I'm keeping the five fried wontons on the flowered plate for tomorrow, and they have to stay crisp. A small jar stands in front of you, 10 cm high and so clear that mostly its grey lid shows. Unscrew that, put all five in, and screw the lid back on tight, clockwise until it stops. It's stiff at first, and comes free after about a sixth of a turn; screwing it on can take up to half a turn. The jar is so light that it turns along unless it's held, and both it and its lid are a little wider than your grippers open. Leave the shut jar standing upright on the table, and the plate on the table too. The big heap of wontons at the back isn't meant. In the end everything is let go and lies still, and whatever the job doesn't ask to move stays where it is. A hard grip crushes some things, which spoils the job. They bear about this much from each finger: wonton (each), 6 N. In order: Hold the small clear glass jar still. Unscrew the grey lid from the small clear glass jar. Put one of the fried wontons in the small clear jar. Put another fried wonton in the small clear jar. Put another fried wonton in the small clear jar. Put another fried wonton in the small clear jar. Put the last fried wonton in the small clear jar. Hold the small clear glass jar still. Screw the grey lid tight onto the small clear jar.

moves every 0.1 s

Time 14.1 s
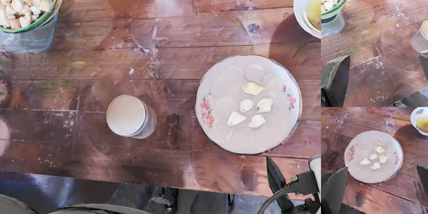C572 R524614254474561575596506529080e528606186 L388613265537557573590498455080e374612201

R496503501501495500500 L504505502500504500500
R491507503503491501500 L508510504500508500500
R480517507507479502500 L520522509501518501500
R470525510509469502500 L527532513501526502500
R458534513512456505500 L538545517501536502500e498507509
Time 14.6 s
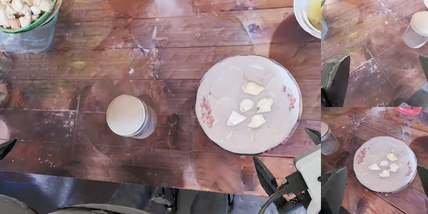C572 R517619257452552571585506553080e527612188 L396621268553557562577498436080e374614203

R450540514513448507500 L544552519501542502500
R445546514511445510500 L550553520501547502500
R443550513508445511500 L554551519500550503500
R440550512504452510500e503523561 L555545516498552506500
R438550511501459508500e493523561 L553540512497552507500
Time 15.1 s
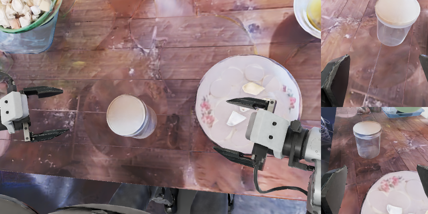C572 R497634265409531529531500595080e529624206 L417638277579558520522504403080e371612221

R436548509498470505500 L545536506494546508500
R435543511499477503500 L540538500492541510500
R439538510499484500500 L528531497494533512500
R444533512500489499500e476513535 L522519502499527510500
R454526511501492498500e481507528 L513510504501519507500e518495527
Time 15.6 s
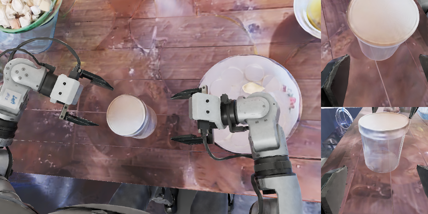C572 R469653272403525497498503600080e519635227 L436649280569566470461499408080e384621249

R461520509501493498500 L509504504502513504500e512490519
R472511505501495500500 L503500502501506502500
R481506504502496500500 L504496501501503499500
R490500503503497500500 L504493502502502498500
R493496502503498500500 L505491503503501497500
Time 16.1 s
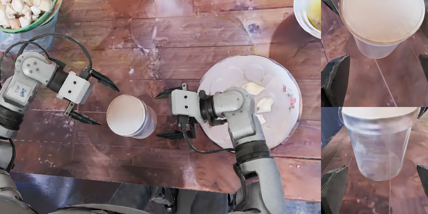C572 R460659274404526493494505600080e514637233 L436652280563569464454496411080e387620253

R495493501503498500500 L505491503503501497500e499493502
R495492501503498501500 L504490503503501498500e499493502
R496493501503498501500 L503493502
R496493501503498501500 L502497501
R497494501503498501500 L501497501
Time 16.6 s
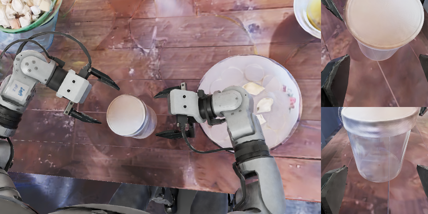C572 R460658275404526493494504600080e514637233 L437650280564569465453499412080e387618254

R498495500 L501498501
R499497500
hold
hold
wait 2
R493497500 L502499498
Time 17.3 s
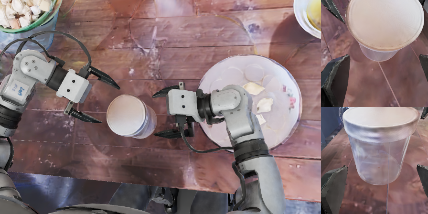C572 R459657275404526492493502600080e513637233 L438649280564569466453499412080e387618254

R485495499 L505497496
R479495498 L508496494
R477496497 L509495494
R483499497 L508496495e497489501
R488501498 L506496496e497488501
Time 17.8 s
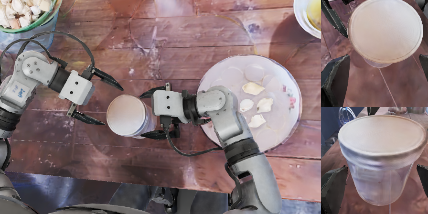C572 R452655274404525492493502600080e512637234 L440647279564569466454500411080e386617254

R494501499 L503500495
R496501499 L503502495
L501501498
hold
R499502500500500499485
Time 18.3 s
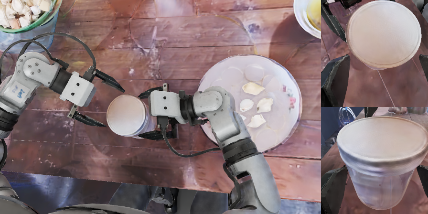C572 R451655274404525492493503600079e512637234 L441647278564569466453500412080e386615254

R499502500500500499485
R499501500500500499487
R500501500500500499487
R500501500500500500487
hold
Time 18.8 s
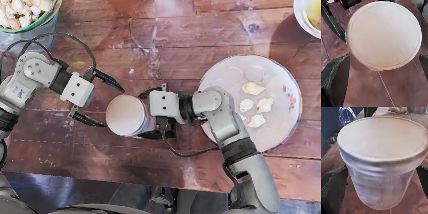C572 R450655274404526492493502600078e512637234 L441647278564569466453499412080e386615254

hold
hold
hold
L501500499
L503500499
L504500498
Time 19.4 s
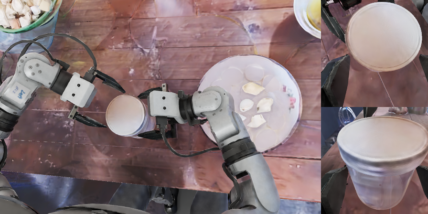C572 R450655274404525492492502600078e511638234 L442647278564569466453499412080e385615254

L505500497
L506500497
L505500498
L503500499e500494502
L503499499e500494502
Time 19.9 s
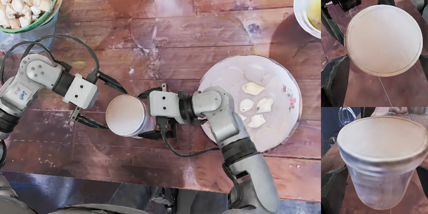C572 R450655274404525492492502600078e511638234 L443648277564569466454499411080e385614254

L502499499500501498486
L502499499500501498486
L502499500500501498487
L502499499500501499488
L502499500500501499488
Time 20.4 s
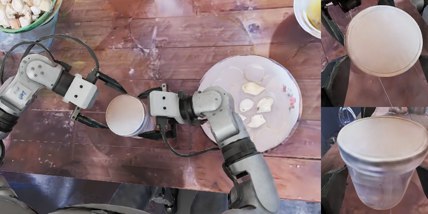C572 R450655274404525492492502600078e511638234 L443647277564569466454499411079e385613254

L502499499
hold
L502499499
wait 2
L501499499500500500490
R500500500500502500490 L501499499500499500490
R500500500500503500490 L501499499500497500490
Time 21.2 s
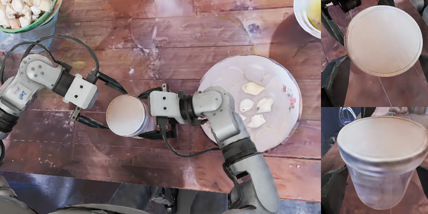C572 R451655274404526492492502600078e512638234 L443647276564568466454499411079e385613254

R500501500500504500490 L501500499500496500490
R499501501500506500490 L500499500500494500490
R499501501500507500490 L500499500500493500490
R499500501500509500490 L500499499500490500490
R499501500500510499490 L500499499500489499490
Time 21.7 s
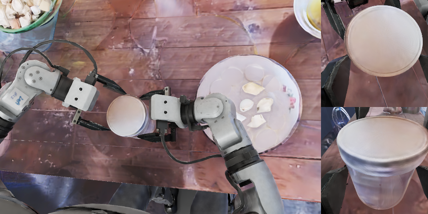C572 R451655273403525500501502600078e513638230 L443647276567569472462499407079e383612251

R498500500500512499490 L500499498500486499490
R498500499500513499490 L500499498500484500490
R498500499500516500490 L500499497500481500490
R498500498500518500490 L499498497500479500490
R498500497500520500490 L498498496500477500490
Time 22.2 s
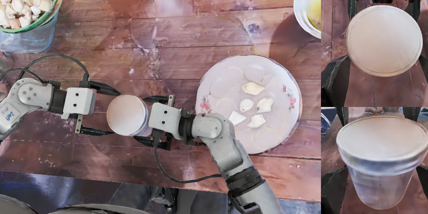C572 R451655273406526522524502597078e514640221 L443647275573568491489499401079e378609245

R498500497500521499490 L497498495500476500490
R498500498500520499490 L498498495500477500490
R498500498500519499490 L498498495500478500490
R498500498501517499490 L498499496500481501490
R498501498501515499490 L498499496500483501490
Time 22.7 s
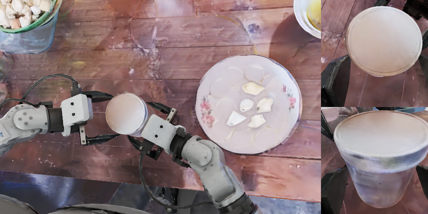C572 R450655273417526549551502586078e512642210 L443646274572567517522501402078e374604238

R498501497500510499490 L497503496499488502490
R497501496500506499490 L497504496498491502490
R498501496 L496502496498496502490
R497501497 L496498496498498502490
R497501497 L496492497
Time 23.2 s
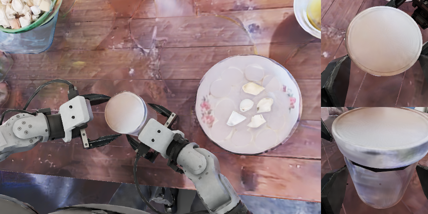C572 R450655273421527555557501582078e511643207 L443645274571567524531501405078e374602237

R498501497 L496488497498500502490
R498501497 L494489500499499503490
R498501497 L493491501499499503490
R499501497 L493497501498499503490
R499501498 L493502501499498503490
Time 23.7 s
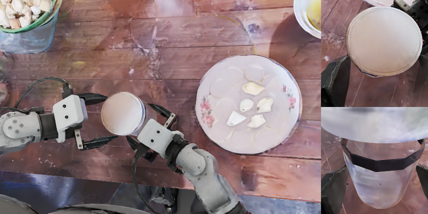C572 R450655273421527556558501581078e510643207 L444639272571567522529500404078e374599237

L493504502499498503490
L494504502499498502490
L493504503499498502490
L494504502499498502490
L494503503
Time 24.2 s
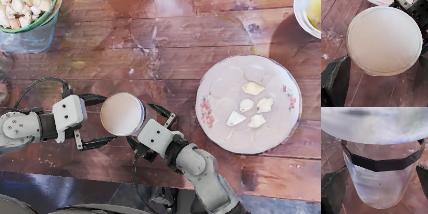C572 R450655273421527556558501581078e510643207 L443639272571567522530499405078e374599236

L496503502
L497502501
L498501501
hold
hold
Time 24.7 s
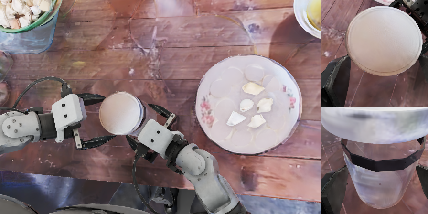C572 R450655273421527556558501581078e510643207 L442639273570568522531499405078e374599236

hold
hold
R500500500500500500514 L494500506
L487500512
L474499525
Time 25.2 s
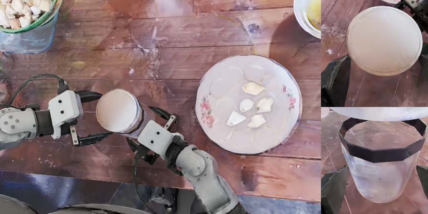C572 R450658271421529554557503582079e511642206 L439640275570568522531499405078e374599236

R500493503502500502500 L465498533501500500490
R507493498503500502500 L458498539
R515494493 L456498540
R526495488501500500500 L457500539
R531492486500499500500 L456500540
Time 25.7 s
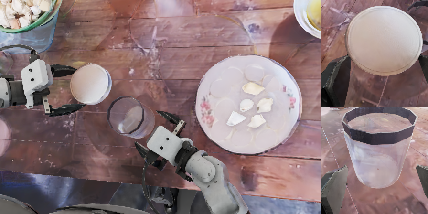C572 R456658268421530554557502582079e515639204 L422640291570568521531498405078e374601238

R543489501495496492500 L459499536
R551486517491493485500 L461499533
R561487530486491477500 L471499523
R567490533484491475500 L480499516
R573498535484492475460 L491498507501501501507
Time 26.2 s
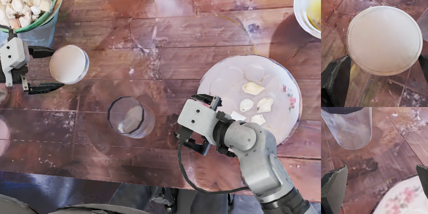C572 R479654275428560535543499590073e528626216 L409641303569569522532498405078e377606245

R575505535486493477460 L498497504
R571514532489494480466 L502496502
R569519530492495481485 L504495502
R559518524494496485495 L504495502
R549515520496496487500 L504495502
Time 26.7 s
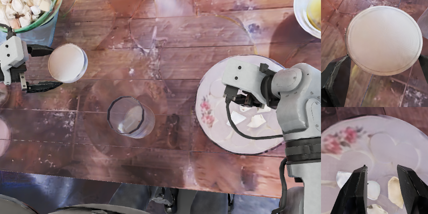C572 R505660287444581517532503595033e529618232 L409640303569569522531499405078e378606246

R535510514497498491500 L503497501
R526505510499499493500 L502498500
R516500506500500497500
R508496506
R504494505
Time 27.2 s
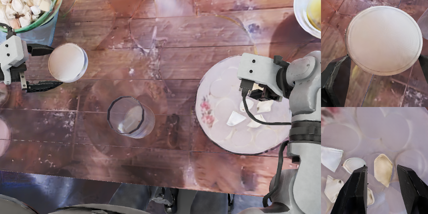C572 R513663289449585512529504596033e526617238 L409640303569569522531500405078e378606246

R503493506
R502493506503502500500
R503493506503502500500
R502493505
R502495504
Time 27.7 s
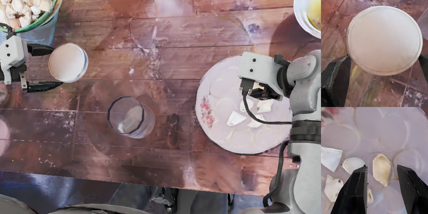C572 R513663289449585513530503595033e526617238 L409640303569569522530500405078e378606246

R502497503
R500498502
hold
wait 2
R499506500500502500500
R499512499500504500500
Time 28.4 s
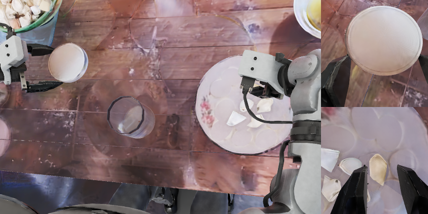C572 R514663291450585516532501595033e526617238 L409640303569569522530500405078e378606246

R499517498499503500500
R498519498
R499516499
R500514498
R500509498
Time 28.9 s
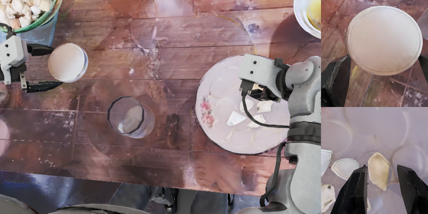C572 R513668291450585517534502594033e525619238 L409640303569569522530500405078e378606246

R499505498
R499504498
R499503498
R499503498
R499503498
R499502498
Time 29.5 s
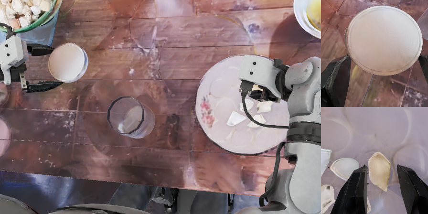C572 R513668290450585516534502594033e525619238 L409640303569569522530500405078e378606246

R499502499
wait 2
R500500500500500500490
R500500500500500500490
R500500500500500500493
hold
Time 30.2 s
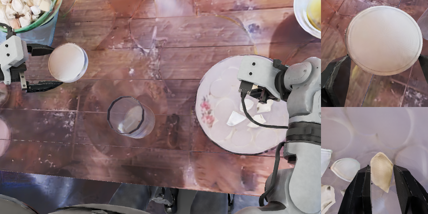C572 R513669290450585516533502594025e525619238 L409640303569569522530500405078e378606246

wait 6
R498491499501500502500
R496482499501500503500
R484467496501497504500
R474456494501495505500
R452457488500486501500
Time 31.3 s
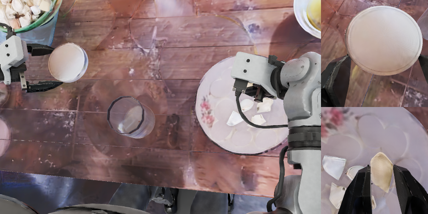C572 R510660289449584516531501595025e527617236 L409640303569569522530500405078e378606246

R436463484498479496500
R426469480498474491500e493480522
R427473477498474489500e485478531
R427481472497475489500
R426486472497477490500
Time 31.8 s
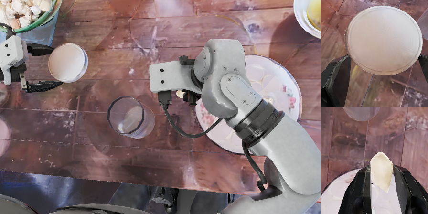C572 R476644283457590497491499600025e521608247 L409640303569569522530500405078e378606246

R430492474497481492500
R436495479499485493500
R449500484499490496500e460488523
R457501488500493498500e466488516
R472502491498497499500
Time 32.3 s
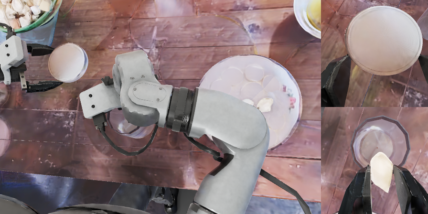C572 R451642275465593488469501595024e505604260 L409640303569569522530500405078e378606246

R479502492498497500500
R491500498
R495498499
R498497500
R498497500
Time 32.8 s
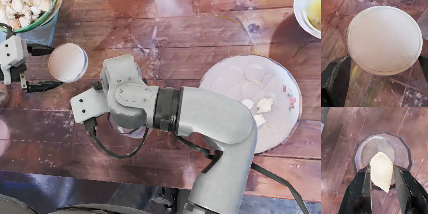C572 R447643274466593486467502595024e501603261 L409640303569569522530500405078e378606246

R498498500
R498498500
R498498500
R498498500
R499498500
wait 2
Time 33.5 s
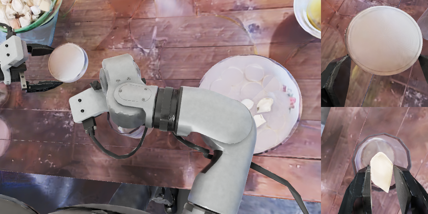C572 R447642274466593486467502595024e500604262 L409640303569569522530500405078e378606246

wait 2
R498507501
R496514501500501499500
R495528500502500495500
R497539499503500491500
R498541500504501489500
R500540501504501490500
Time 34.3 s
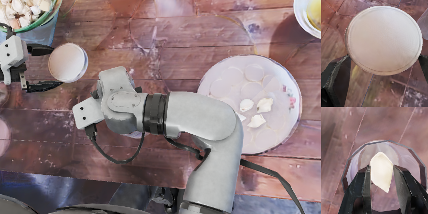C572 R444654273473595488467503594024e496608262 L409640303569569522530500405078e378606246

R501533502504501491500
R502528502504501493500
R501520501503500495500
R502515501502500496500
R502509501501500497506
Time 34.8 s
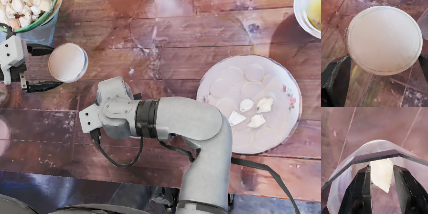C572 R444662273480598491469503595025e492612262 L409640303569569522530500405078e378606246

R501505501501500498506
R501504500
R501503500
R501503500
R501503500
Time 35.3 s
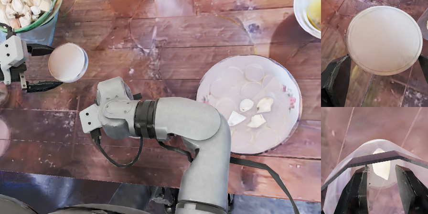C572 R444663273481598491469502595029e491612262 L409640303569569522530500405078e378606246

R501502500
hold
hold
hold
R501492499499499502500
R501484500499499504500
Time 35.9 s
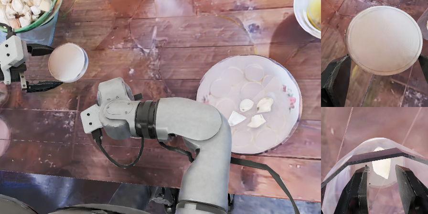C572 R445663274481598492468502595029e493611262 L409640303569569522530500405078e378606246

R502465501497500508500
R502449501495500511500
R511445501495499512500
R518448499495498512500
R540468501496496508500
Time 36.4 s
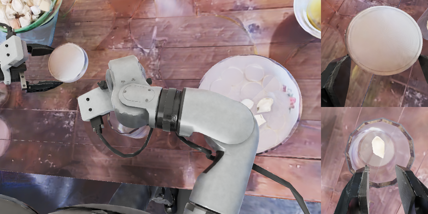C572 R452645276469594488469502595029e504604260 L409640303569569522530500405078e378606246

R557484502498494505500
R568500503499494502511
R568505502500493501511e545491466
R567510505501494500507e535491467
R568515505500496500500
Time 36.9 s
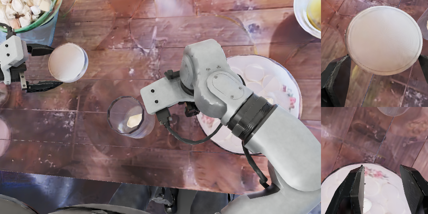C572 R482646277469594486465502593040e523601247 L409640303569569522530500405078e378606246

R567520504500496500500
R570519507502497499500
R569519509503497497500
R566519508503498497500
R555518507503499495500
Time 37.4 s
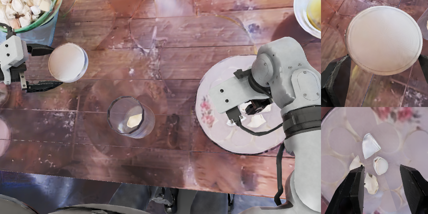C572 R508656279472595485461502592040e528604240 L409640303569569522530500405078e378606246

R544518505503500495500
R530513503503501496500
R521510501502501497500
R512505500e499496502
R506502500e500495502
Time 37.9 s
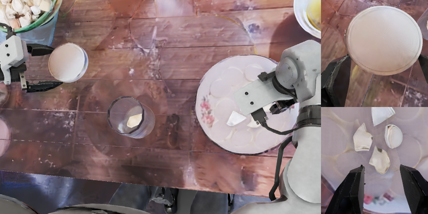C572 R521662280479597488458503591040e526607242 L409640303569569522530500405078e378606246

R503499499
R501498500500503501500
R501497502501503501500
R501496502501503501500
R501497502
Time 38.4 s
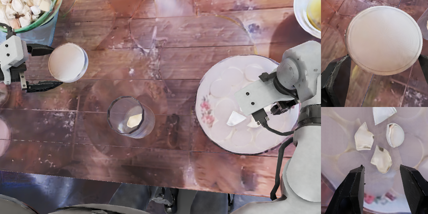C572 R521662279479597488460503592040e526606242 L409640303569569522530500405078e378606246

R501498501
hold
hold
hold
R500507501
R501514501
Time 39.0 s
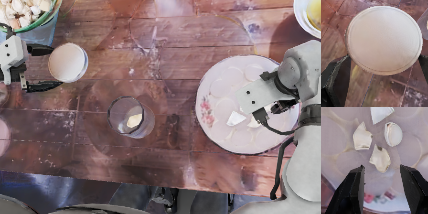C572 R521662280478597488461502592040e526606242 L409640303569569522530500405077e378606246

R501520501
R503524498
R503519497
R504514496
R503508497
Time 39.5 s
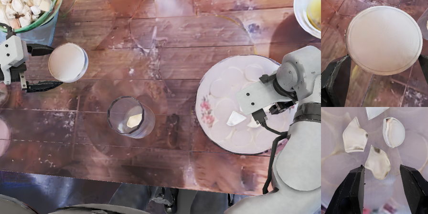C572 R521668281477597490461501592040e524610245 L409640303569569522530500405077e378606246

R502507497
R501505497
R501504496
R501503496
R502503496
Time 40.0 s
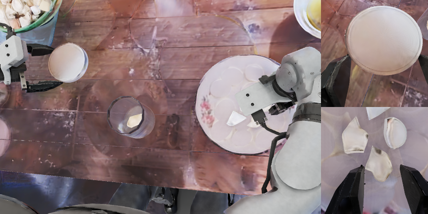C572 R521669281477597490461501592040e524610245 L409640303569569522530500405077e378606246

R502503497
R502502499
hold
hold
hold
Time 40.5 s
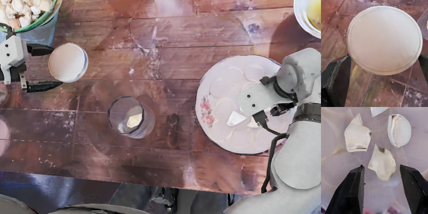C572 R522670280478597489461502592040e524610245 L409640303569569522530500405077e378606246

hold
R499500500500499500488
R499500500501499500488
R499500500501500500492
hold
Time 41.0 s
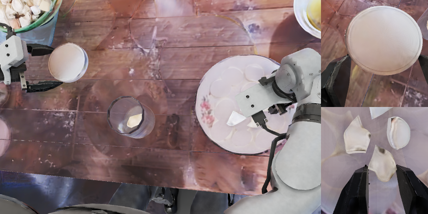C572 R521670280478597489460501592030e524610245 L409640303569569522530500405077e378606246

hold
hold
hold
hold
hold
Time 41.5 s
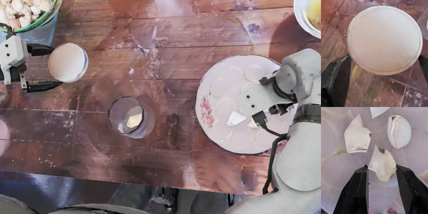C572 R521670280478597489461501592030e524610244 L409640303569569522530500405077e378606246

hold
R500494500
R500489500
R499481500
R496476502
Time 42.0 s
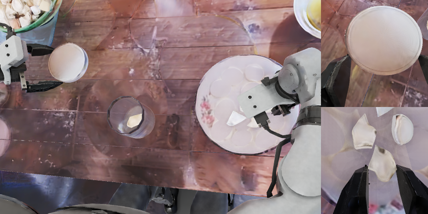C572 R523667279480597488461503592030e526608243 L409640303569569522530500405077e378606246

R495478504
R494484504
R495491503
R497493503
R497495504
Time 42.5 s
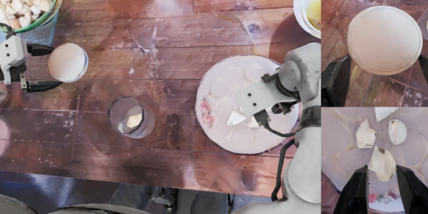C572 R522663279479597488461503592030e527606242 L409640303569569522530500405077e378606246

R497496504
R496496504
R496496504
R497497503
R499498502
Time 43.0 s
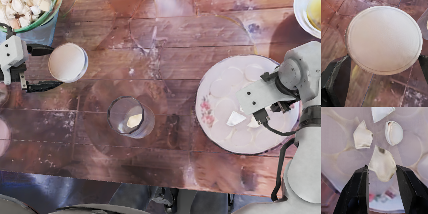C572 R521662280478597489461501592030e527605242 L409640303569569522530500405077e378606246

hold
hold
hold
hold
R494494500498500503500
R489487499497500505500
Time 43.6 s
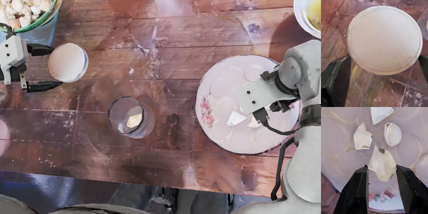C572 R520660280477597488461502592030e527605242 L409640303569569522530500405077e378606246

R468479497497500506500
R451475494497501506500
R434475492497501505500
R425478491497501505500
R423479490498501503500
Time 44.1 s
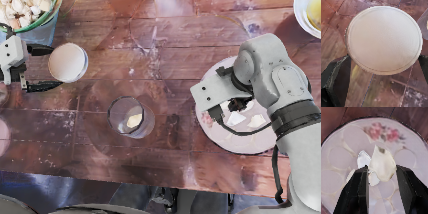C572 R500651279470594485461502592030e528600241 L409640303569569522530500405077e378606246

R424479490498502503500
R423482490498502502500
R425485490498504502500
R429489491499505501500
R433493492500506501500
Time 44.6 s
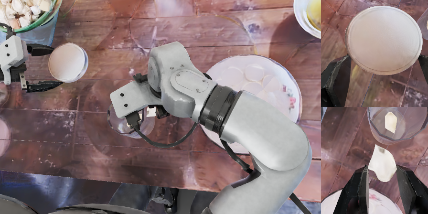C572 R463642275466593483462503593030e515597254 L409640303569569522530500405077e378606246

R444497495500506500500
R455499497501506500500
R471500501501505500500
R480499502501504500500
R490498504
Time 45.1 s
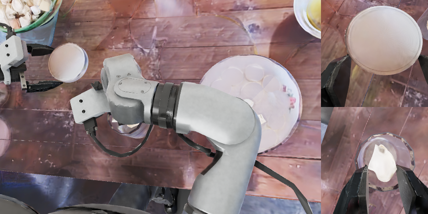C572 R447643273466593484467504594030e502598261 L409640303569569522530500405077e378606246

R494498503
R498498503
R498498502
R498498502
R498498502
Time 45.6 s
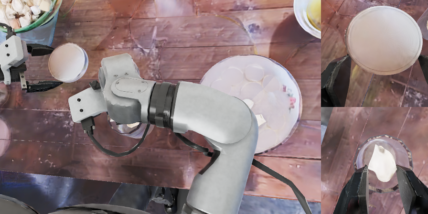C572 R446642273466593485468504595030e501598262 L409640303569569522530500405077e378606246

R498499502
R499499502
hold
hold
hold
hold
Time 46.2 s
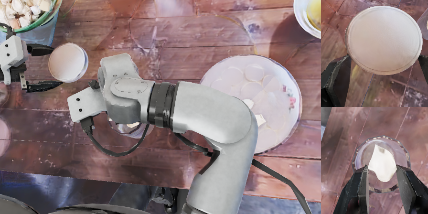C572 R446642274465593486468503595030e501598262 L409640303569569522530500405077e378606246

hold
hold
R500507500501499499500
R499515501502499497500
R500528501504500492500
R502539500504501486500
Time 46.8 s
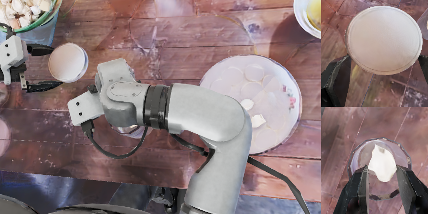C572 R445647274470595488466501594030e498600262 L409640303569569522530500405077e378606246

R504541501505502484500
R505539502505502485500
R506532503504502487500
R506527502503502489500
R505519501502502492500
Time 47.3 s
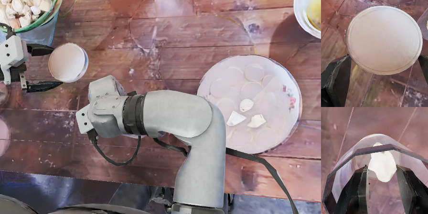C572 R445659274486599494466501594030e490603263 L409640303569569522530500405077e378606246

R505514501501501495500
R505509500500501497505
R504506500500501498505
R503504499
R503504499
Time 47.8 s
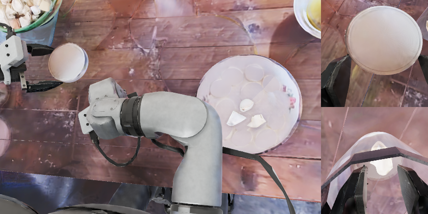C572 R445662274490599496467501595034e488604263 L409640303569569522530500405077e378606246

R503504499
R503504499
R502503499
R501502500
hold
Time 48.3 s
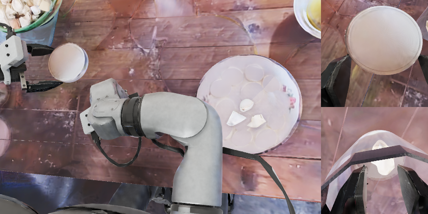C572 R446663274491599496468501595034e488605263 L409640303569569522530500405077e378606246

hold
hold
hold
R500491499499499503500
R500482499498500506500
R499462499495500513500
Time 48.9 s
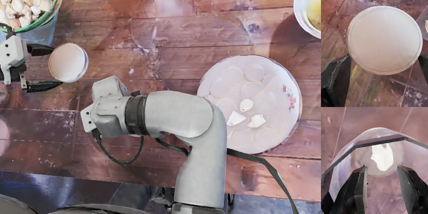C572 R447660275487599495469500595034e492604263 L409640303569569522530500405077e378606246

R497446497492499519500
R511446497491498524500
R525454494490498527500
R548474493490498527500
R560487491492496525500
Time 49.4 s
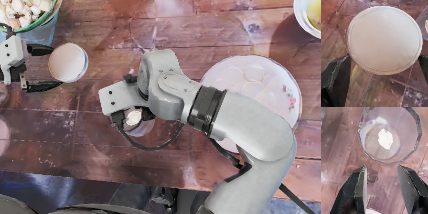C572 R458645276458590485472503596034e513601256 L409640303569569522530500405077e378606246

R568500493497496517500
R567505495500495510500
R568512498503497501500
R572517500505498496500
R571520500506499493500
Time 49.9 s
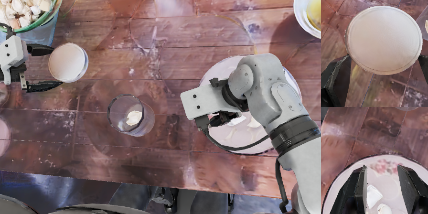C572 R489651272449584481471504596034e530603237 L409640303569569522530500405077e378606246

R568521501505500492500
R557520501505500492500
R548519501504500493500
R532515500503500495500
R521511499502500496500
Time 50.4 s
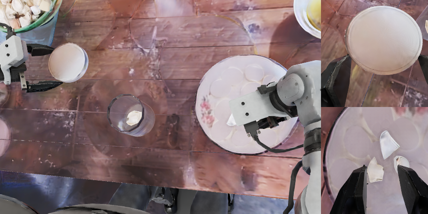C572 R513660272460590486470501595034e531606234 L409640303569569522530500405077e378606246

R511505499
R505502499
hold
hold
hold
R501506500
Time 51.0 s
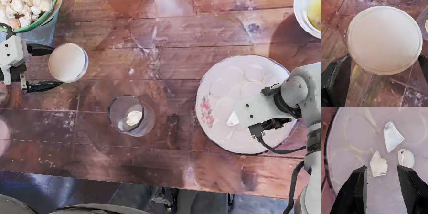C572 R515662271461591486469501595034e531607234 L409640303569569522530500405077e378606246

R500512500
R500517500
R501519499
R501515500
R501510500
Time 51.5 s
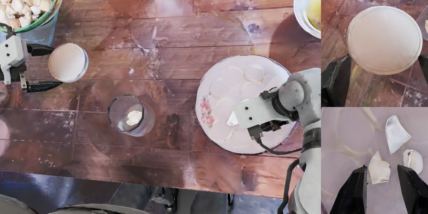C572 R515668271461591487470501595034e530610235 L409640303569569522530500405077e378606246

R502505500
R501502499
hold
hold
hold
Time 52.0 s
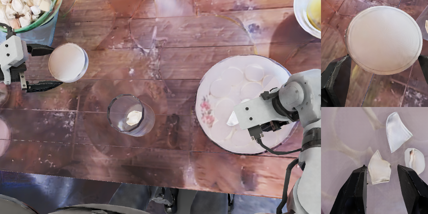C572 R515669271461591487470501595034e529611236 L409640303569569522530500405077e378606246

R501500499499501499490
R501500500499501499490
R501500500500500500493
hold
hold
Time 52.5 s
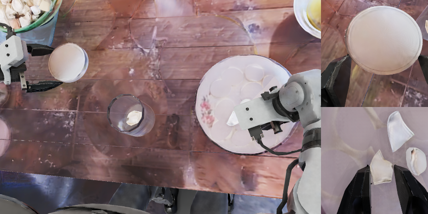C572 R515669271461591487470501595026e529611235 L409640303569569522530500405077e378606246

hold
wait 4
R497490500499500501500
R495481500499500503500
R483466502499500505500
R474456503499500506500
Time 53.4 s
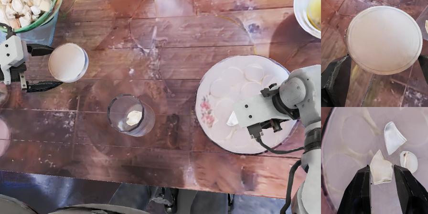C572 R514664271460590486471502596026e530608235 L409640303569569522530500405077e378606246

R452457503500500503500
R434463503500500500500
R423469501500499498500
R422474500500500496500
R423479498499501496500
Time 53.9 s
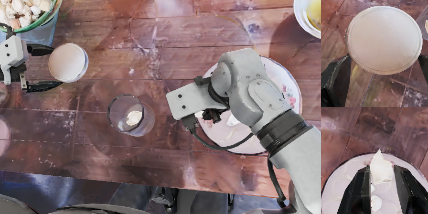C572 R488648274460591486468500595026e529601240 L409640303569569522530500405077e378606246

R424481499499501495500
R428488499499502496500
R432492501500503496500
R444498502499503498500
R453499504500503499500
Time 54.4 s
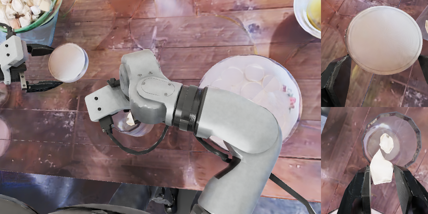C572 R455642274465593485465502594026e509600259 L409640303569569522530500405077e378606246

R470500505500503499500
R479499504
R491499504
R495498503
R498497502
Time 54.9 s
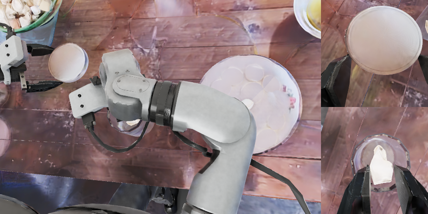C572 R447642276466593485468503595026e500600262 L409640303569569522530500405077e378606246

R497497501
R497498501
R497498501
R498498501
R499498501
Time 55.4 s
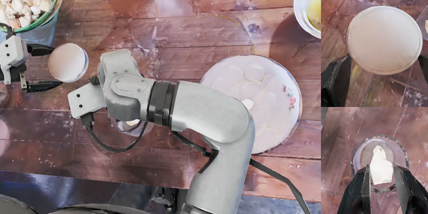C572 R446642276466593486468503595026e500600262 L409640303569569522530500405077e378606246

hold
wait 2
R499509500
R498518499501500499500
R497532498502500498500
R497541497502500495500
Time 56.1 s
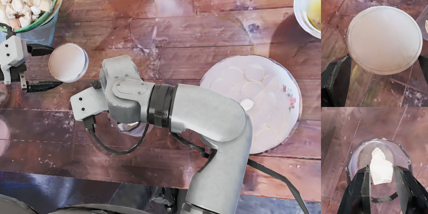C572 R445647276466593487468502595026e499602262 L409640303569569522530500405077e378606246

R497540497502500495500
R498534499502500495500
R500524501502501496500
R500517500
R501510499500500498506
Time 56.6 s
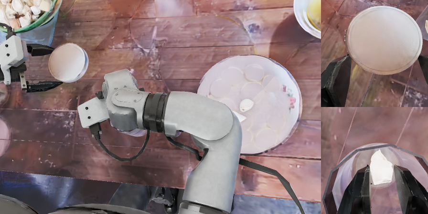C572 R443659275470595489468501595026e496609262 L409640303569569522530500405077e378606246

R502507499500500499506
R502504499
R502504499
R502503498
R502503499
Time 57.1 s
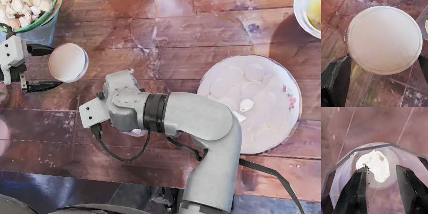C572 R443660275471595489468501595031e496609262 L409640303569569522530500405077e378606246

R502502499
R502502500
hold
hold
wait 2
R501491500
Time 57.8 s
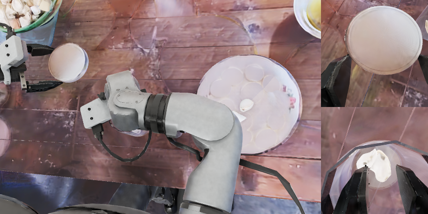C572 R443660275471595489468501595031e496609262 L409640303569569522530500405077e378606246

R502483501499500501500
R504464502498500504500
R504449501497500506500
R519452502496495508500
R533462501494490510500
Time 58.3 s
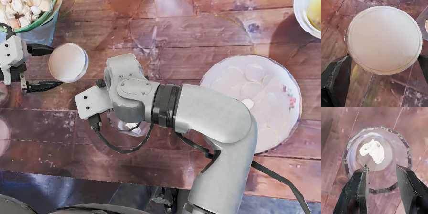C572 R448647277467594489468500595031e501602262 L409640303569569522530500405077e378606246

R553481502494484511505
R561494501494479511505
R567506505498480505500
R568512508503482501500
R569518509506487495500
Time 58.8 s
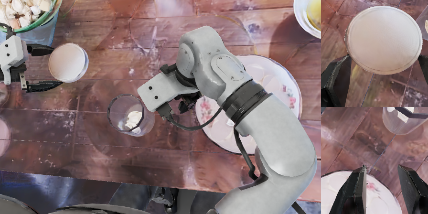C572 R478647278464589474446503584035e520603251 L409640303569569522530500405077e378606246

R570522508507490493500e515500486
R566523508508492492500e510499490
R563526506507493492500
R550525505506495493500
R542523504506498493500
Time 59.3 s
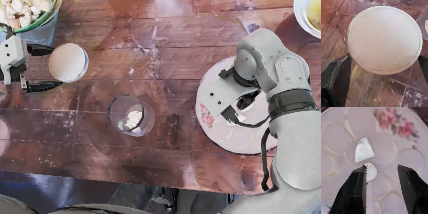C572 R503657280477595479438502578035e523605246 L409640303569569522530500405077e378606246

R527517503504499495500
R518512502503500497500
R509506501e499496502
R504503500e500495501
hold
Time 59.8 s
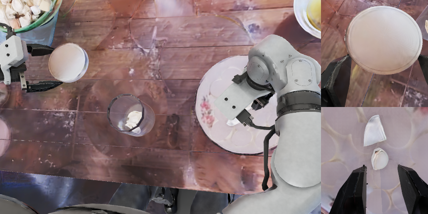C572 R511662281483597483435502576035e523605247 L409640303569569522530500405077e378606246

hold
R499498501
R499497502
R500498502
R500498501
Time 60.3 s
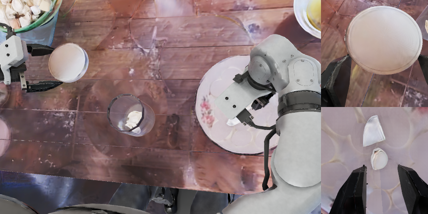C572 R511662281481597484437501578035e523605247 L409640303569569522530500405077e378606246

hold
hold
hold
hold
R499507500
R499514499500499499500
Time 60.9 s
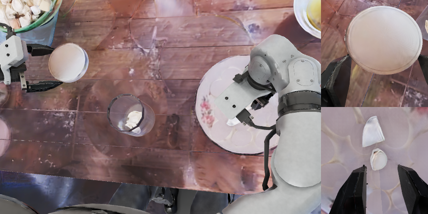C572 R510662281480597484437500578035e523605247 L409640303569569522530500405077e378606246

R499521499
R503525497
R503520498
R504514498
R503508498
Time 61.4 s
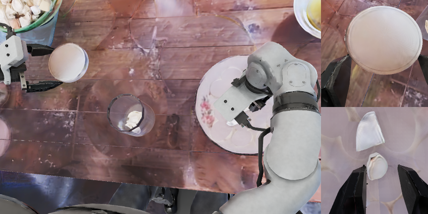C572 R510669281481597484437500577035e521609248 L409640303569569522530500405077e378606246

R502506497
R502504497
R502504497
R502504497
R502504497
R502503498
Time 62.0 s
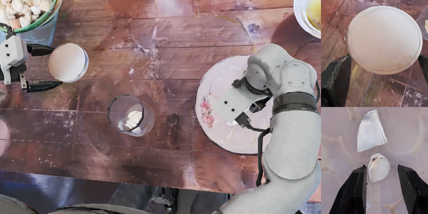C572 R510670281482597484436501577035e521609248 L409640303569569522530500405077e378606246

R501502499
hold
hold
R500500500500500500488
R500500500500500500488
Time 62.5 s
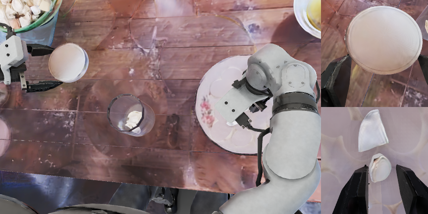C572 R510670281482597483436501577029e521609248 L409640303569569522530500405077e378606246

R500500500500500500493
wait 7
R500494500
R500489500
R500481500
R498474502
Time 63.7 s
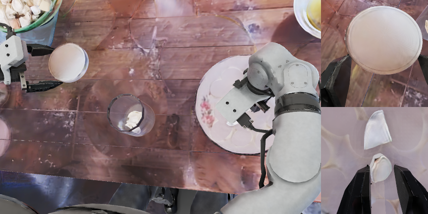C572 R512667280484597483436503577026e522608247 L409640303569569522530500405077e378606246

R497477503
R496482503
R496489502
R497493503
R497495503
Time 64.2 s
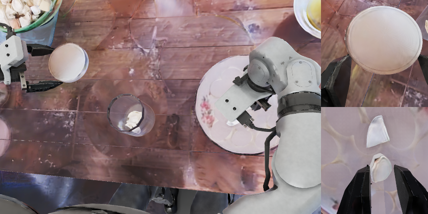C572 R511663280483597482436503577026e524605246 L409640303569569522530500405077e378606246

R497495503
R497495503
R497495503
R498496503
R499498502
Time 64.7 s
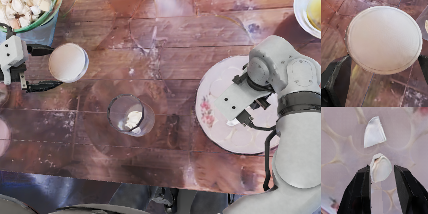C572 R511662281482597483436502577026e524605246 L409640303569569522530500405077e378606246

hold
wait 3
R494493499498500503500
R488486499496500505500
R467477497494505508500
R448473495493510509500
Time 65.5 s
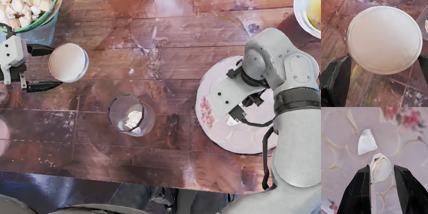C572 R504656281476595481439500579026e523603247 L409640303569569522530500405077e378606246

R432471491492514510500
R425471490491516511500
R422474489493516509500
R421476490495516507500e482486517
R423484489498514502500e472488523
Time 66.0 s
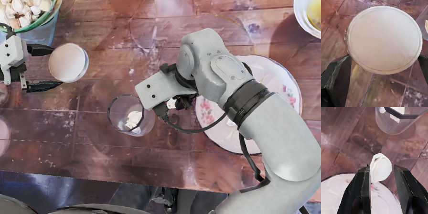C572 R474644279460589479455500589026e520597250 L409640303569569522530500405077e378606246

R427492489499513497500
R441500490500510493500
R452501495502508492500
R470501499502507494500
R480500501502505496500
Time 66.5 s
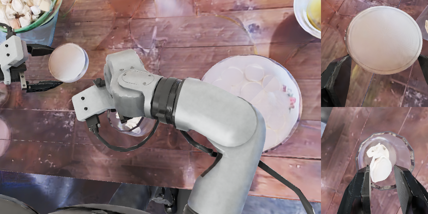C572 R448642274465592484465503594026e503594261 L409640303569569522530500405077e378606246

R492499504502504498500
R496499503
R499499503
R498499503
R498499502
R498499502
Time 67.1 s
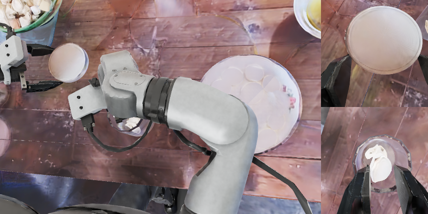C572 R446642275466593485468503595026e500593262 L409640303569569522530500405077e378606246

R499499502
hold
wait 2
R500507501
R500513501501500498500
R500525500503500493500
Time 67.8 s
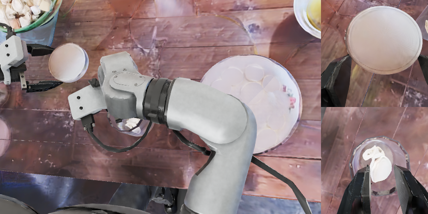C572 R445644275467593487467502595026e499595262 L409640303569569522530500405077e378606246

R502534500504500488500
R504537500504501486500
R506534502504502487500
R506528503504502489500
R505523502504501490500
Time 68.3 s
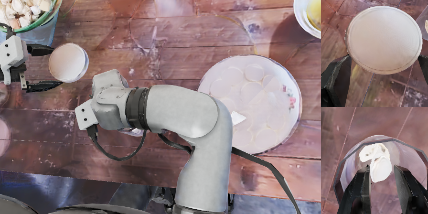C572 R445657275482598492467501594026e492599263 L409640303569569522530500405077e378606246

R505517502502501493500
R505512501501501495500
R505507502501501497506
R503505500500501498506
R503504500
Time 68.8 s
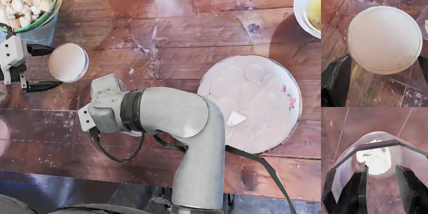C572 R446660275487599494468501595030e490600264 L409640303569569522530500405077e378606246

R503503500
R503503500
R503503500
R502502500
R502501500
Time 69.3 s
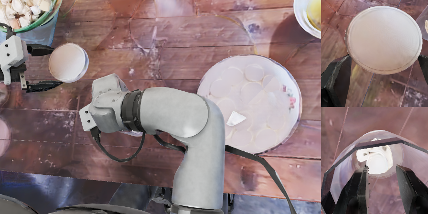C572 R446661275488599494468502595031e490600264 L409640303569569522530500405077e378606246

hold
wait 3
R500493500500500502500
R499486500499499505500
R498468500496499511500
R495453498494499516500
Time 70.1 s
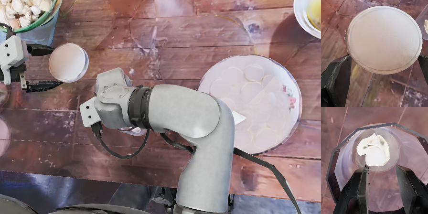C572 R448655277481598493469501595031e495598263 L409640303569569522530500405077e378606246

R505451497494506518500
R513456494494513516500
R536474493496528511500
R552489492498540507500
R564505492499542507510
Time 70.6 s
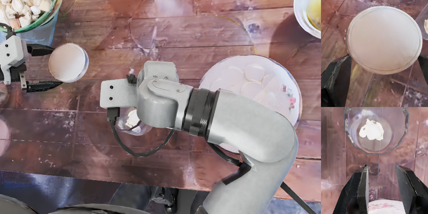C572 R463644276463593502509502600033e515596253 L409640303569569522530500405077e378606246

R564510491501537508510
R561517495504529512506
R555519497507523516500
R546519502507516515500e526502438
R541516507507512513500e513501457
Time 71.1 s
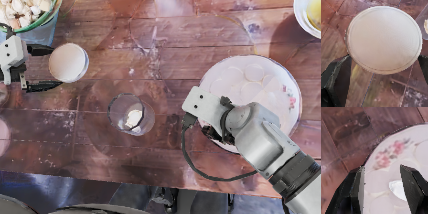C572 R491657271454587520551508586040e534601227 L409640303569569522530500405077e378606246

R532512511503506509500
R532510510499504504500
R519508507496500503500
R514510500494500501500
R507505499496500501500
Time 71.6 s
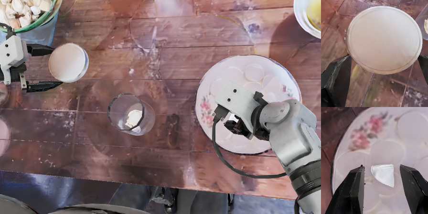C572 R501661274450584520554513583040e534604223 L409640303569569522530500405077e378606246

R503501499
hold
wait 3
R499502499
R499505499
R499508499
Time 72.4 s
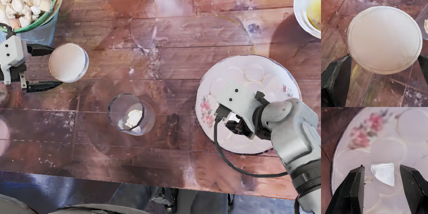C572 R502662273449584519554514583040e534604224 L409640303569569522530500405077e378606246

R501510499
R501509499
R501509499
R501509499
R501510499
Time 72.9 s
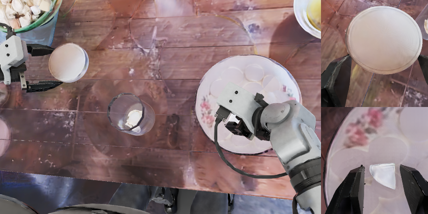C572 R501665273449584519554514583040e534606224 L409640303569569522530500405077e378606246

R501510499
R502509498
R502509499
R501508499
R500506499
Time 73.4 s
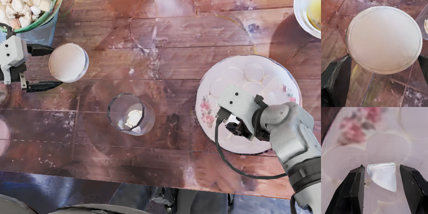C572 R502668273449584519554514583040e534609224 L409640303569569522530500405077e378606246

R501503499
R501502499
R501502498
R500502498
hold
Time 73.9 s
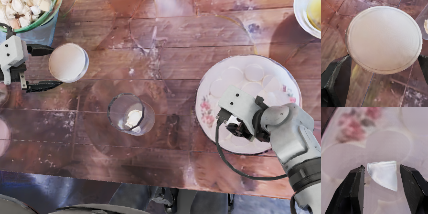C572 R502669273449584519554515583040e534609224 L409640303569569522530500405077e378606246

hold
hold
R500500500500500500493
R500500500500500500493
hold
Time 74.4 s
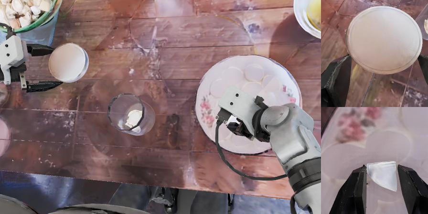C572 R502669273449584519554514583035e534609224 L409640303569569522530500405077e378606246

hold
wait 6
R500490500
R500480500
R499476500
R496475502
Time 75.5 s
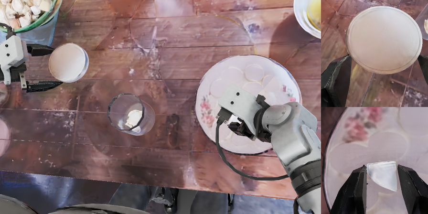C572 R503664273451585519554514583035e534606223 L409640303569569522530500405076e378606246

R497484502
R498491502
R498496502
R499496502
R499496502
R499496502
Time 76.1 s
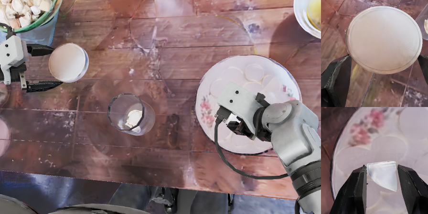C572 R502662273450584518554514583035e534604223 L409640303569569522530500405076e378606246

R499497502
R500498501
hold
hold
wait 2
R496494500504499500500
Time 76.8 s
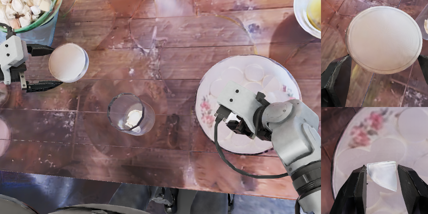C572 R502661273449584519554514583035e534604224 L409640303569569522530500405076e378606246

R491489500509499499500
R473479501512488500500
R455472502512478502500
R440467502508465503500
R436470499503457502500
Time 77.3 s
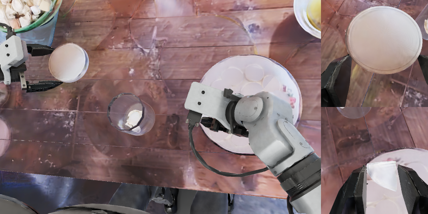C572 R488650275442579519534502594035e534602226 L409640303569569522530500405076e378606246

R433478498499457496500
R435486498498461491500
R440495498499472484500
R445502500500480481500
R456507501502488480500e443491539
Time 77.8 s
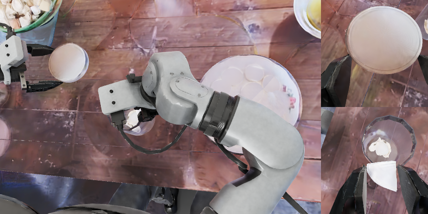C572 R456640275448584487476500597035e516604254 L409640303569569522530500405076e378606246

R465508504503492482500
R478506506504496487500
R486504506504498491500
R495503505503500495500
R497502503502500497500
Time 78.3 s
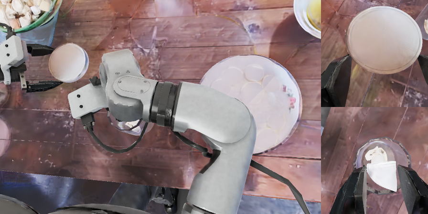C572 R446642275464592485468503595035e500601262 L409640303569569522530500405076e378606246

R499501503
R499500503
R499500503
R499500503
R499500503
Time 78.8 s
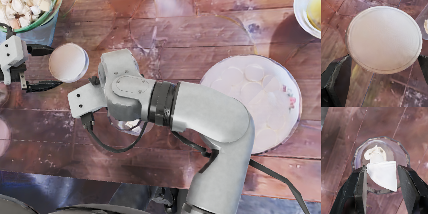C572 R446642276465593486468503595035e500601262 L409640303569569522530500405076e378606246

hold
hold
hold
hold
R500507499
R500515498501500499500
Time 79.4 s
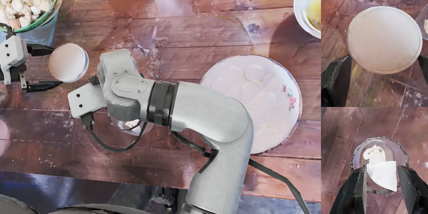C572 R446643276466593486468502595035e499601262 L409640303569569522530500405076e378606246

R499526497502500496500
R498532497503500494500
R498531498502500494500
R500527499502501494500
R500519500501501496500
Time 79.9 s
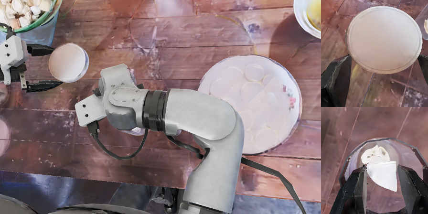C572 R445654275473596489467502594035e496606262 L409640303569569522530500405076e378606246

R501513500501501497500
R501507500500501499505
R501504500500500499505
R501503499
R501503499
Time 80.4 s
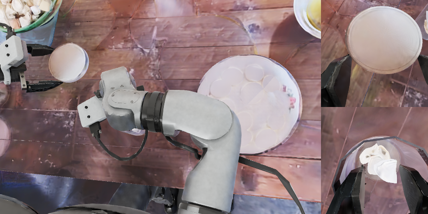C572 R445657275475596489468502595038e495607262 L409640303569569522530500405076e378606246

hold
hold
hold
hold
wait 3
R500491500499500502500
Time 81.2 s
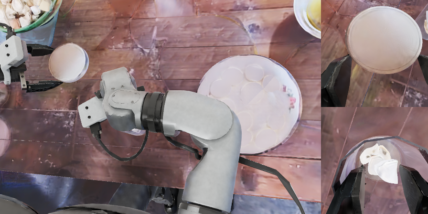C572 R445657275475596489467502595038e496607262 L409640303569569522530500405076e378606246

R501483501499500503500
R503463502497501508500
R504447501496502511500
R518458491494517523540
R530476481492531533540
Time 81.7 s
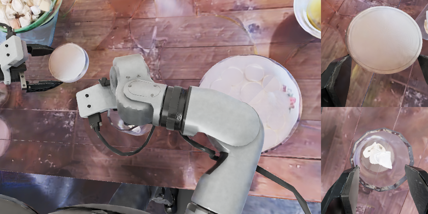C572 R451645275457589489481502598061e505606257 L409640303569569522530500405076e378606245

R535494478496541541528 L505500496
R526495481504542543509 L510500493
R511503491511539541500 L519499486
R501509503517536538500 L526497482
R493511510520529530500 L528497479
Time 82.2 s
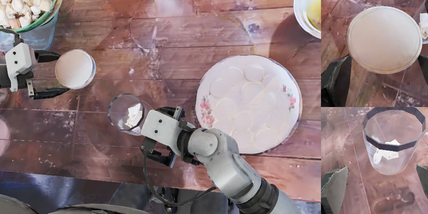C572 R458652267419549532541508591079e521634219 L415640298568570522531500405076e376604242

R493513509519524523500 L529497480
R492510504514514514500 L521497486
R492508498509507510500 L515498490
R493503496505502505500 L507499495
R494501494502500503500 L503499498
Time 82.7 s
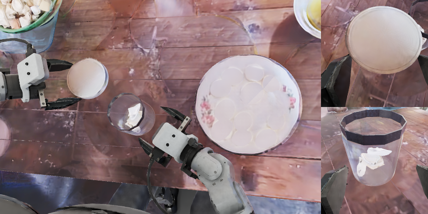C572 R457656271422528556558501581079e514640202 L422639293569569522530500405076e375602239

R494499494
R494500493498498502500
R494500493498498502500
R494500493498498502500
R495499494498498502500
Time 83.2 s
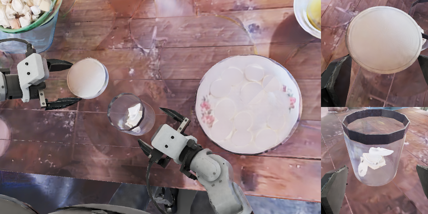C572 R457656270421527555558500582079e513640202 L422639293569569522530500405076e375602239

R497499496
R498499498
hold
hold
hold
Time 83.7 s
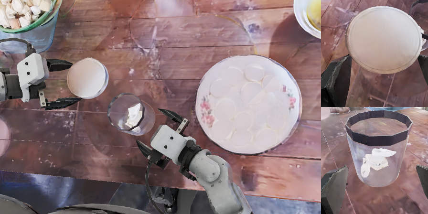C572 R456656270421527555557502582079e513640202 L422639293569569522530500405076e375602239

hold
R493500503 L506500494500499502490
R485500507 L513500489499500503490
R481500511 L523499481498501506490
R481502512 L529499477497501507490
R487505510 L531499473497501508490
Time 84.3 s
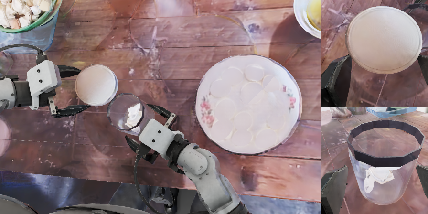C572 R450655272420525554556503583079e511643207 L428638288565573522531501405076e375600239

R491504507 L531502471496501509490
R497504504 L530502472495502509490
R499503503 L528503472495502509490
R500502503 L519504478495501507490
R501501503 L513505482496500506490
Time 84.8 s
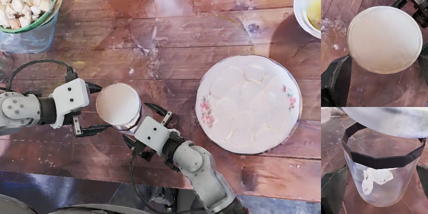C572 R448656273420527553556504583079e509644209 L441638277556581518529501404075e379602248

R501500503502501499486 L506503491498500504490
R501500503502501499486 L503503494
R500500502501501499489 L500503498
R500500501501500499489 L501502499
R500500501500500500489 L501502499
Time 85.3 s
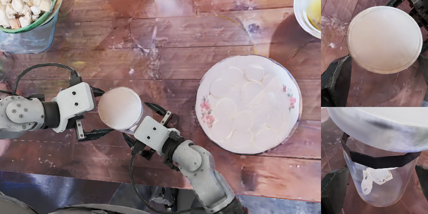C572 R448656274420527554557502582076e509644209 L442638275554582517529501404075e380602250

L501502499
hold
hold
hold
hold
L498502503
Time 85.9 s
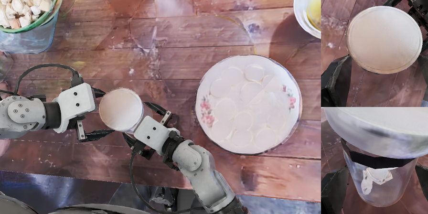C572 R448656274420527554557502582076e509644209 L442638275554582516529500404075e380602250

L495503504
L495506505
L496507504
L499508502
L499508501
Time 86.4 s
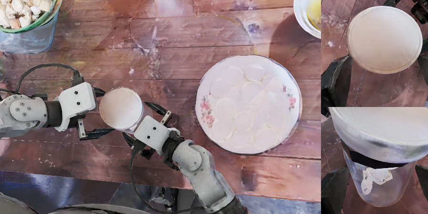C572 R448656274420527554557502582076e509644209 L441641276555582516529500404075e380603249

L498507500
L497506500
L495505500
L495504500
L496505500502499496490
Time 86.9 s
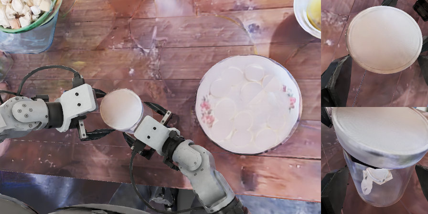C572 R448656274420527554557502582076e509644209 L440643276556582516529499404075e379604247

L496508500502499493490
L498507501504500492490
L500505502505501492491
L500506501505501492491
L501506500504501492491
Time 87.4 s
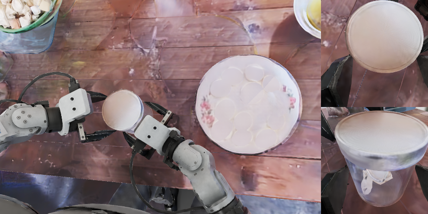C572 R448656274421527555557503582076e509644209 L439647276564575519530498405073e375604240

L502503501505501493490
L502502502504501493490
L501500501503501495490
L501500500502501498490
R499500498
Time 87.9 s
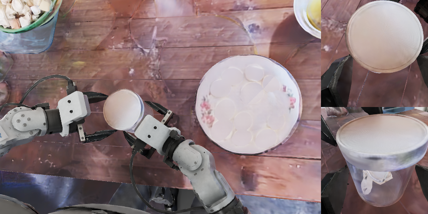C572 R448656275421527555558502581076e509644209 L440648276570568521530499405073e374604237

R499500498
hold
hold
hold
R499500499500498500490 L501500499500503500490
R500500500500496500490 L500500500500506500490
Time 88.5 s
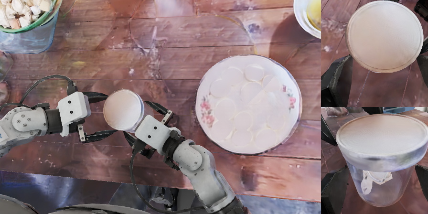C572 R448656275421527555557501582076e509644210 L440648276570569520528500404073e374605237

R500500500500490500490 L500500502500513499490
R501500501499486500490 L501500504500519499490
R501500502499482501490 L502501505500524499490
R500500502499481501490 L501501505500526500490
R500499502499481502490 L501501505500528500490
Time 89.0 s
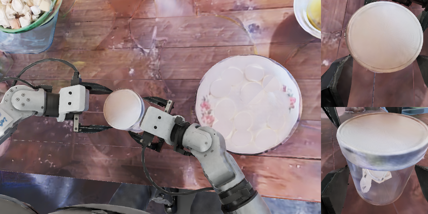C572 R449656275412528538540500592075e512642217 L439648278573568502502500400073e376609242

R500499502498481502490 L501501504500528500490
R500498502498481502490 L501501504500527500490
R500499503498483501490 L501501504500525500490
R500499503499486502490 L501501504500521500490
R500499503498489502490 L501501503500517500490
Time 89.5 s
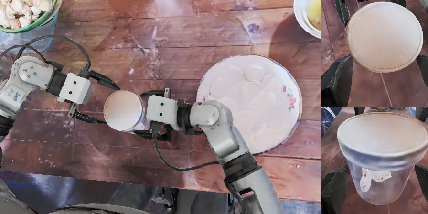C572 R450656276405528512512500599075e513639228 L440648280568568473464499407073e383614252

R499498503498493502490 L501500502500512500490
R499498503498496501490 L501500502501508500490
R499498503 L500500501501504500490
R499498502
R499498502
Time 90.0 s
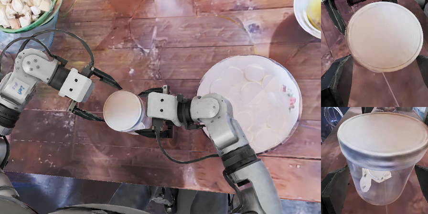C572 R450656276404528504504500600075e512639231 L440648280565568466453500412072e386615255

R499498502
R499498502
hold
hold
L502500500
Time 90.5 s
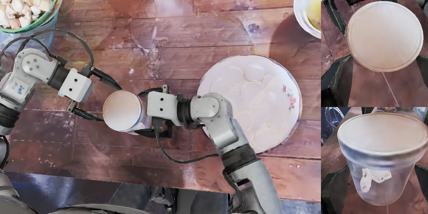C572 R449656276404527504504502600075e512638231 L440648280564568465453499412072e386615255

L502500500
L500500501500500500514
L497500502500500500508
L498500502500500499506
R502500503 L499498501
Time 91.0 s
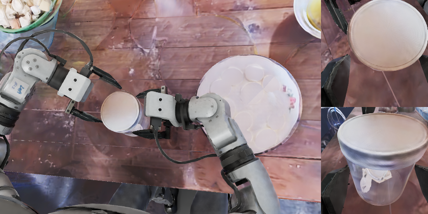C572 R448656275403526502503504600075e512639231 L439648280564569465453499412079e387615255

R502500503 L501497501
R502500503 L501497501
R502500503 L501497501
R502500503 L501497501
R502500502 L501497501
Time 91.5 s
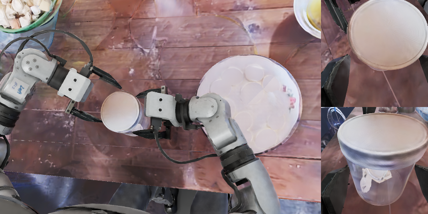C572 R448656275403526502503503600075e512639231 L439649280564568466453499412079e387615255

R502500502 L500497501
L500498500
hold
hold
L501499497
L503499494
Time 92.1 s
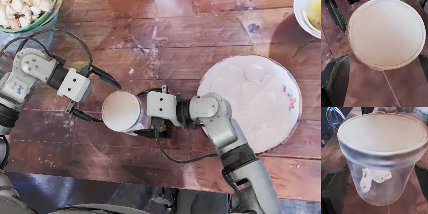C572 R449656276404526503504503600075e512639231 L439648280564568466453500412079e386615255

L505500494
L506501494
L506501496e499493501
L505501496e499492501
L504502496
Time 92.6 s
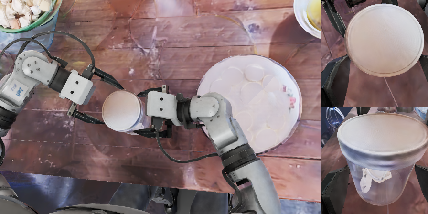C572 R449656276404527503504502600075e512639231 L441648279564569467454500411079e386613254

L503502496
L503501497499501499486
L502501497499501499486
L502501497499501499488
L502501497499501500488
L502501497499501500488
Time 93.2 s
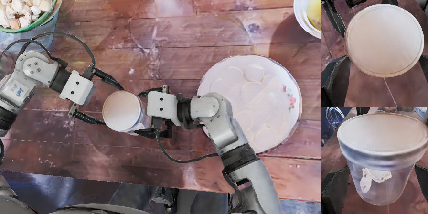C572 R449656276404527503504503600075e512638232 L441648279564569467454500411079e385613254

L502501497
L502501497
L502501497
L502501497
L502501498
L502501498
L502501498
L502501498
R498500501500494501490 L502501498
R499500501500489501490 L503501498
R499500502500482500490 L503501498
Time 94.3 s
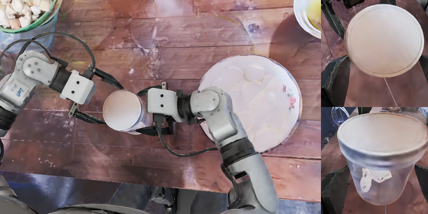C572 R449656277404527495496502600075e510637235 L441648279565569468455500411078e385613254

R499500502500478501490 L502501497
R499500501500480501490 L502501497
R499500500500485501490 L502501496
R500500499500492501490 L503501496e501496502
R499500498500496501490 L503501496e501496502
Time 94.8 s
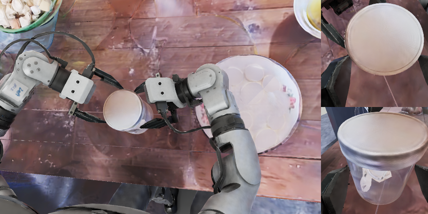C572 R450656278407526475475501597075e504634245 L441648280564570468456500410076e385612254

R498499498 L503501495499502499490
R498499498 L503501496499502498491
R498499498 L503501496499502499491
R498499499 L503501496499502499490
R498499499 L503501496
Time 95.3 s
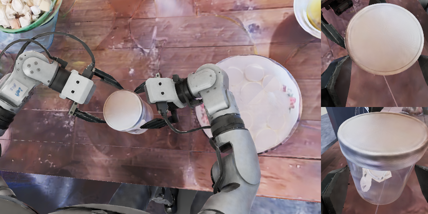C572 R450656278407526475474501597075e504634245 L441648280565569468456500410076e385611255

R498499498 L503501496
R498499499 L502501496499504499490
R498499499499498500490 L502501497499506499490
R498499499 L502501497499507499490
R498499499499497500490 L501501497499507500490
R498499499 L502501497500506500490
R498500498e502495504 L502501497500504500490
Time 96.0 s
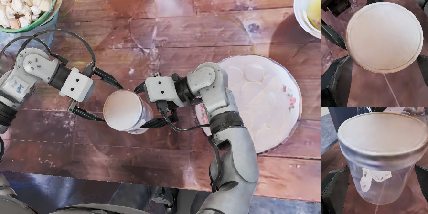C572 R450656278407526473473502596075e503633246 L440648280564569465453500412074e386612256

R498499498e503496503 L502501496500504500490
R497499498 L502501496500504500490
R499499499 L502501496500503500490
R498499499 L502501496500503500490
R499499499 L503501496500503500490
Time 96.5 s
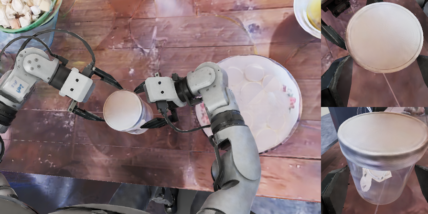C572 R450656278407526473472501596075e504633246 L440648280564569465452500412073e386612256

R499499499 L503501496500503500490
R499499499 L502501497500503500514
R498499499 L502501496500503500507
L502501497500503500505
hold
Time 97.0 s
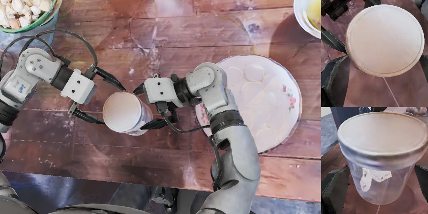C572 R449656277408526472471501596075e504633247 L441648279563568463450500414079e387612256

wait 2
L493501504500498500500
L487501508500497500500
R500499501500500500514 L475500511500491500500
R502499500500500500506 L465498513500485500500
R503500499 L461495509500479500500
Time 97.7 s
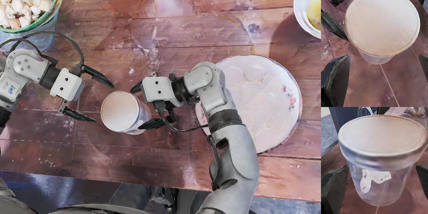C572 R448656277407525472472501596078e503633247 L435648281565569467455499411080e385612254

R502501499 L462492506500477500500
R509501501e506493503 L472493504500481500500
R517502504e507491505 L482494504501487499500
R529500507500504498500 L491497503501492499500
R534497508500506498500 L493498503500495500500
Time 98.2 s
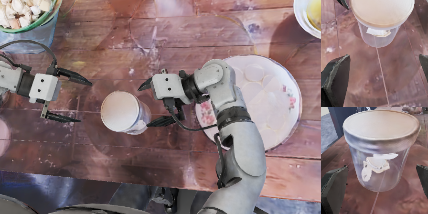C572 R453656279407526474473502596079e506630248 L424646282571568481475499403080e378608246

R535491506501512494500 L496499503500497500500
R529486502501515492500 L495499503
R520485500502513492500 L496499503500497501500
R508486500502509496500 L496499503500497501500
R502492501501505499500 L496500502
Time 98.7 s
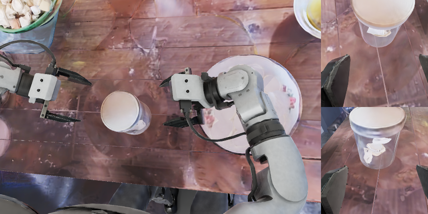C572 R466652279408537489490503599079e520625240 L424646282571568482476499403080e378607246

R502496502501503500500 L497499502e500494500
R501498502 L498500501e500494500
R502498503 L498502500
R502498503 L499503498
R502498503
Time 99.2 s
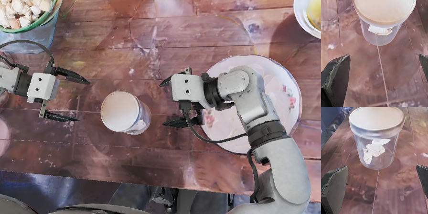C572 R466651279408537490491502600079e521625239 L423646283571569483478499403080e378606246

R502499502
hold
hold
hold
hold
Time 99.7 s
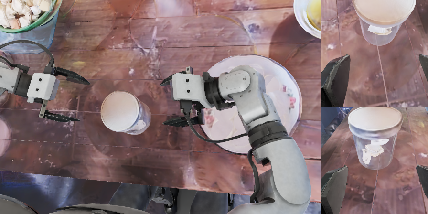C572 R466651280407537491492502600079e521625239 L423646283571569483478499403080e378606246

hold
hold
hold
hold
hold
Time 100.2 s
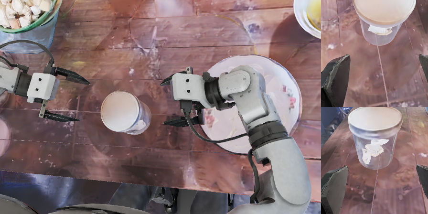C572 R466651280407537491492502600079e521625239 L423646283571569483478499402080e378606246

hold
hold
hold
hold
hold
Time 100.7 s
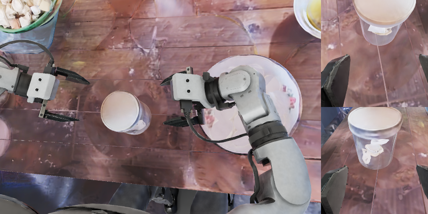C572 R466651280407537491492502600079e521625239 L423646283571569483478499402080e378606246

done
